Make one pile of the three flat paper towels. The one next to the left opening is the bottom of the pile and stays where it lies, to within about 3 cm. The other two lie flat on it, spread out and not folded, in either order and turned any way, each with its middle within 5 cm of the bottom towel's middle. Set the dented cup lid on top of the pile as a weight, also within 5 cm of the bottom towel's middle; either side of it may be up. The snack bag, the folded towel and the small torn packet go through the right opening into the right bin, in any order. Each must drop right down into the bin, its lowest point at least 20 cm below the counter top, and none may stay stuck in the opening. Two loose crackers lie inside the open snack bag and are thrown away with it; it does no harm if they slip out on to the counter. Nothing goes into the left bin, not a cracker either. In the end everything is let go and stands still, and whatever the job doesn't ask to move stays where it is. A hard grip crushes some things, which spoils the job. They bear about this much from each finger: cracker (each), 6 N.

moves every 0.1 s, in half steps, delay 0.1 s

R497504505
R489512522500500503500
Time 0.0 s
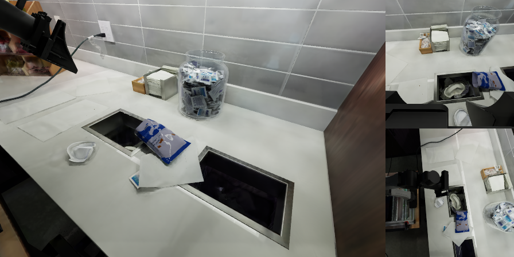C537 R411537365546565560579501439073

R477526542497500505500
R459548567495500509500
R442572588492502512500
R424594600489504514500
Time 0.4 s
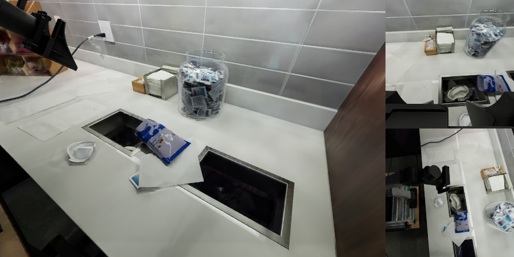C537 R405538375543563564582502443073

R401616600486506514500
R381630598483508514500
R363636588483510511500
R350636575488512507500
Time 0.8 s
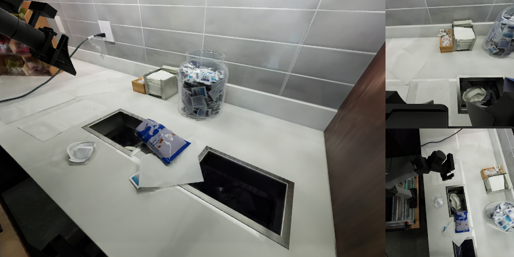C537 R384552394536567565585505448073

R342636559490512503500
R339632540493512501500
R344626520495512497500
R356620503496512495500
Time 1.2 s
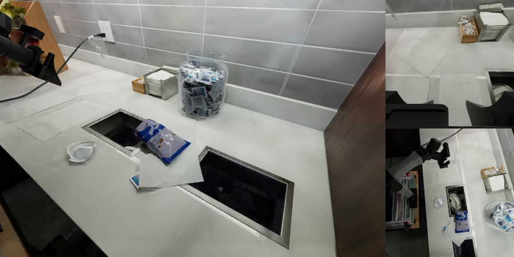C537 R353567405533568566587506451073

R374610491501512494500
R399598484501510494500
R428584478499510493500
R461568480498510494500
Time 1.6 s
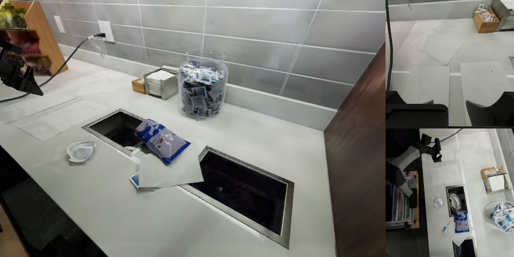C537 R331578405532565569587507452073

R489554483495510494500
R506546485492510493500
R510544487492508493500
R507546487492506493500
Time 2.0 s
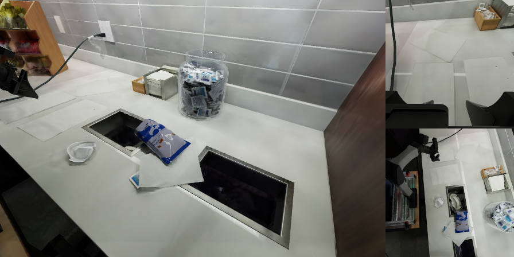C537 R329579404535563569586508450073

R506544485489504493500
R506546485489502493500
R504540486491502495500
R503526487493500495500
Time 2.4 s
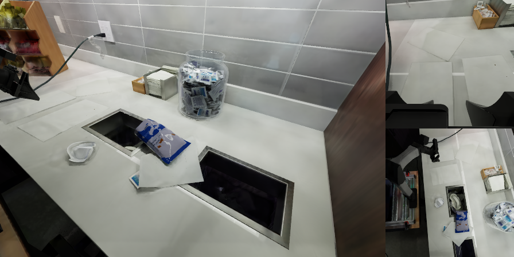C537 R330583403537565567585505448073

R501510494
hold
hold
hold
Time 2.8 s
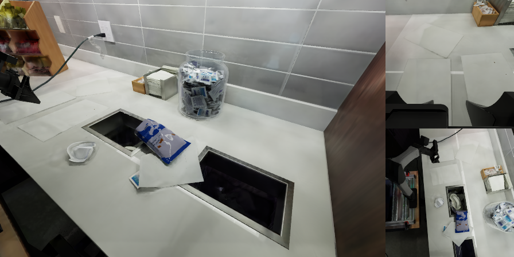C537 R330585402538565566585503448073

hold
R504514515500498500485
R505526529500498500485
R507526525498496501495
R509534518494496499495
R512530518497496500488
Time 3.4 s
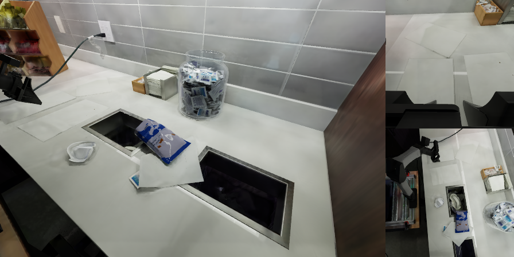C537 R329588405537564567586504449049

R512532521
R510528512494496499500
R509526508494496499500
R508520507
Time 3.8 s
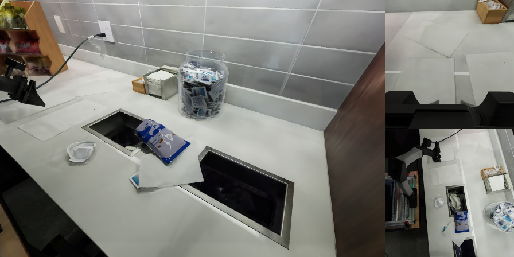C537 R329592407537564567586504449048

R508522507
R509524505
R509526505
R509524505
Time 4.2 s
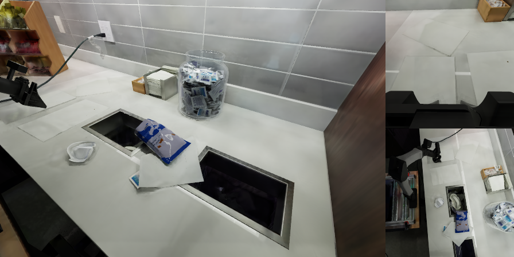C537 R329595407536564568586504450048

R509516505
R509510505
R509506505
R509506505
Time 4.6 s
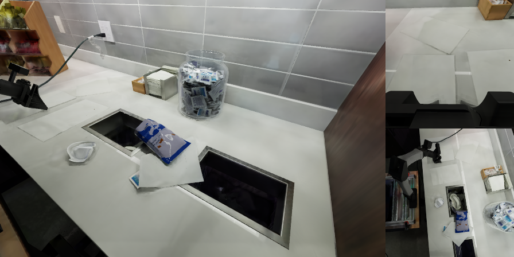C537 R329596407536564567587504450048

R509506505
R507504505
R501504502
hold
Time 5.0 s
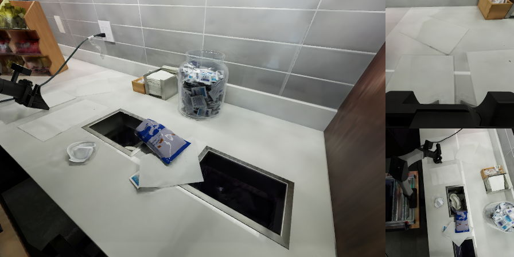C537 R331597408536565567587503450048

R498500501500500500460
R500500500501500502460
R500500500500500500466
R497502497498500501487
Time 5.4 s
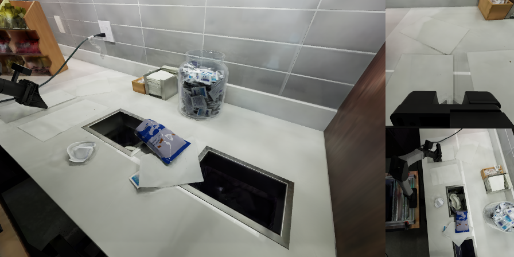C537 R331597408536565567587504450006

R499502498498500501493
R499502498500500500493
R499502498500500500493
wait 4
R509474495
R518448491
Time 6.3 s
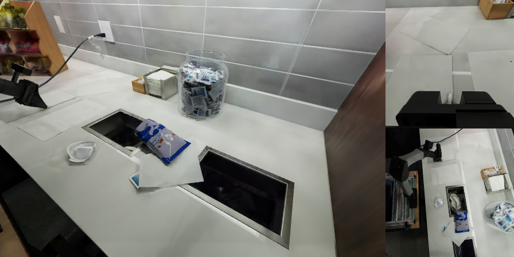C537 R330597408535565567587504450006

R525422490
R527398499
R524374511512498506493
R521354519519498508493
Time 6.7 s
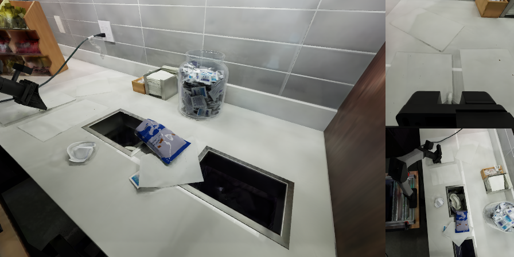C537 R336593403538570561587496450006

R522348518522498508493
R527354514521498506493
R541370506518498506493
R551380500517496505493
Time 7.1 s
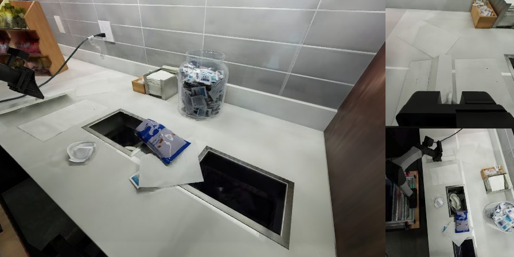C537 R340579403536569562587499451006

R563396493517496505493
R568406489517496505493
R572426481515494503493
R575452472511494501493
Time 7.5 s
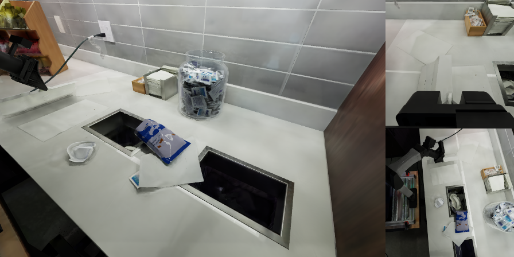C537 R351569401535567565587503450006

R574476468507492499493
R573488469504492499493
R567496469506492498493
R563502470507492499493
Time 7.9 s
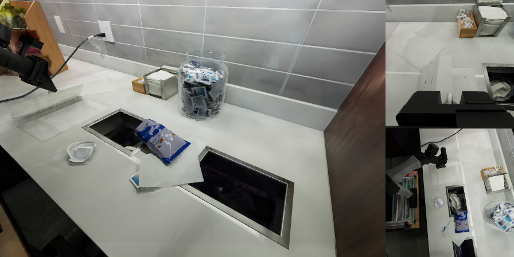C537 R365572396534568565587503451006

R556512470507492499493
R550520473507494499493
R544528475507494499493
R544532475506494498493
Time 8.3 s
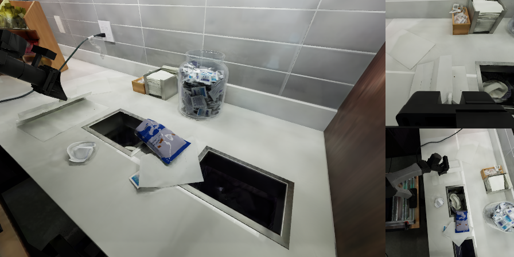C537 R374580392533568565587504452006

R541528477507496497493
R536518481507496497493
R530508486509496498493
R521490494509496498493
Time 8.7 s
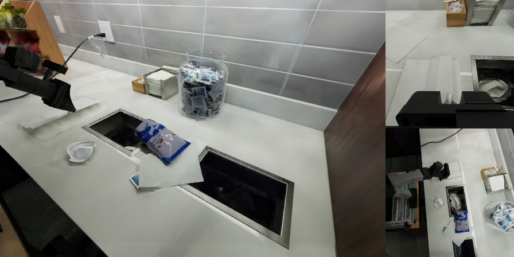C537 R380589388532569565588504452006

R516486497510496497493
R514484499510498497493
R517488496510498497493
R517486496510500497493
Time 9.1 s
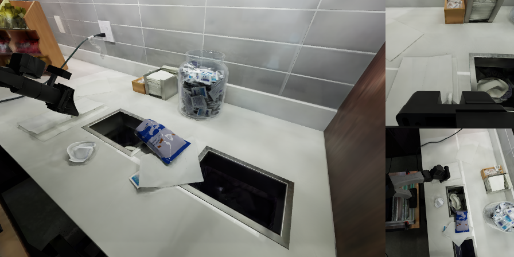C537 R382592386531569565588504453006

R517484499510500497493
R516482500510500497493
R516480500510500497493
R516482500509500495493
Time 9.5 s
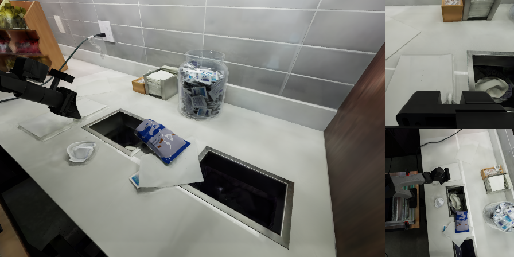C537 R384595385531569565588505453006

R511478501509500495493
R510474502509500495493
R508472504507500497493
R509472505509500495493
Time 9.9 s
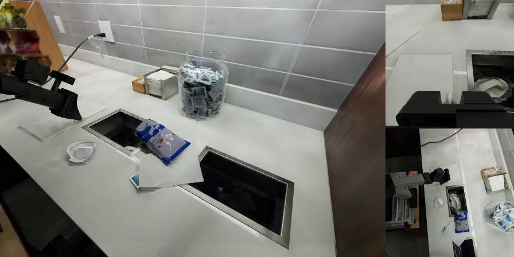C537 R384595385531569566588504453006

R509472505509500495493
R509472505510502497493
R507474505509502498493
R504482502
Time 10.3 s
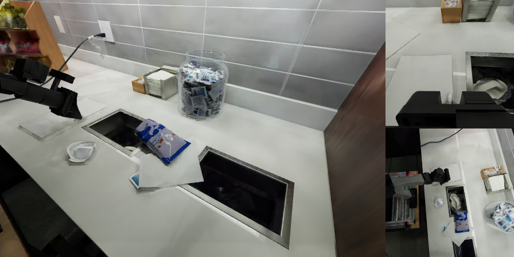C537 R385593385532566568588505453006

R501492502
R501496502
hold
hold
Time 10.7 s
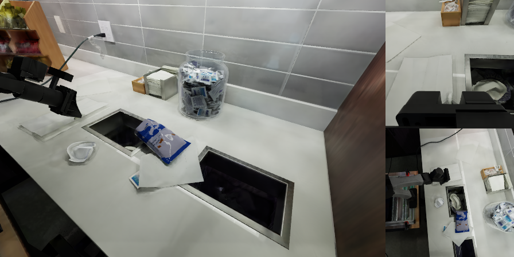C537 R385592385532566568588505453006

R501498502500500500521
R501498502500500500521
R500498503500500500519
hold
hold
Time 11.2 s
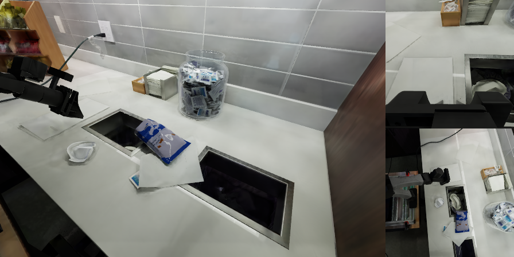C537 R385592385532566568588505453029

hold
hold
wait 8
R496474511502504499500
R492448522503508497500
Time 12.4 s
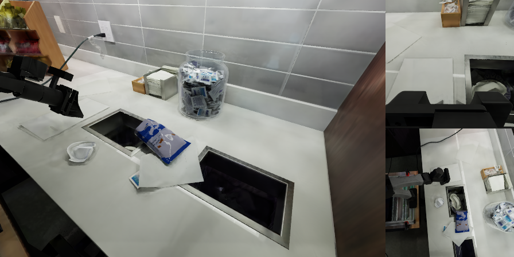C537 R385591385532566567588505453028

R490430542507512497500
R483430555509516495500
R480462565506518495500
R478490569505522496500
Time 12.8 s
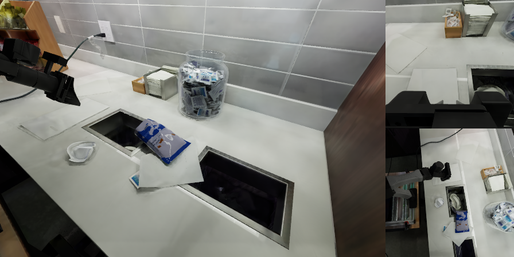C537 R382579394536562570587505451028

R478512572502522496505
R478516572503522497505
R478514574503522497506
R478512574505522496500
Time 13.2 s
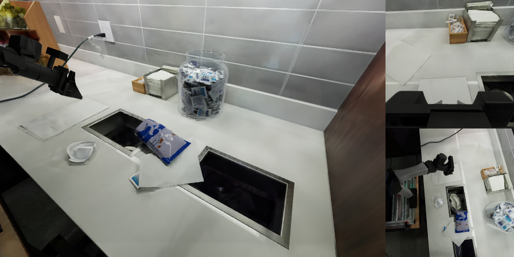C537 R377580407542561567583504445033

R476512576505522496505
R475516574505522496500
R476516576505522496505
R476516576506520495500
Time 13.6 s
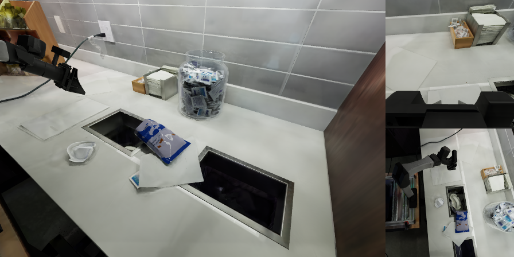C537 R372581421548559565579503439038

R475516577507520497505
R474518575506520495500
R474518570505520496505
R477518560505518496500
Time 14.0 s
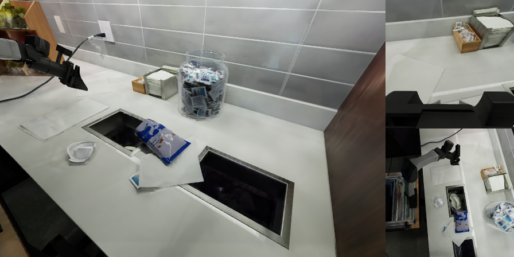C537 R368582434553556563575503434043

R483516549506516498500
R491514530506512498500
R492516525503510497500
R490518523500510497500
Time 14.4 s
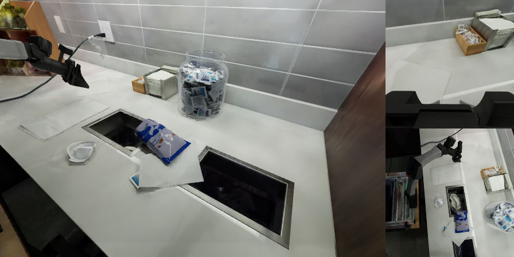C537 R366582441557554562572504430044

R487520526500508497500
R486524521500508497500
R488524517500506497500
R488522517500506497500
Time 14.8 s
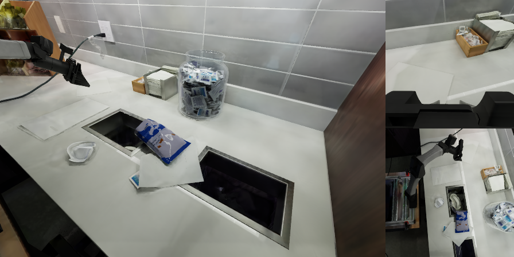C537 R364582445559553561570505429044

R490522516499506498500
R488522517499506498500
R490524510
R491524505
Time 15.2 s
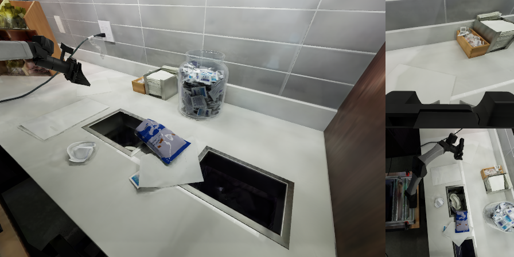C537 R364582448560553561569504428044

R493524501
R493522501
R493522501
R493524501
R494522499
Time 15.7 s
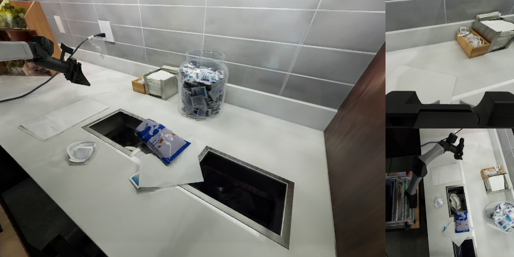C537 R363583448560552560569504427044

R497516500
R500506500
hold
hold
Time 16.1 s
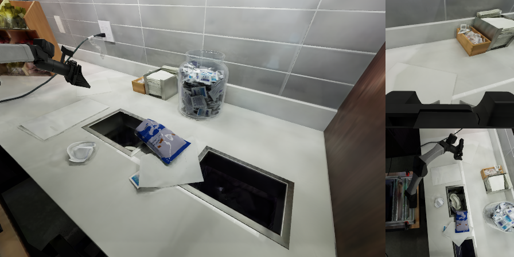C537 R363585448561553559568504427044

hold
R509514511
R518528522500498500500
R519526521
R518530519
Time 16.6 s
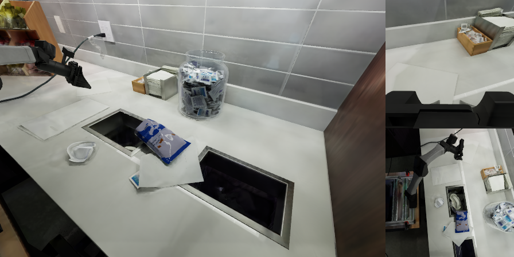C537 R362589450561552559568504427044

R521522519
R524520520501494502500
R524514514
R521518506
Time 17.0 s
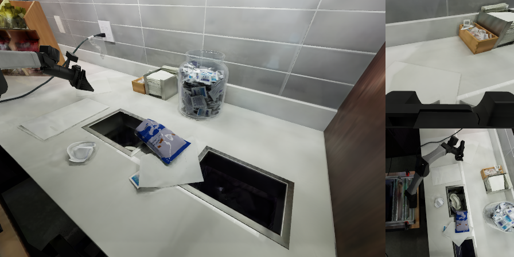C537 R364591453560551561569506428044

R516528497494496499500
R512534496494496499500
R514542491490498500500
R514540491490498500500
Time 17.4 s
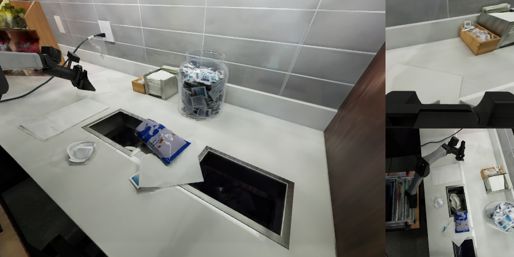C537 R364593454560550562569507428044

R512536493492498499500
R512532493492498499500
R514530491492498499500
R514530491492498499500
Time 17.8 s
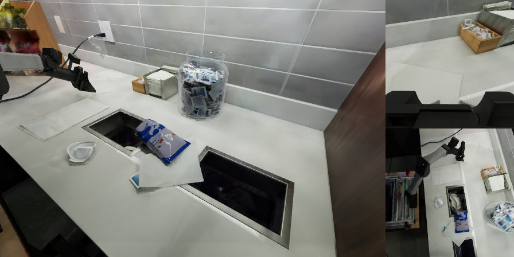C537 R364594454560551562569506428044

R514528491492498499500
R514528491492498499500
R514528491493498501500
R512524493493498501500
R509512495
R506504498
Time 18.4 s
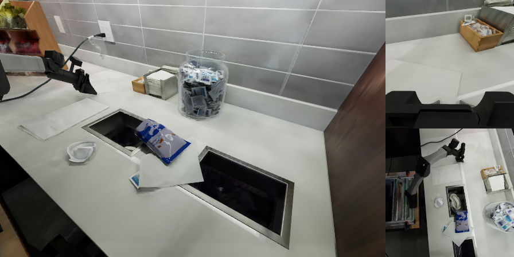C537 R365597453560552561569505428044

R506504498
R506504498
R504504499
R504504499500500500460
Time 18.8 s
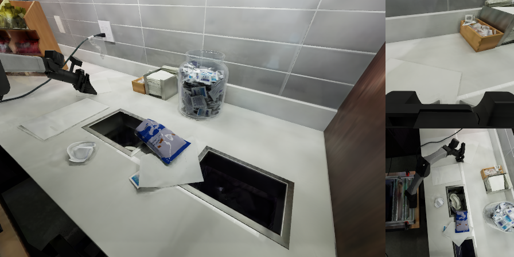C537 R365597453560552561570504429044

R504504499500500500460
R506506495497500500469
R492506496497498500489
R489504496497498500493
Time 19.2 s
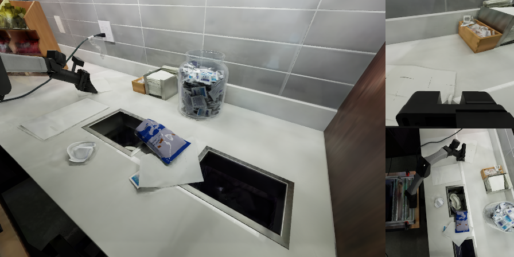C537 R367597453560552561569505428007

R489504496497498500493
R489504496497498500493
R489504496
R492504496
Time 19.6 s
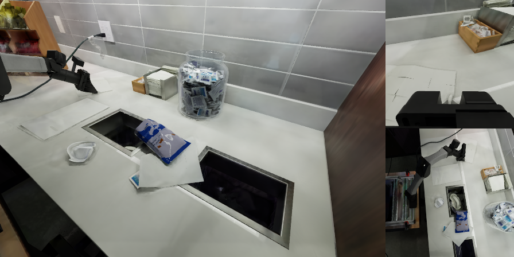C537 R367597453560552561569505428007

R496504495
R497504497
R497504497
R497502497
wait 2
R497476487500496500493
R499452473500494500493
R498430463500490500493
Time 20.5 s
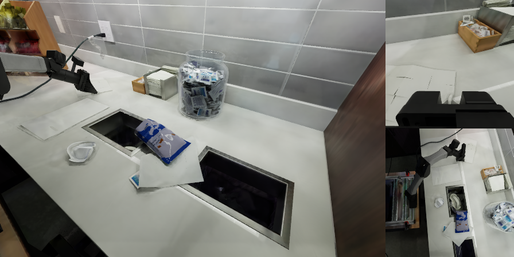C537 R367596450560553560570503428007

R498408466504488502493
R499384473511488501493
R501362479517490502493
R503346482521492501493
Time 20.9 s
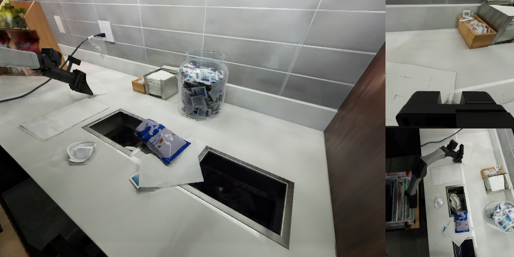C537 R366593442555559559574497433007

R506338482524492501493
R505340481524492501493
R505346478523492502493
R505352475521492501493
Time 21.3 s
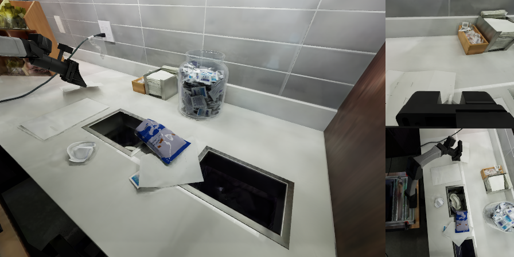C537 R366578436551559563578498438007

R507354474521492501493
R509358467521492501493
R511360463523492502493
R512370452523488502493
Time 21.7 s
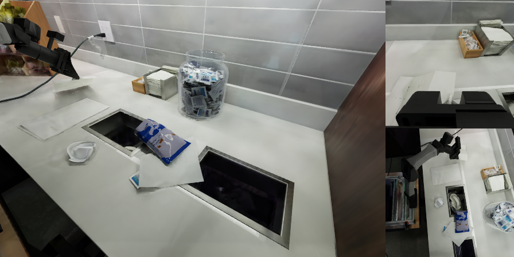C537 R365566430547559565582499443007

R515380442523486502493
R516398433521482501493
R513410433521480501493
R510422430521478501493
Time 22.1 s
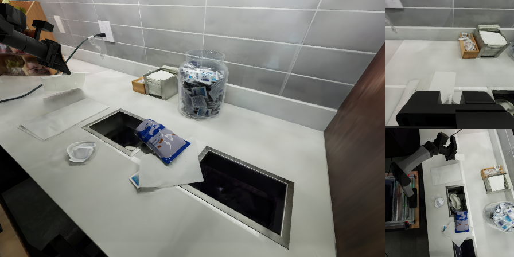C537 R365559418539560570587500451007

R510428430521478501493
R510436430521478501493
R512440432521476501493
R518452437521478501493
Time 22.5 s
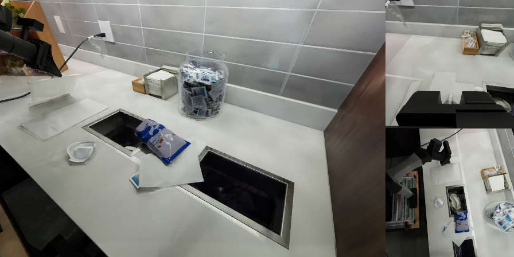C537 R366558403529560574593502462007

R525464441521480501493
R533482452520486499493
R539494463517492499493
R545502476517496499493
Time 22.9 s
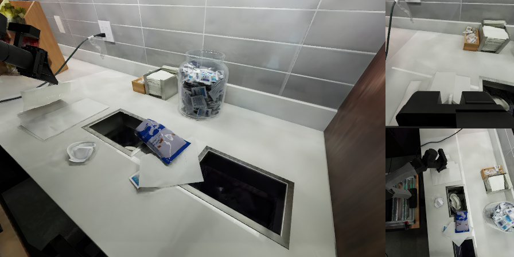C537 R371563392523560577595504469007

R549506484519498498493
R550508485519498498493
R548508487517498496493
R551506490519500495493
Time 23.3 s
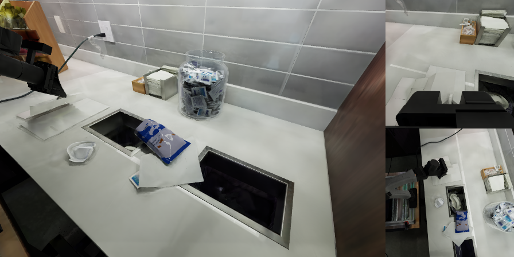C537 R378574387521560577595505470007

R551506493519500495493
R552508491519500495493
R552508491519500495493
R549504494518500493493
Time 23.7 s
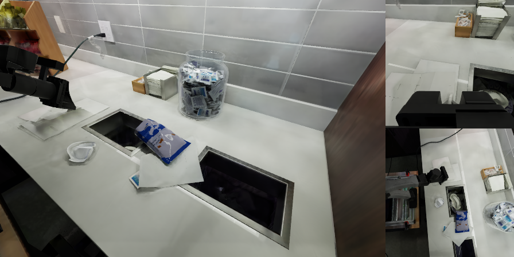C537 R385585383521560577595506469007

R544496498518498493493
R541488503518498493493
R532476510515500493493
R528478513515500493493
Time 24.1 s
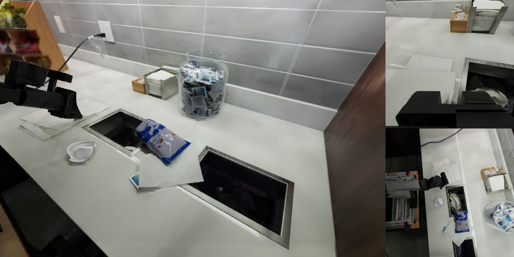C537 R390591380520559578595507470007

R530478515515502493493
R533484509513502494493
R532482510512504493493
R528478513514502491493
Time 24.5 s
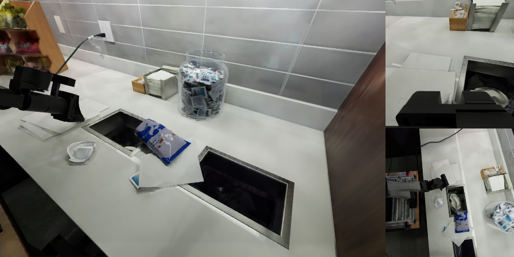C537 R391594379519559579595508471006

R530476515514504491493
R531476513512504493493
R531476513512504493493
R527472514514504491493
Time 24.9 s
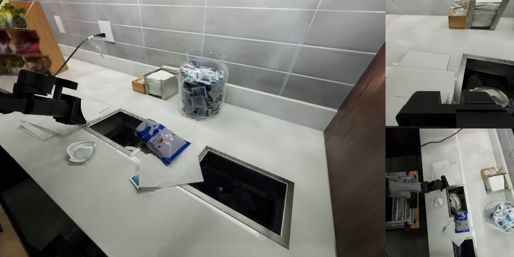C537 R392595378518558579596508472006

R525468515514504491493
R525466515512506493493
R525466515512506493493
R525466515512506493493
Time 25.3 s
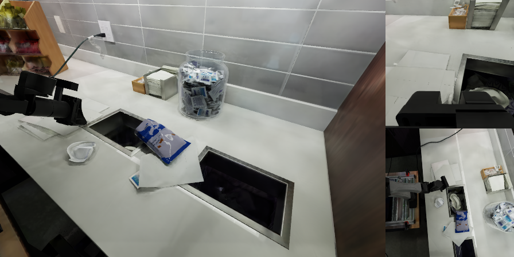C537 R393596378518558580596508472006

R525466515512506493493
R521470514509504492493
R514474511508504494493
R512476511506502495493
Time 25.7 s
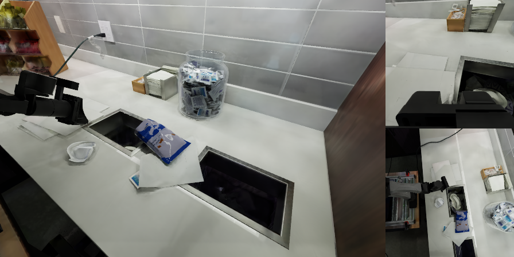C537 R394594379520556581596507471006

R510478510506502495493
R508478509505502496493
R508480509
R505484506
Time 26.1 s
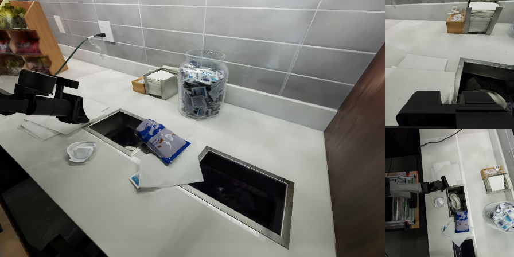C537 R395593380521554582595507471006

R501492502
hold
hold
hold
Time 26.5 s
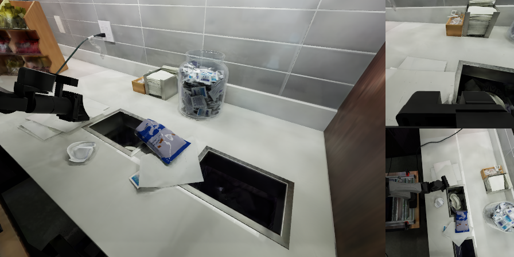C537 R396592380522553582595506471006

hold
hold
R497502500500500500521
R497500500500500500521
R497502500500500500519
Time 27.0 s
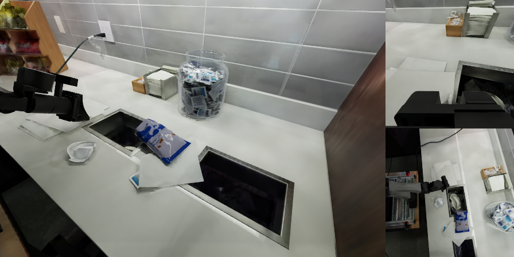C537 R396591380522553582595506470029

hold
hold
hold
hold
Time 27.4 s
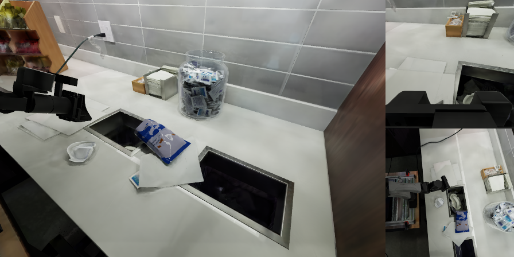C537 R396591380522553582595506470028

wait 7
R500504497
R500504497
R499504498
R499504498
R499504498
R499504498
R499504498
R499504498
R499504498
R499504498
R499504498
hold
hold
R502476490487494497500
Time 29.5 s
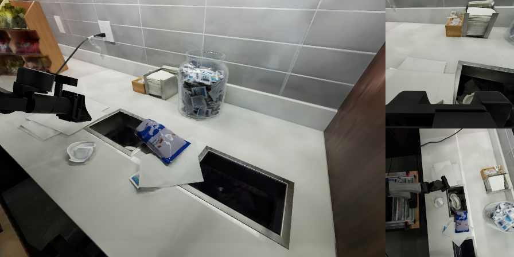C537 R396592380522553582595506470028

R506450479477486493500
R516416479475480485500
R533380494483476475500
R539398479484476477507
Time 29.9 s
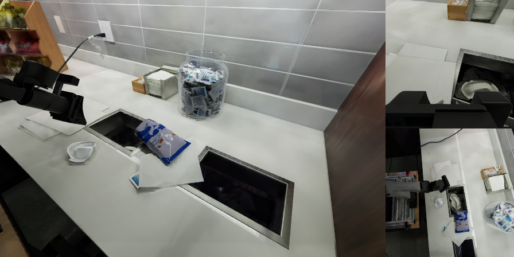C537 R395588373516571569597501476028

R540430460479478481507
R540462445476482486511
R539472443477482488505
R542478443480482488510
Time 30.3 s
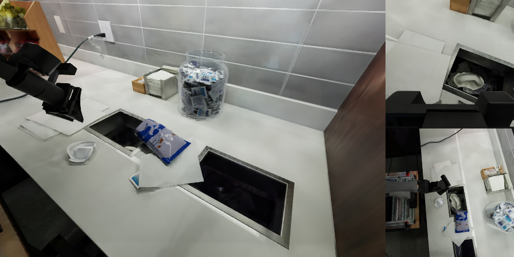C537 R399583362514581556599494484041

R540482442478482489506
R540484442479482494511
R540486442479482496507
R543488442482484499511
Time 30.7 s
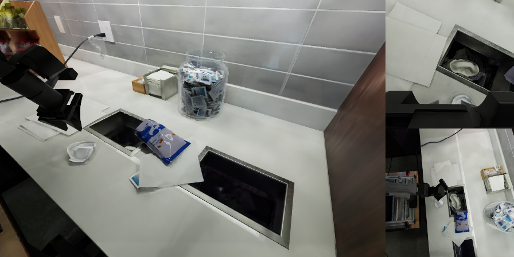C537 R404584348511589543599492491054

R540492442483484504506
R540490447487486506511
R534490457490486503506
R532488466494488502500
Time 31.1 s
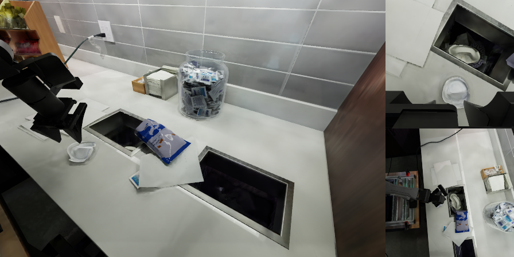C537 R408585337505595532600497495068

R523486484497490500500
R522486490498492501506
R520486489498492501506
R523488487498494501500
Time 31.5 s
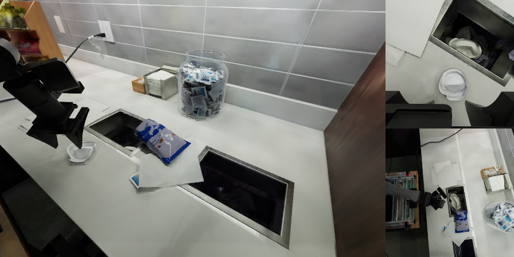C537 R410585332501596528600499499074

R521488488498496501500
R519488492
R519486492498496501500
R518486491
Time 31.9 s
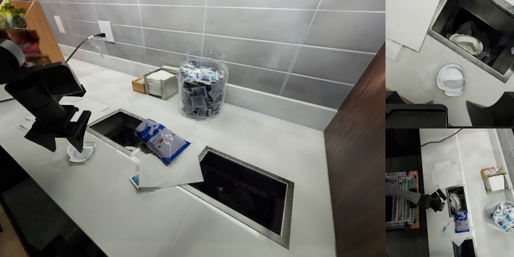C537 R411586329499597526600501500074

R519488492499498498500
R517488496
R516488500
R514488501
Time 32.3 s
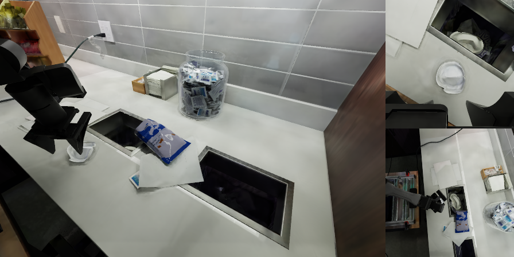C537 R412586328498597525600502501074

R514486501
R514486501
R514486501
R511490501
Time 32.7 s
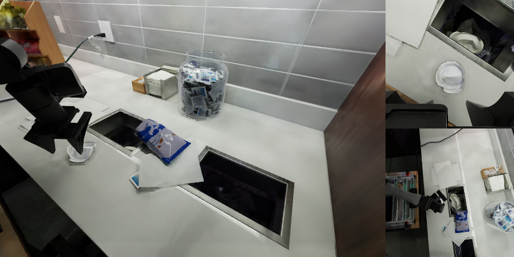C537 R413585328499597525600501501074

R506494501
hold
hold
hold
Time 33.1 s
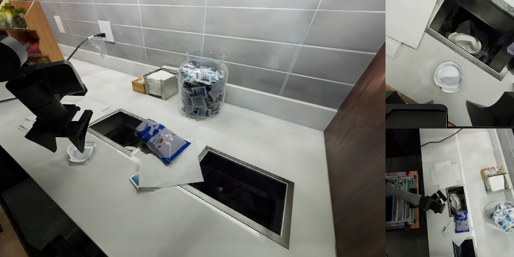C537 R413584328499597525600501501074

hold
R499518506498496501500
R499536508498494501500
R497552513500490500500
R488564510498490504500
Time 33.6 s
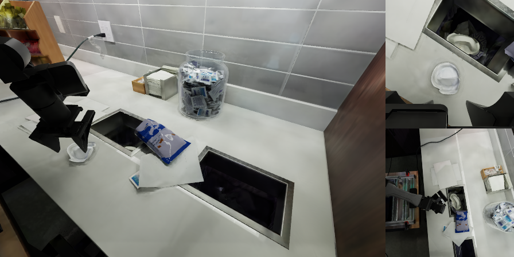C537 R416586330501596527600498502074

R479562515495490507500
R478554523495490507500
R478538518497492505500
R478528518497496505500
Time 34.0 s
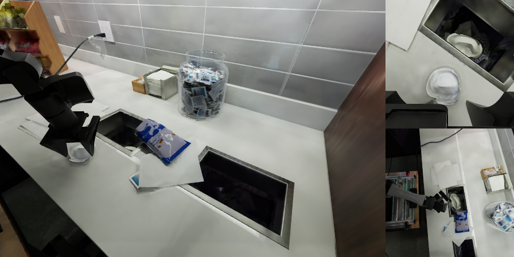C537 R416593333500597526600499507074

R479524519497500505500
R478522523
R481518515
R484514515
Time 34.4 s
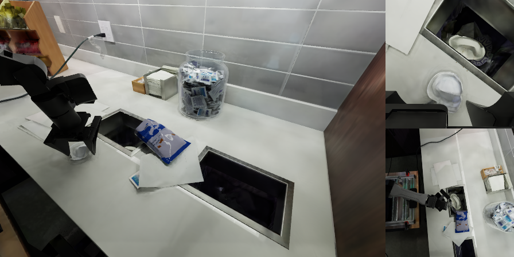C537 R414594335498597525600500508074

R485514517
R486514521
R488512523
R489510519
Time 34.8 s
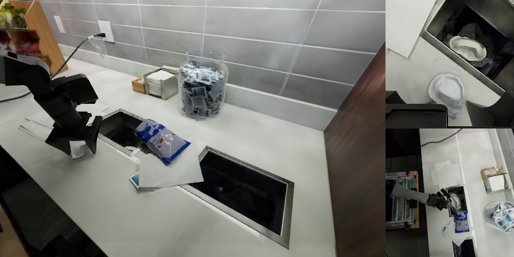C537 R413596337497597524600501508074

R493506516
R494504512
R494502512
R494502512
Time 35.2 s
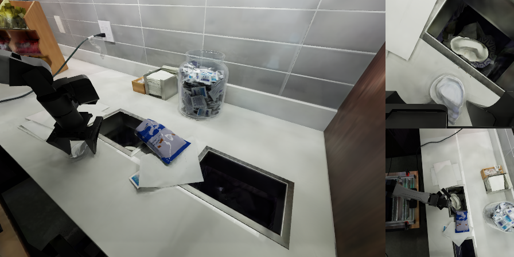C537 R413596338497597524600502507074

R494502512
R496502508
R497502503
hold
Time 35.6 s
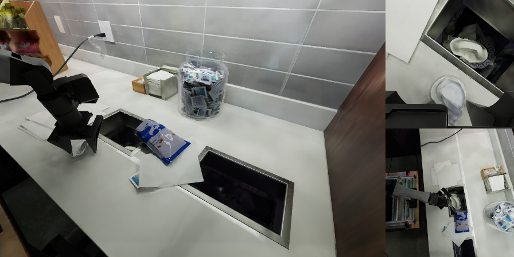C537 R413596339498597524600501507074

hold
hold
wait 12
R499502498501500502495
R499502498501500502495
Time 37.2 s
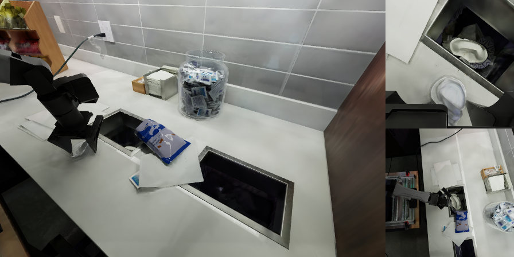C537 R413596339498597524600501506071

R497502500501498502495
R497502500501498502495
R497502500501500502495
R499500498500500500495
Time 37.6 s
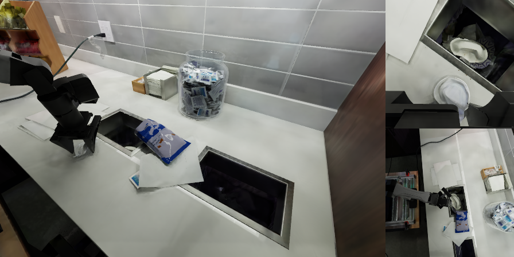C537 R413596339497597524600501507060

R500500500500500500495
R500500500500500500495
R500500500500500500495
R500500500500500500495
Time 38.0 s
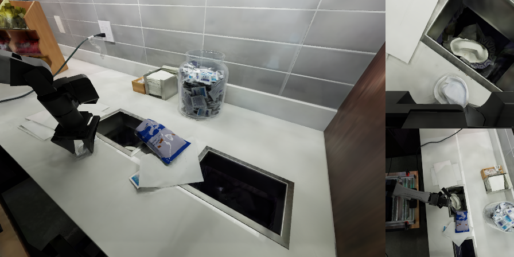C537 R412596339497597524600501507051

hold
hold
hold
hold
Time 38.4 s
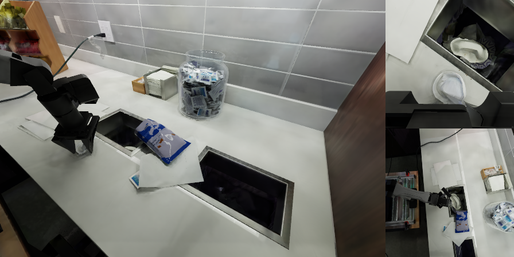C537 R412596339497597524600501507050

R500500500500500500523
R500500500500500500524
R500500500500500500513
hold
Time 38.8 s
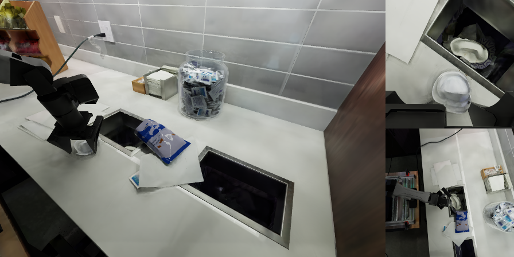C537 R412596339497597524600501507075

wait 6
R501500507
R501500514
R501500520
R503498526
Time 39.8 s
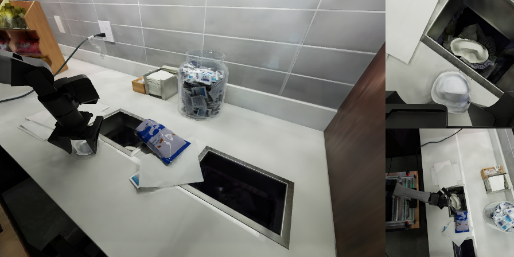C537 R412597340496597524600502508074

R505494529
R506492533
R507492531
R506494533
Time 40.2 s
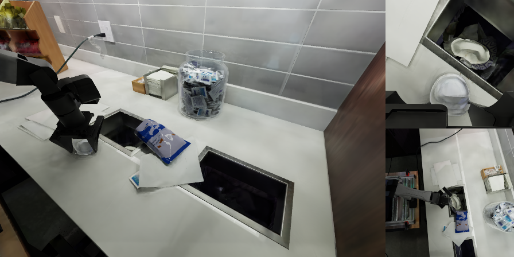C537 R412597341497597522600501507074

R508494535
R506494533
R505494529
R504494525
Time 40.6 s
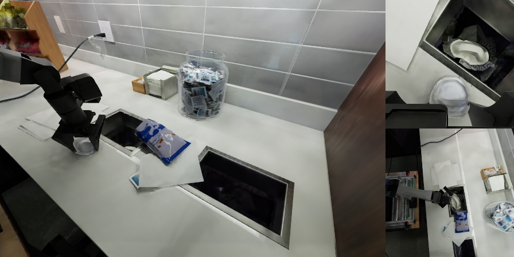C537 R412597343498598522600501506074

R504492525506500501500
R504494525
R504494520
R502494512
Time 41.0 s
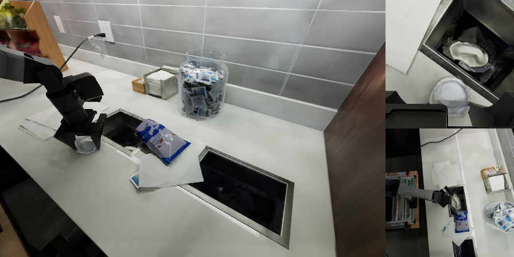C537 R413597345497597524600501507074

R501494504
R503494500
R504496499
R505496496
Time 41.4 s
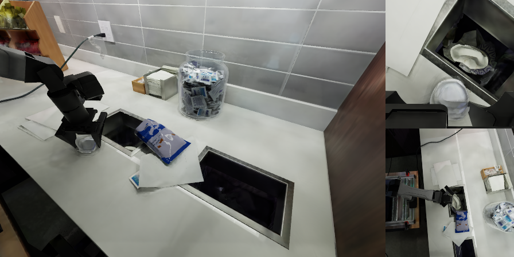C537 R413597346496597525600502507074

R502498496
R502498496
R502498496
R502498496
R502498496
R502498496
R503498497
hold
R502498499502500499495
R502498499500500500495
R502498499500500500495
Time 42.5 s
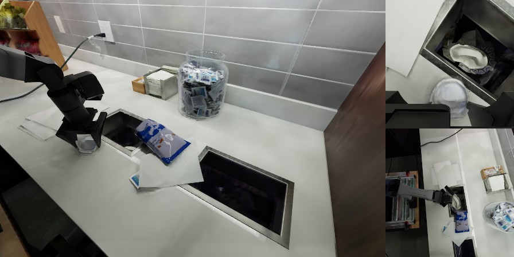C537 R413597346497597525600502507067

R502498499502500499495
R499498498500500500495
R499500498500500500495
R499498498500500500495
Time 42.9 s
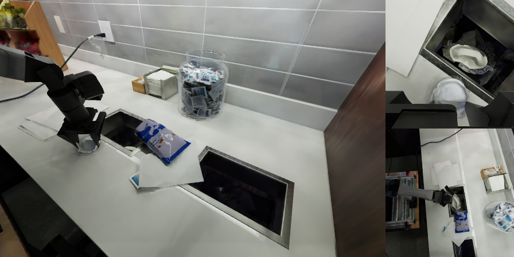C537 R413597346497597525600502507063

R499498498500500500495
R499500498500500500507
hold
hold
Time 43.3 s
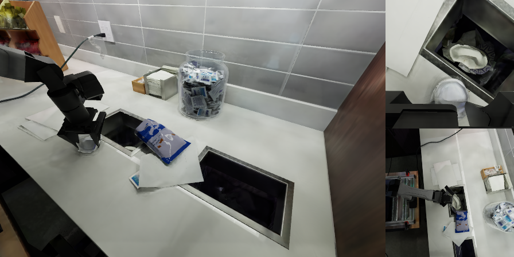C537 R413597346497597525600502507063

hold
R495472509500502500500
R491446518499506498500
R491426533502510496500
R490420544503512495500
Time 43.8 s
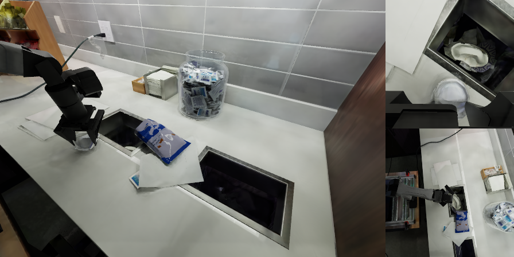C537 R411590347497597523600502505063

R473436550503508497500
R463452556
R450476559500500500500
R443494559498498501500
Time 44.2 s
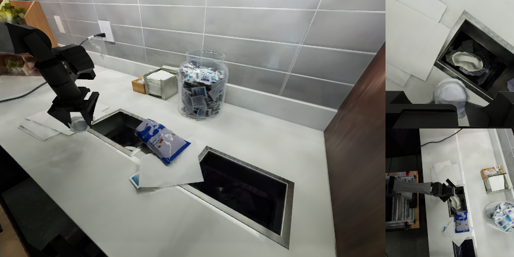C537 R406580356499597525600500505063

R440506559497498503500
R440514559494498502500
R441516561494498502500
R442518562496498501500
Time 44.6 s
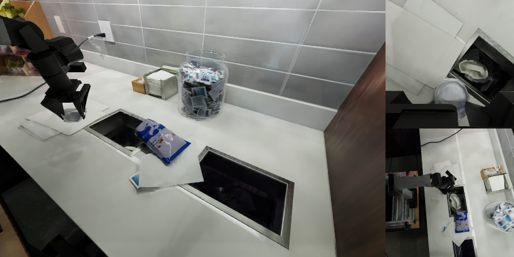C537 R395580365498597524599500511063

R442518562
R442518565498502501500
R440518566
R442518568498502501500
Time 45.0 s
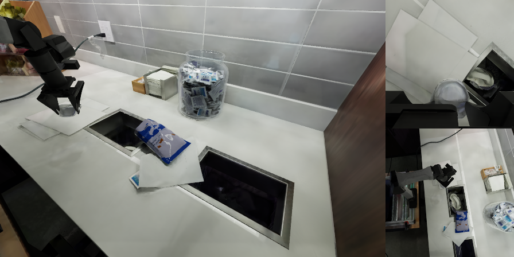C537 R385580374497597524599500514063

R440524566
R442532565498502501500
R448544557498506501500
R457548548497508503500
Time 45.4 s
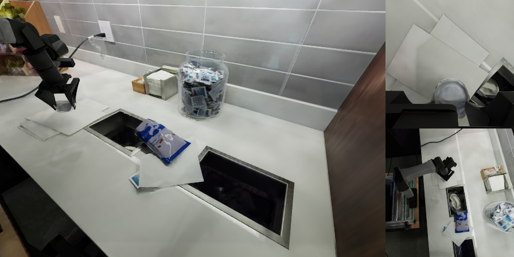C537 R375583384497597525599499516063

R466548538496510501500
R479538528496510501500
R483534524498508501500
R485534523498506501500
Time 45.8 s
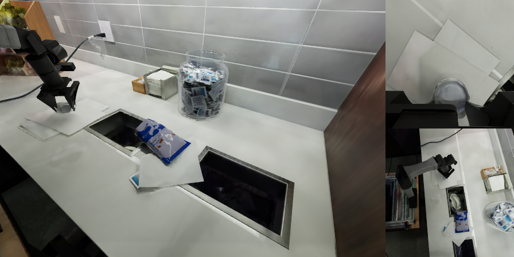C537 R372587387497597525599500512063

R484536521
R483542514496504501500
R484540513496504501500
R486542509493504501500
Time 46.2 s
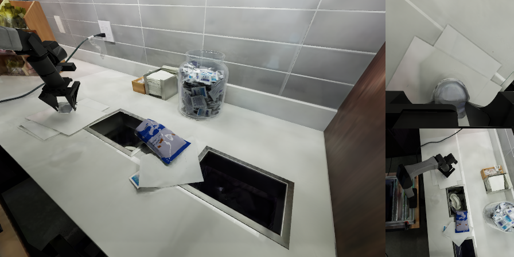C537 R370588391498596528599499510063

R484546503490504500500
R484548505491502502500
R487542503491502502500
R490540498491502502500
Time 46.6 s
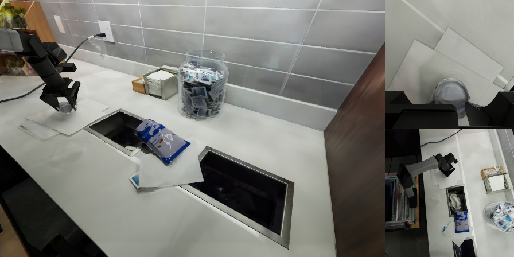C537 R369590392498596528600499509063

R492538496490502500500
R492536496490500500500
R491536495490500500500
R492536496491500502500
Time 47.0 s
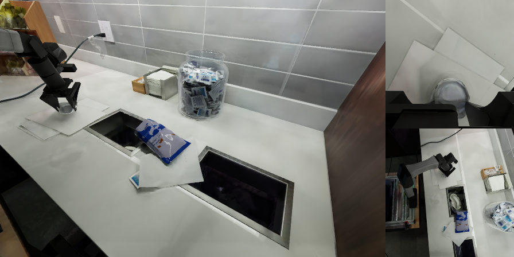C537 R369591392498596527600499508063

R493530495493500501500
R497520493
R498510494
R499504498
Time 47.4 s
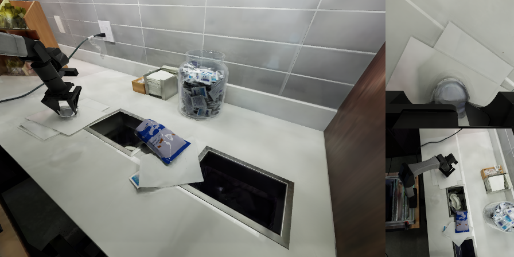C537 R368594392498597524600500508063

hold
R500502500500500500514
R500502500500500500511
R500500500500500500507
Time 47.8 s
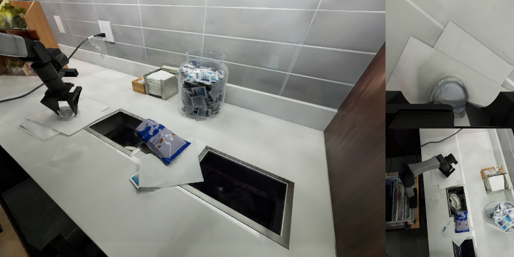C537 R368594392498597524600500508075

hold
hold
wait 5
R504474489510500490500
R505448478518502481500
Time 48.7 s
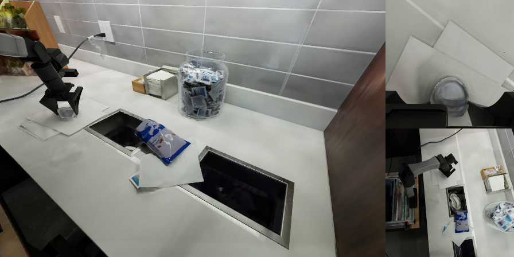C537 R368595392499597524600499508074

R516418469527506473500
R528390477539510469500
R542386482542516466500
R548398477538518467500
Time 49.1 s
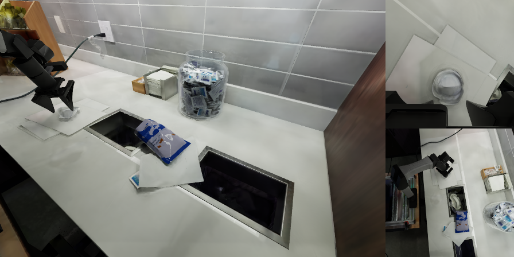C537 R370583387513591538599484505074

R555422473535522467500
R563436470533526468500
R569456465532530469500
R574470464530534470500
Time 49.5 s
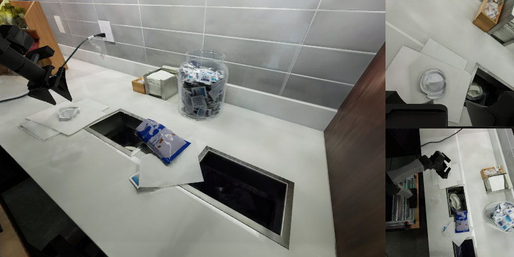C537 R377575385532579552594469490074

R581484460529538472500
R587492458528542475500
R593496456528544475500
R592496454528544475500
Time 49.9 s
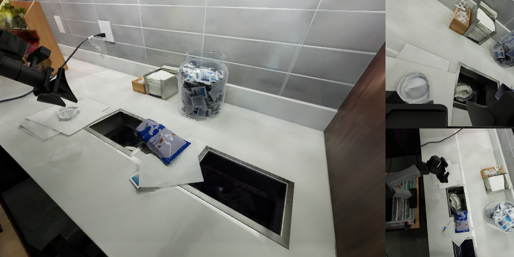C537 R388576381551565556586460468074

R586496454527544476500
R585496452526544479500
R583496453526544479500
R583496453526546479500
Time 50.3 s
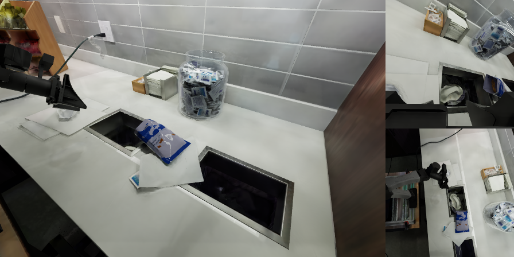C537 R400579377569549552572457445074

R580498453525546480500
R579500452525546480500
R578506450522546482500
R575516450517546483500
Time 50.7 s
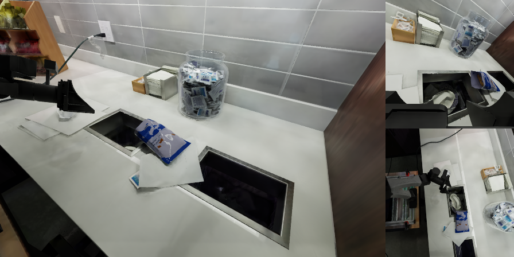C537 R411579373584532543553462424074

R573518451516548485500
R572518452517548486500
R571516451519548485500
R571514451519548485500
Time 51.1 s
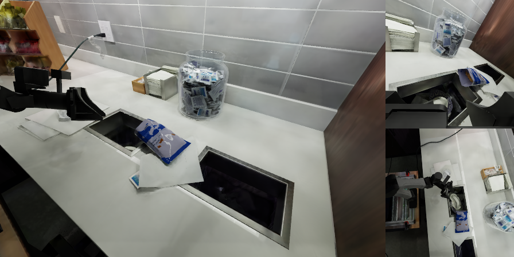C537 R422582369595520525531470410074

R568516450517548486500
R568516450517548486500
R566514452518548488500
R566510454520548486500
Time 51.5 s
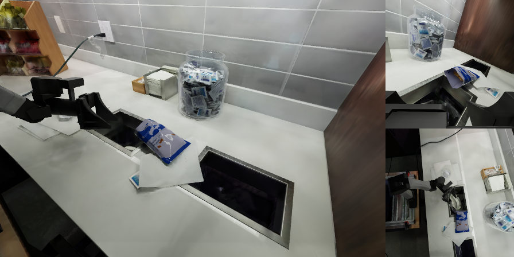C537 R432587363599511504507478403074

R564500464521546485500
R558490473521540485500
R549486478520534486500
R536484484514524491500
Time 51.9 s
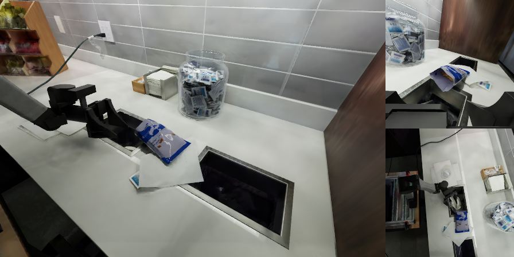C537 R440590358599505485486487402074

R533484486512520493500
R532484492514518491500
R535486492514518491500
R532488492512518493500
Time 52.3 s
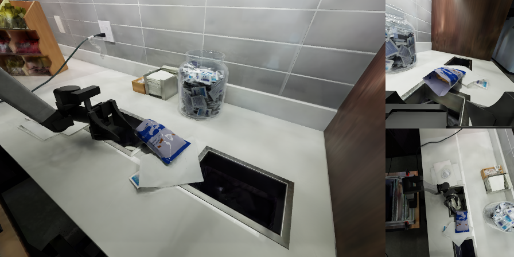C537 R443591357597503477477491403074

R531484490512518493500
R531484493512516493500
R531484493512516493500
R525484496511512494500
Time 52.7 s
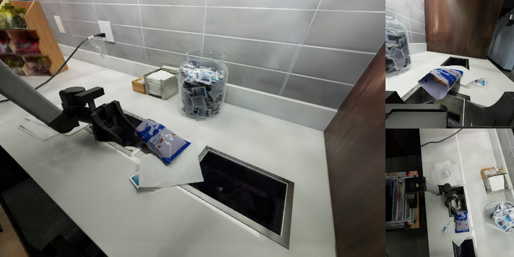C537 R445591356596502471471494405074

R520482496509508495500
R517480499509506495500
R516480500507504497500
R516480500507504497500
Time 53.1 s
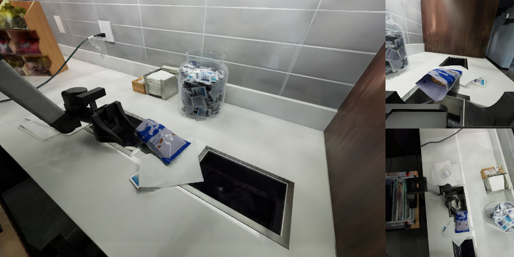C537 R445592355595502469469496405074

R517480502506504495500
R514480501506504495500
R508488501
R503496497
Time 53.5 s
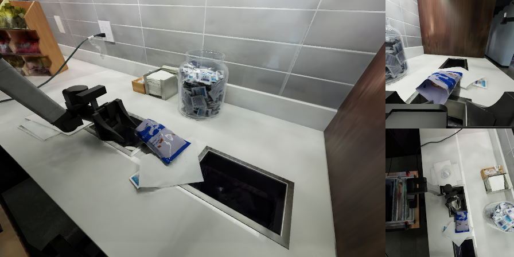C537 R447589356595501467467500405074

hold
hold
hold
hold
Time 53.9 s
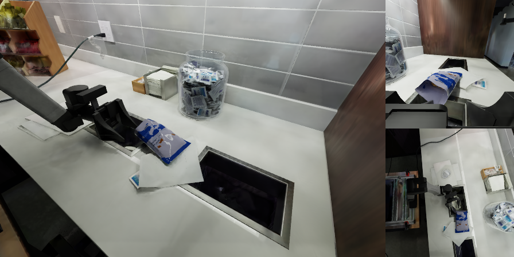C537 R448589355594501467467499406074

R508500488500504500500
R512500477500508500500
R514500476502508499500
R512500480500506500500
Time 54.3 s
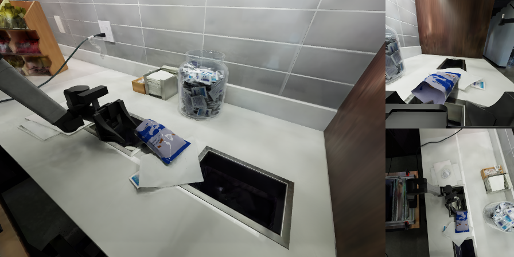C537 R449589352593501464464499407074

R509500482500506500500
R509502482
R509502485500506500500
R507502487
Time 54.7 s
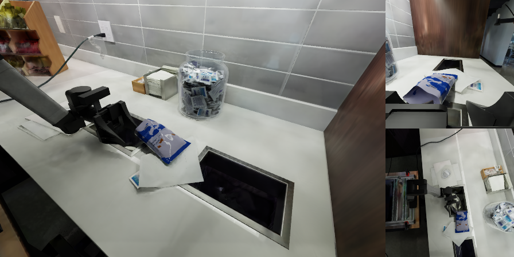C537 R451589349592501461461499408074

R505502493
R502502496
R498502494500504500472
R494502489501508502472
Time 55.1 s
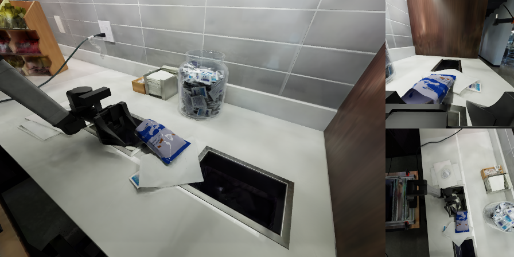C537 R452589348591501459459499409060

R494502489501506502485
R496498495504504499507
R499492498506502495500
R499492498506502495500
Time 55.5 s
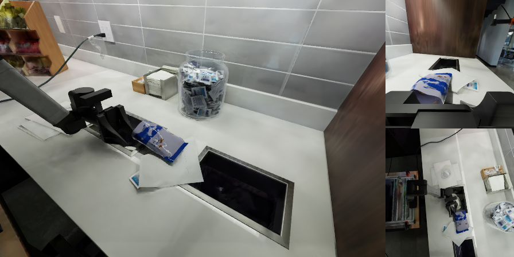C537 R451590347590501457457497410046

R499496498
hold
hold
hold
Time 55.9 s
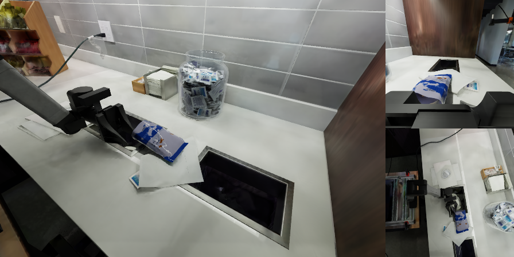C537 R451589347590501456456499410046

R498502501500500500460
R500502500500500500460
R500502500500498500469
R498502501500498500490
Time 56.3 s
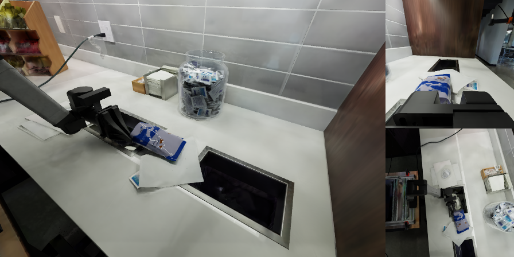C537 R451589347590501456456499410005

R498502501498498501495
R498502501498498501495
R500502500498498501495
hold
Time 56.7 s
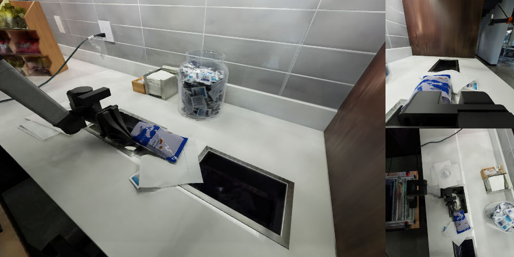C537 R451589347590501456456500410005

hold
hold
hold
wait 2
R508474494
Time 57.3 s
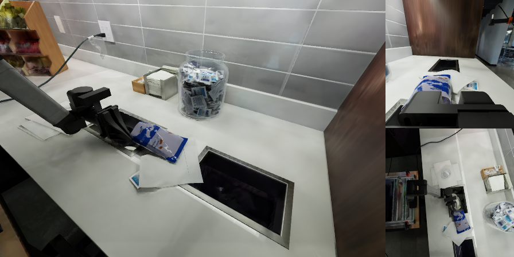C537 R451589347590501456456499410005

R517446489
R532422482
R543408480509502492495
R560412482512504493495
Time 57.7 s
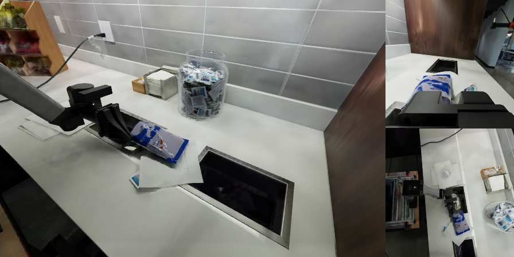C537 R454583343589502455456493411005

R570420482512504496495
R580438479515506496495
R583446479519506492495
R586454479521506491495
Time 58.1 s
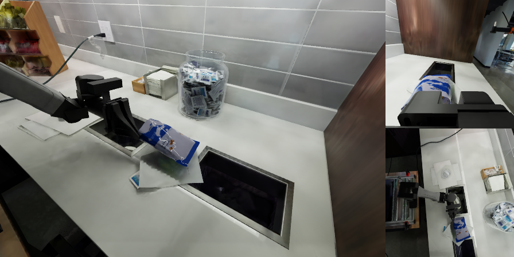C537 R465577337587505451452490413005

R586464479518506491495
R588478478515506493495
R589490477512506498495
R588494475510506500495
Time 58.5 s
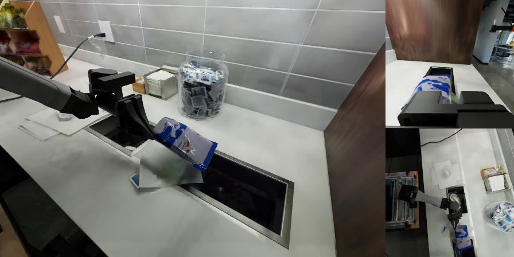C537 R477573330584508447447494415005

R589488477513506497495
R589486477512506496495
R591488476512506496495
R588498472512506498495
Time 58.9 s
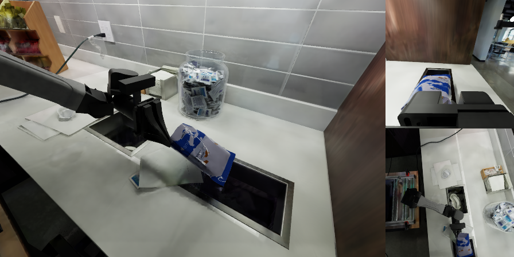C537 R490573324581511443443495418005

R587508471513506500495
R585520472517504505495
R582530475520502509495
R577534481525500508495
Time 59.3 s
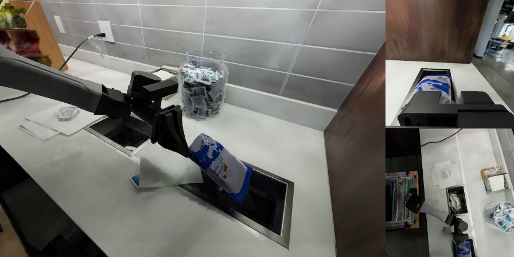C537 R501577317577521440440491421005

R570530487525498503495
R562526494526498500495
R544516503519498498495
R539514504516498497495
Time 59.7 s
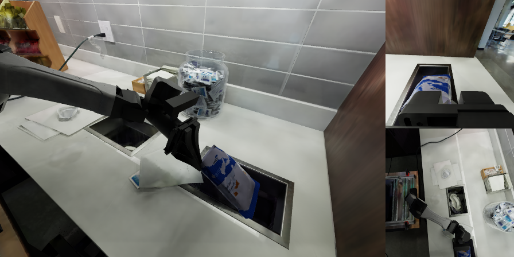C537 R508582312575531441440494420005

R537516504514498499495
R536522500513500500495
R532526498511500501495
R527528499510500502495
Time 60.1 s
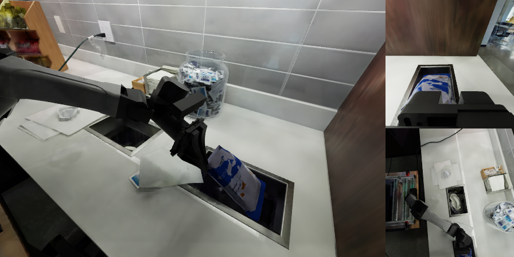C537 R512582312575534443440497420005

R526530500508498504495
R527532499508498504495
R526534497508498504495
R523532500508500504495
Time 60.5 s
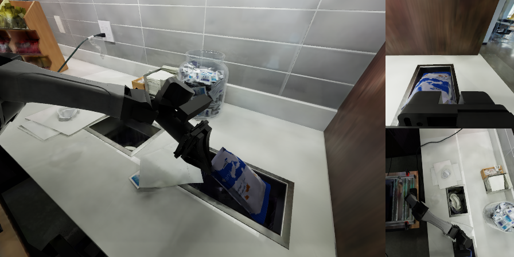C537 R514583311574536443440497420005

R517530502507500502495
R514528504
R512528506
R512528506504498502540
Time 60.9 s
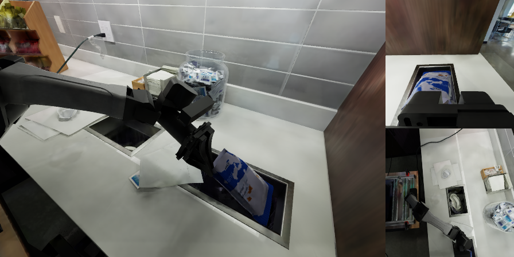C537 R514583310574537443440498420005

R512528506504498502540
R510522502503500500536
R507500499503502497514
R506480498
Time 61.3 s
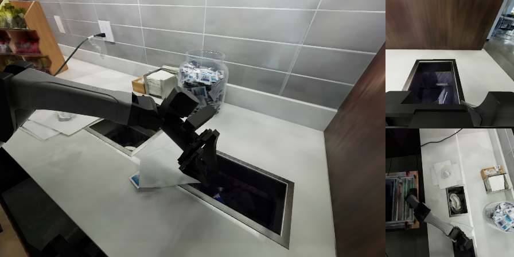C537 R515590311573540445441497419049

R504476499501502494500
R502486499
R499492498
R499492498
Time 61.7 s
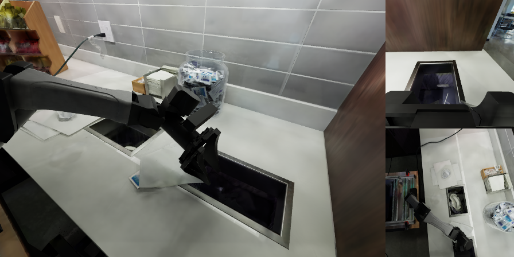C537 R516588311574540445440499420047

R499492498
R499492498
R499492498
R499492498
R499492498
R498494501
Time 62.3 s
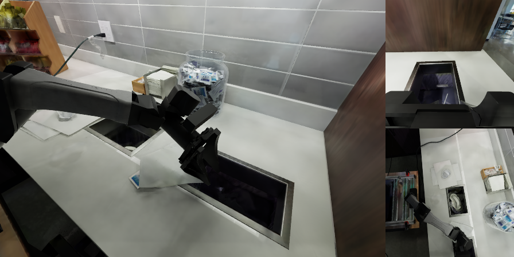C537 R516588311573539444440499420047

R498494501
R498494501
R498494501
R500494503
R498494501
R500494503
R498494501
R498494501
R498496501
R498494501
R500494500
R500496500
R500496500
R500496500
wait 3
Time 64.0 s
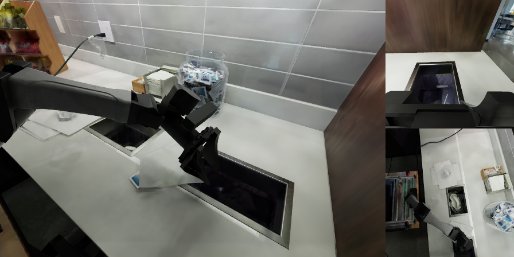C537 R516587311573539444440499420047

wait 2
R483484501503484503500
R466466502503466507500
R447464502505454509500
R443472500506448511500
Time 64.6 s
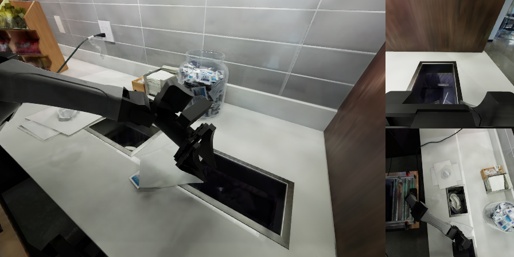C537 R511581311579539454449501414047

R433506500504444517500
R427538505502440522500
R422556512503438523500
R420558513505438522500
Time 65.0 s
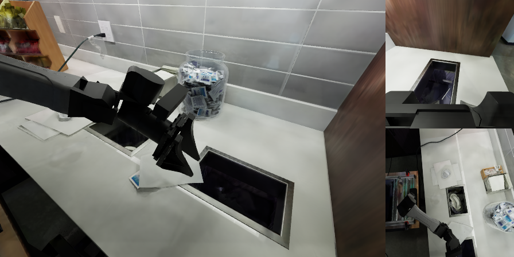C537 R500577309586544476473501404047

R424548515505442519500
R434538514504446515500
R444534517504454512500
R463532515503466510500
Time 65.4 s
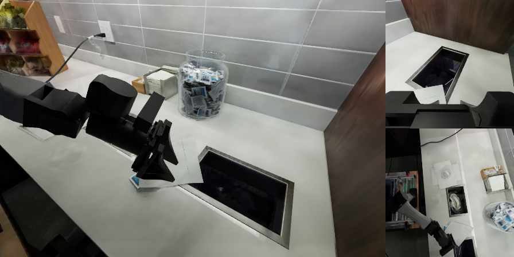C537 R489580309587550498496502400047

R467534514503472510500
R469536510503476510500
R465536505503478510500
R468532502503480510500
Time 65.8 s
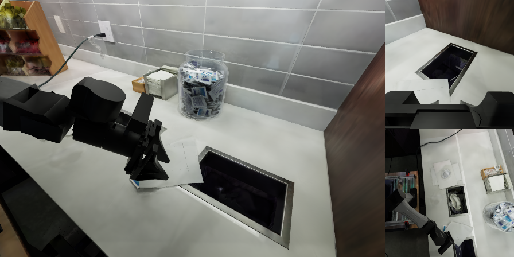C537 R485581310585551509508503400047

R471532503502482509500
R471532503502484509500
R470536501503484510500
R474534500503486510500
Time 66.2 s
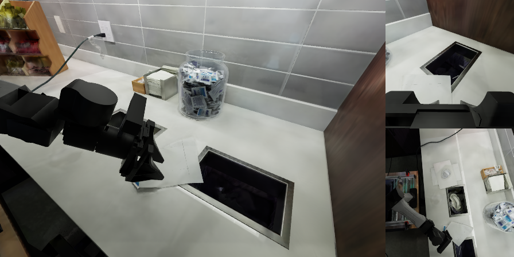C537 R482581311584552515515504401047

R479532499502490509500
R483532501502494509500
R484532500502496509500
R486532499502498509500
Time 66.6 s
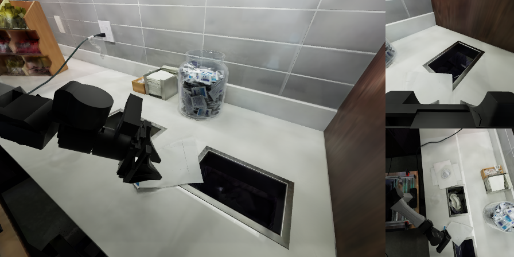C537 R481581311584552518518505402047

R487532497500498510500
R487532497500498510500
R490528498501498507500
R493524498501500507500
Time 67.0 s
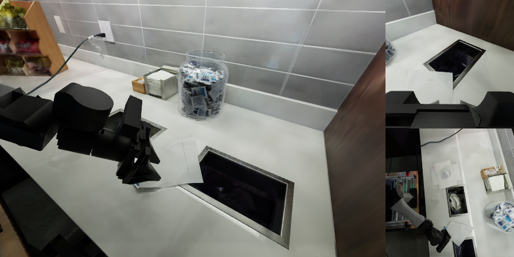C537 R480583311583553519519506402047

R497518500
R500510500
R500508500
R501508502
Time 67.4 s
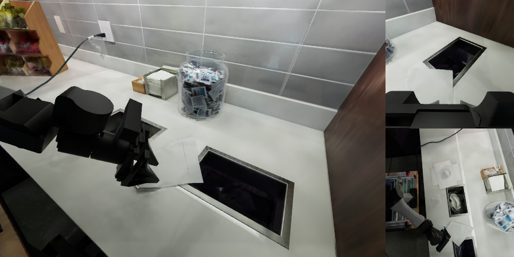C537 R479584311582554519519506402047

R503508500
R503506500
R503504500
hold
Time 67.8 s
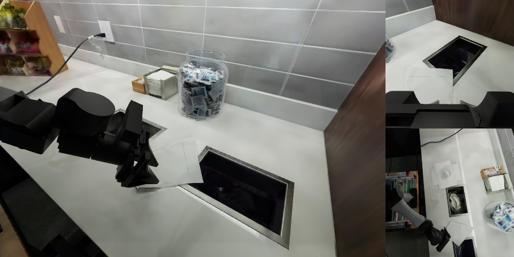C537 R479585311581555519519506402047

R503496500
R503496500
R503496500
R503496500
R503496500
R503496500
R503496500
R503496500
R503496500
R517512505
R528526509
R525524508
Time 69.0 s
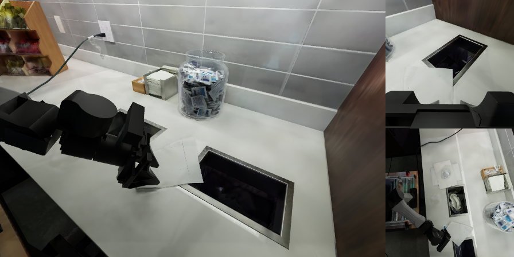C537 R481587311581556519519506402047

R518522509
R519512508
R519514508
R512514506
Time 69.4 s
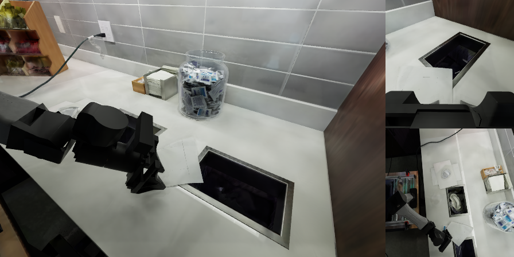C537 R483592311581556519519506402047

R508512507
R507508505
R504512505
R499520506
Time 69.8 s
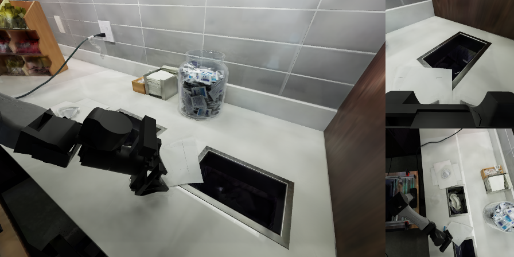C537 R485594311581555519519506402047

R497524505
R493526503
R490526503
R487524503
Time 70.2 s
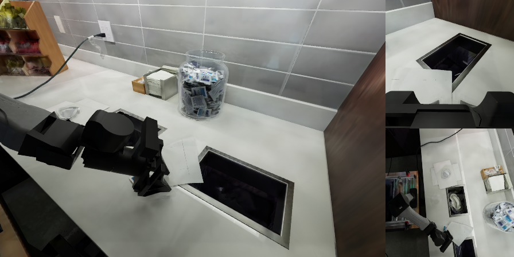C537 R486594311582553519519506402047

R485524504
R485522504
R485522504
R485522504
R487520503
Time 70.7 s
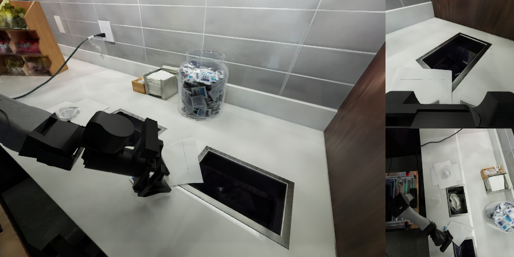C537 R486595311582554519519506402047

R491512505
R493510503
R494508505
R495508504
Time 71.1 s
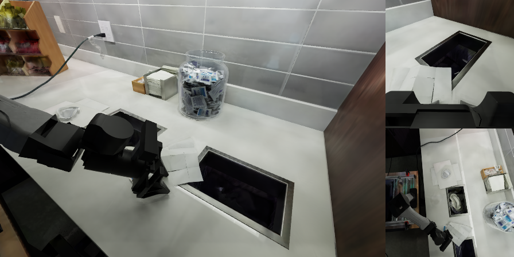C537 R485596311582554518518506402047

R495506504
R495506504
R497504503
R496506501
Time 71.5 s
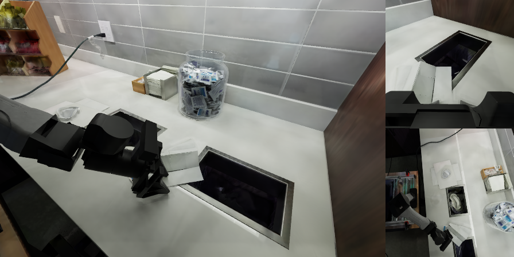C537 R485596311582554518518506402047

R496504501
R496504501
R497504500
R497504500
R497504500
R497504500
R497504500
R498504501
hold
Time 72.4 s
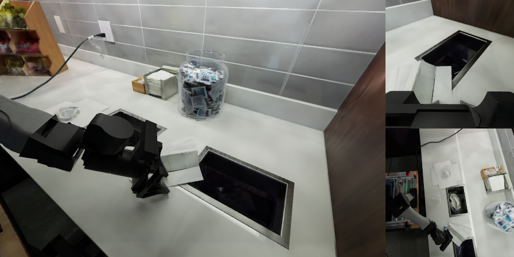C537 R485596311582554518518506402047

hold
R498502501500498500460
R498502501500498500460
R501502492497502500466
R501504486497504500487
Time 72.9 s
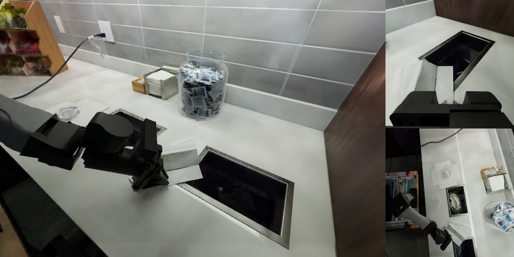C537 R485596313582554520520507402006

R501504489497502500493
R501504489497502500493
R502502490497502500493
R502504493
R502502496
R500502497
R500502497
R500502497
hold
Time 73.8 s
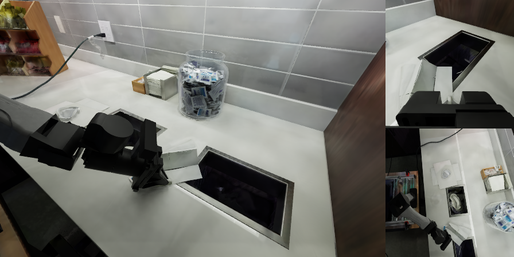C537 R484596313582554520520506402006

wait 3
R505474496500508500493
R510444497500514500493
R518414493500520497493
R528386493502524490493
R536360497503526482493
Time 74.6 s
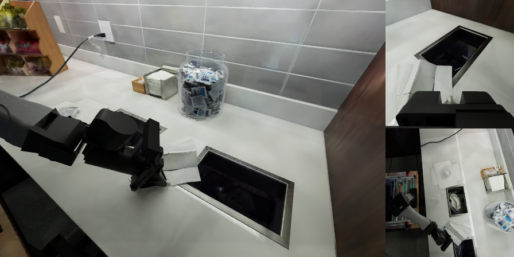C537 R483596311577562514514505401006

R540362501505520475493
R550338508508518468493
R543352512510512468493
R541362516512508467493
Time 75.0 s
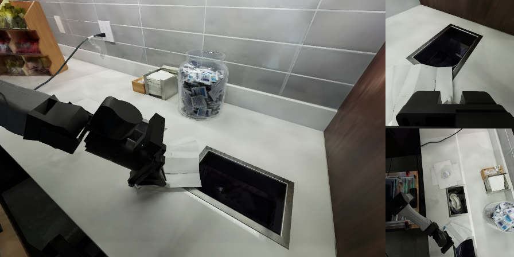C537 R485590309577564504505501400006

R548354515512512470493
R544362516512510470493
R546366519512508467493
R547370516511512473493
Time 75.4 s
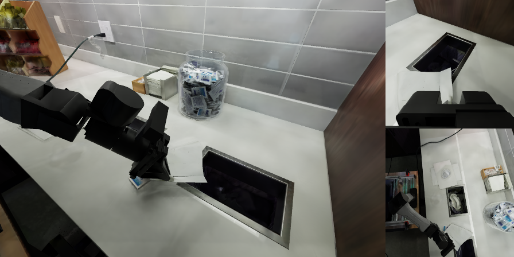C537 R487584308579561501500501400006

R567364513512520470493
R568368514512516467493
R573382511513522469493
R579406506513526472493
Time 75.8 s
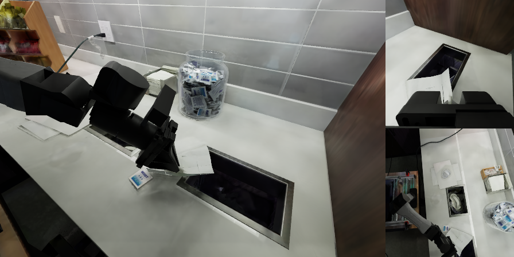C537 R494575308582557494492501400006

R598408503513530469493
R601412501513530469493
R601412498513530469493
R600416499514532466493
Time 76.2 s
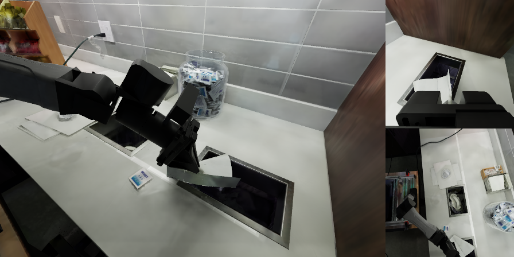C537 R508574306583552482478501402006

R600420499514532466493
R589442505512528470493
R581460511509522472493
R561478518508512478493
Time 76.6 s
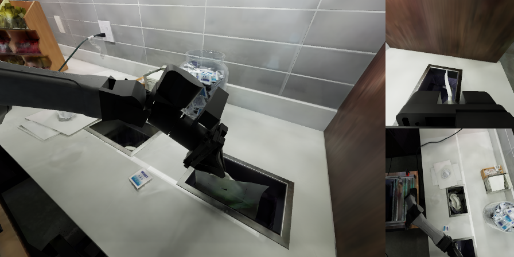C537 R522576303583547470464503407006

R544482523506506482493
R536472525506502482493
R531446526508500478493
R531436526510500477493
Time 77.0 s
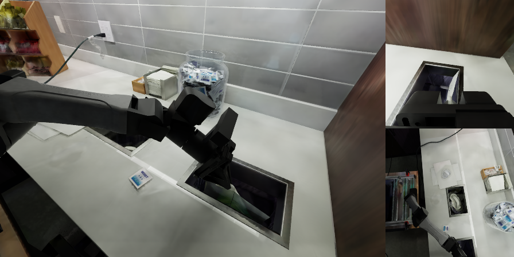C537 R525587304580550466462499408006

R531432526508500475493
R531436526508498475493
R529442526508498478493
R527446527508498481493
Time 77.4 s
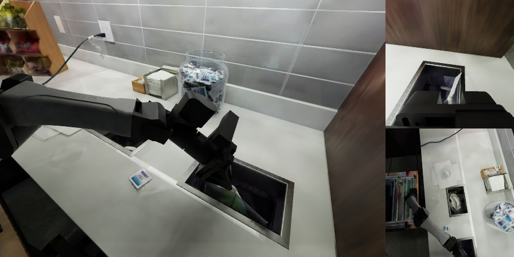C537 R526588304581548465461499408006

R527448524508498481493
R527446527508498481493
R527442527508496481493
R527432524508496478493
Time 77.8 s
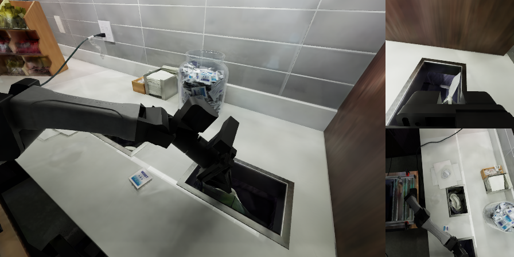C537 R526593305580549465461497408006

R527426524508496478493
R526424523510498477493
R524424524510498477493
R524424524508498478493
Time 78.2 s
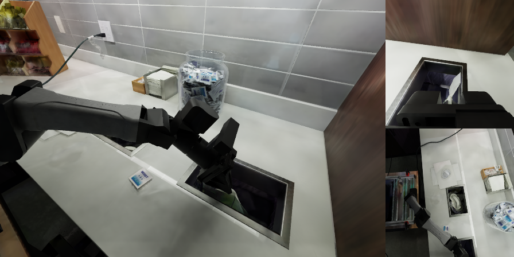C537 R527593305580549465461498408006

R524424524508496478540
R520432522508496481540
R513454516507498487540
R505470509507498492539
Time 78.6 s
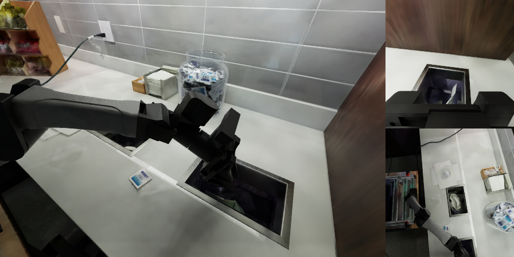C537 R529587307583544466462502408053

R504474505505498493520
R503476503503498495510
R500478500
R500478500
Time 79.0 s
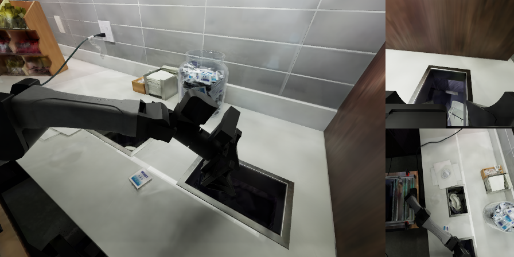C537 R530587308584544468462504407074

R499478498
R499480498
R499482496
R499486496
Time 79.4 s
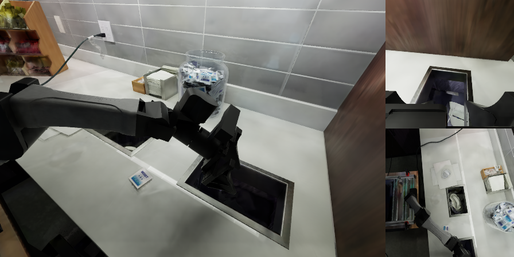C537 R530585308585543468463505407074

R499496496
R500504497
R500508497
R500508497
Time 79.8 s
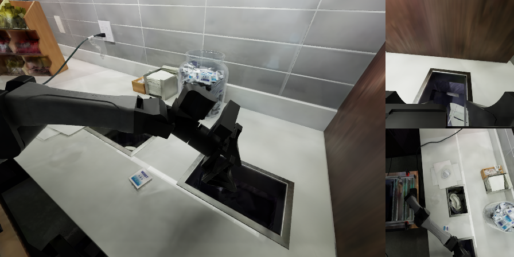C537 R530583308585542468463505407074

R499508498
R499508498
R499508498
R499508498
R499508498
R500508500
R500508500
R500508500
R500506500
R499506498
R499506498
R500506500
R500506500
R500506500
R500506500
R500506500
R499506498
R499506498
R499506498
R494508499497498505500
R480510501493490513500
R460516501486478527500
R434514504482462538500
R409502509478446546500
R391480508478432546500
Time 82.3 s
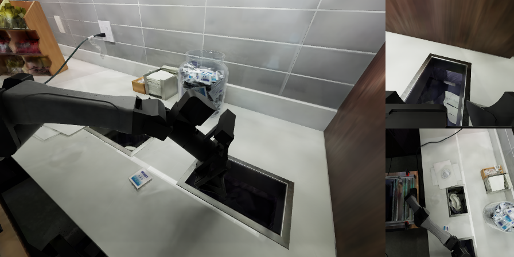C537 R519592309577559476477490403074

R376468505481422546500
R360470505485416548500
R348476509492412548500
R345484515500410544500
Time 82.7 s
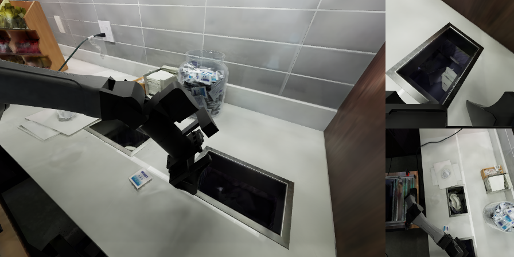C537 R496589309559580496520481404074

R346484519506414539500
R357482520511420530500
R378480521515432521500
R404480518517446515500
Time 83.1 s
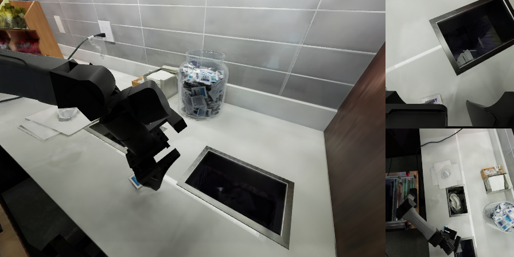C537 R471588311535592518558494419074

R438484512513462507500
R467488506510476502500
R483490501507488499500
R489492499504494499500
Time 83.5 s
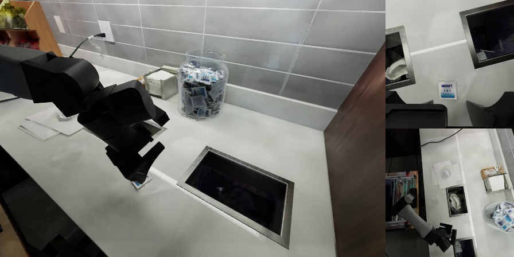C537 R464587313528592528570500429074

R489492496
R491492495
R491492495
R493492495
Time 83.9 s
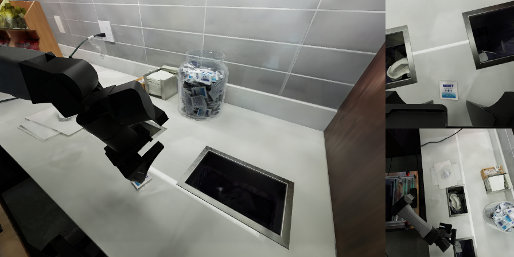C537 R464587313528592529571501429074

R496494498
R497498500
hold
hold
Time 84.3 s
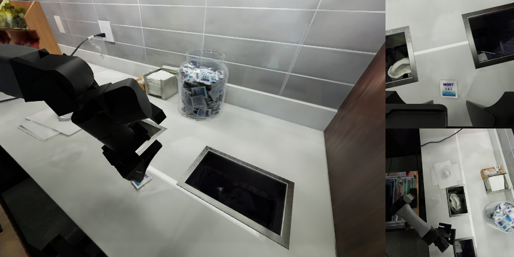C537 R463586313528591530571501429074

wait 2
R506518508
R513532516500504500500
R514530514
R511538514
R510544515498504504500
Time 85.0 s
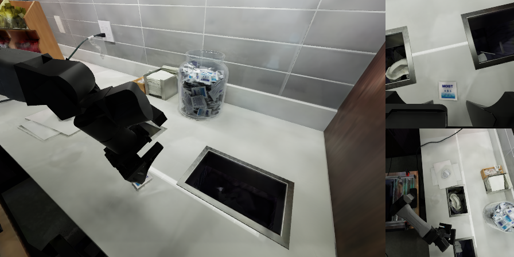C537 R465588313531590530570500429074

R507552515498504507500
R504548515498504507500
R503548513498504507500
R502548512498502507500
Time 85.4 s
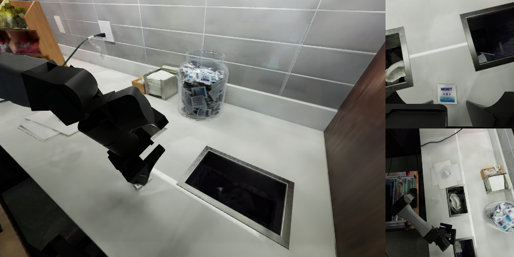C537 R465590313532590530569500428074

R503548510498502507500
R503550510496502508500
R500550510496502508500
R500548510496502508500
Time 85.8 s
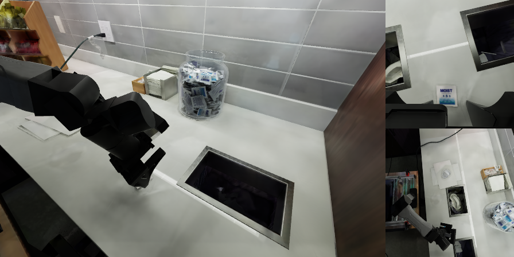C537 R465593313531590530569500428074

R500542510497502505500
R503536510497502505500
R500532510497502505500
R500528510497502505500
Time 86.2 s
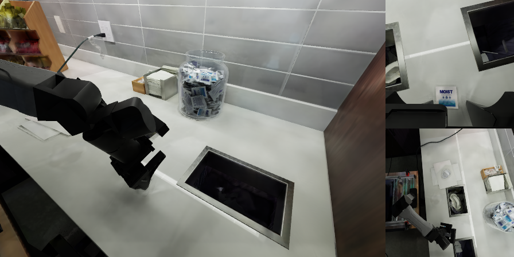C537 R465595313531590530569500428074

R500528510497502505500
R503528510497502505500
R502526509497502505500
R501518504
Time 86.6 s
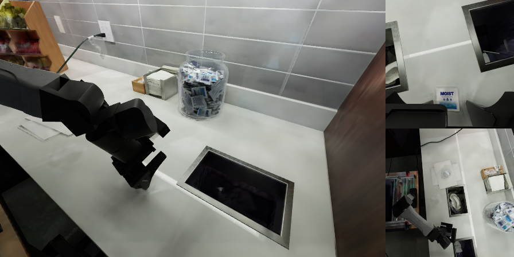C537 R465597315530591529569500428074

R503508500
R502508499
R500508500500500503460
R500508500500498503460
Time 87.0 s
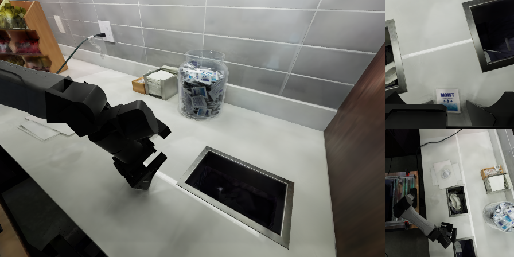C537 R465597315530591528568500427060

R500506500500498503460
R500506500500498503460
R500506497500498503460
R499506498500498503460
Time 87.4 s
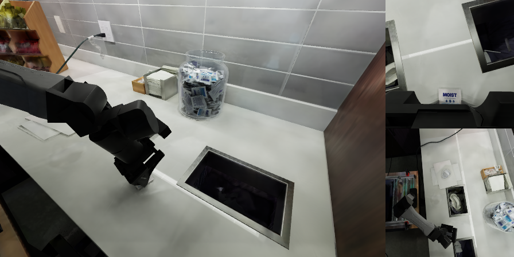C537 R466597315530591529568500427046

R499506498
R499506498
R499506498
R499506498
R499506498
R499506498
R499506498
R499506498
R509480498503504497490
R518452501507510492490
R534428501510514484490
R550404501514518476490
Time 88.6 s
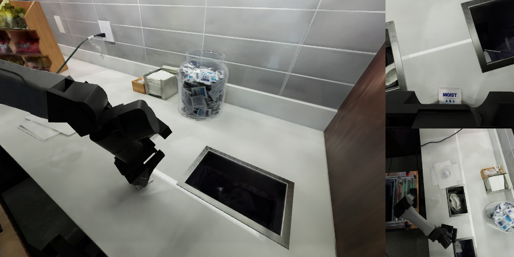C537 R466596315531591529566501425046

R569400503516522472490
R582404503518524468490
R592426500519524469490
R591454495518524475490
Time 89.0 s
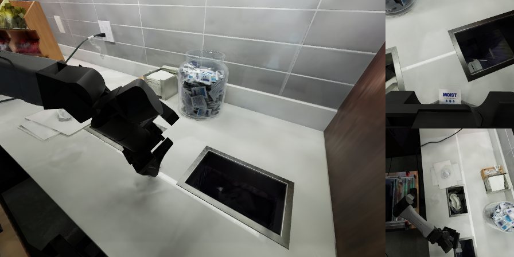C537 R478586317547583531559497419046

R590476494516522479490
R590480494515520480490
R593472494515520477490
R595466493514522476490
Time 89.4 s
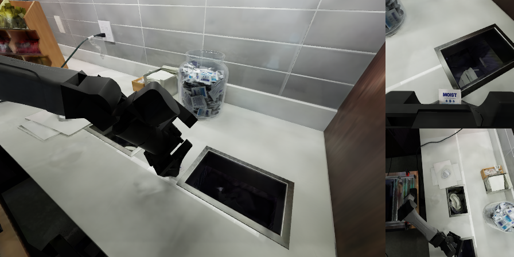C537 R492589319556577531551498414046

R595464490514522476490
R595466487514522476490
R567464484510516484490
R560464482510516484490
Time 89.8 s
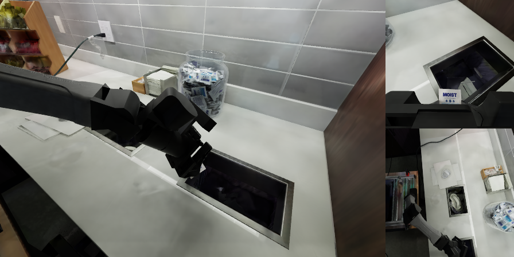C537 R505591320565570531543499410046

R560460482509516482490
R564460484508516481490
R546462484506512485490
R540462483506510485490
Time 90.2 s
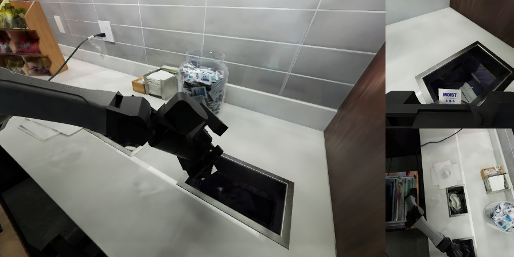C537 R512592320569566529538500407046

R540460483506510485490
R543456483506510485490
R537458483504510486490
R535458482504508486490
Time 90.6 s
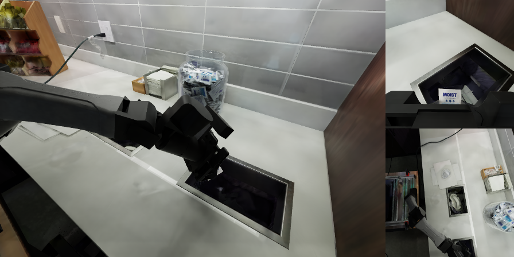C537 R516592320572564528535501406046

R533458481504508486490
R535458482504508486490
R533458481504508486490
R526458481503506487490
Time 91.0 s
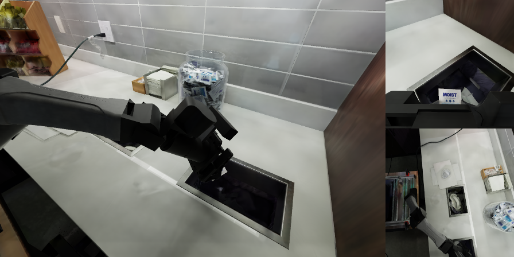C537 R519592320574562527533502406046

R521458481502504490490
R518456481501504489490
R516454482502504490490
R513458482501504492528
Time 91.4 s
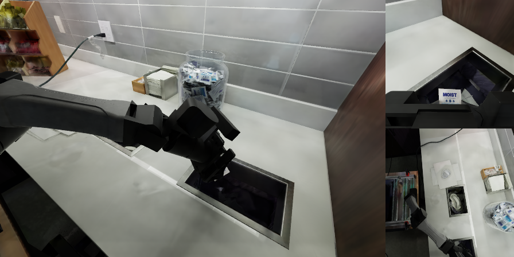C537 R520592321575561527533502406046

R513458482501504492528
R509464482501504492527
R504476489502502496507
R501482494
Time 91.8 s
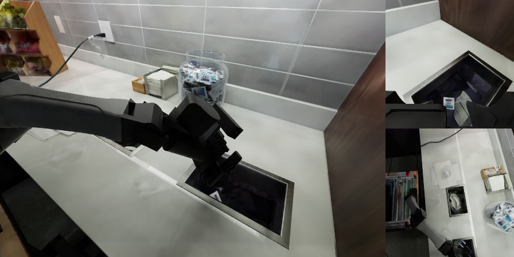C537 R522590318577559526531501405075

R500482503
R500482503
R500482503
R500484503
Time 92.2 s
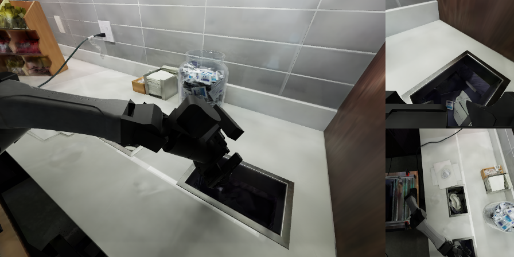C537 R522589318577559526531502405074

R500484503
R500484503
R500484503
R500486503
R500486503
R498488501
R498490501
R498494501
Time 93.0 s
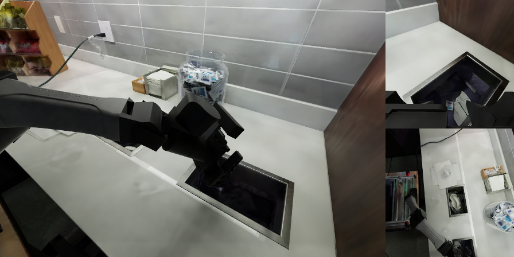C537 R522587318577558526531501405074

hold
R498508501
R498510501
R498510501
R498510501
R498510501
R498508501
R498510501
R498508501
R498508501
R498508501
R500508500
R500508500
R498508501
R498508501
R500508500
R500508500
R496484498
R493458498
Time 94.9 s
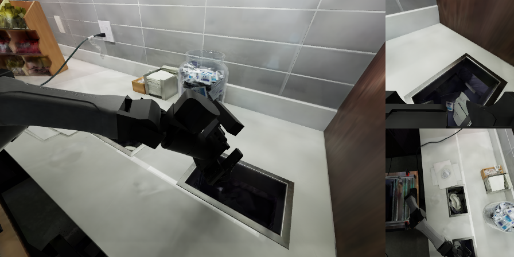C537 R521587318577558526531501405074

R493428498
R503396497500500490500
R509416498500500487500
R509452498500500490500
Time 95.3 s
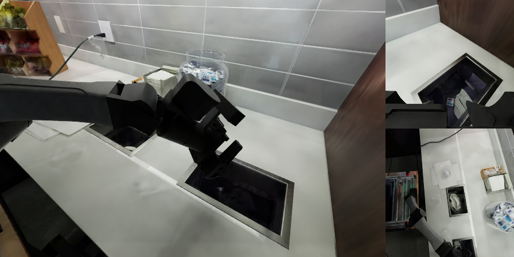C537 R520577317577559526531502405074

R504482499
R504484499
R503484497
R504484499
R503486497
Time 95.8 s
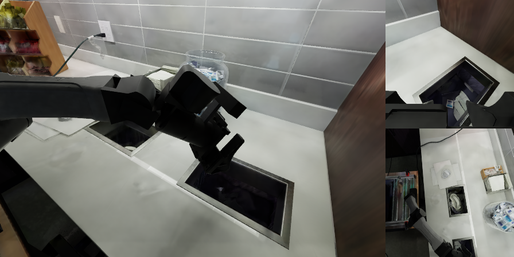C537 R520576317577559526531502405074

R503488497
R502496499
hold
hold
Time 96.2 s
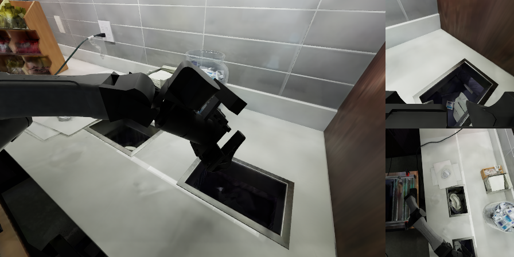C537 R520575318578558526531501405074

hold
hold
hold
hold
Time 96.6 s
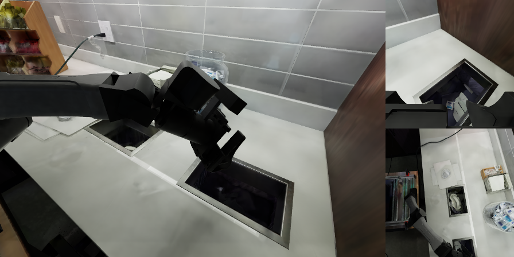C537 R520575318578558526531501405074

hold
hold
hold
hold
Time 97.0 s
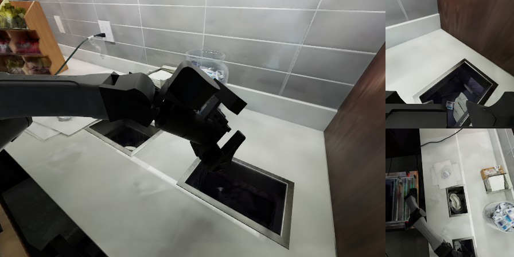C537 R520575318578558526531501405074

hold
hold
hold
hold
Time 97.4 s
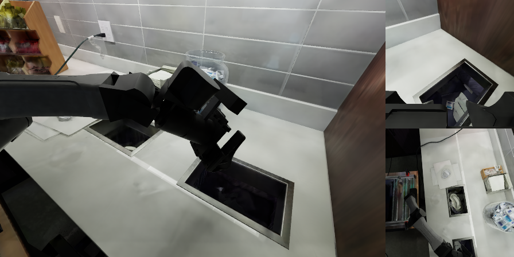C537 R520575318578558526531501405074

done
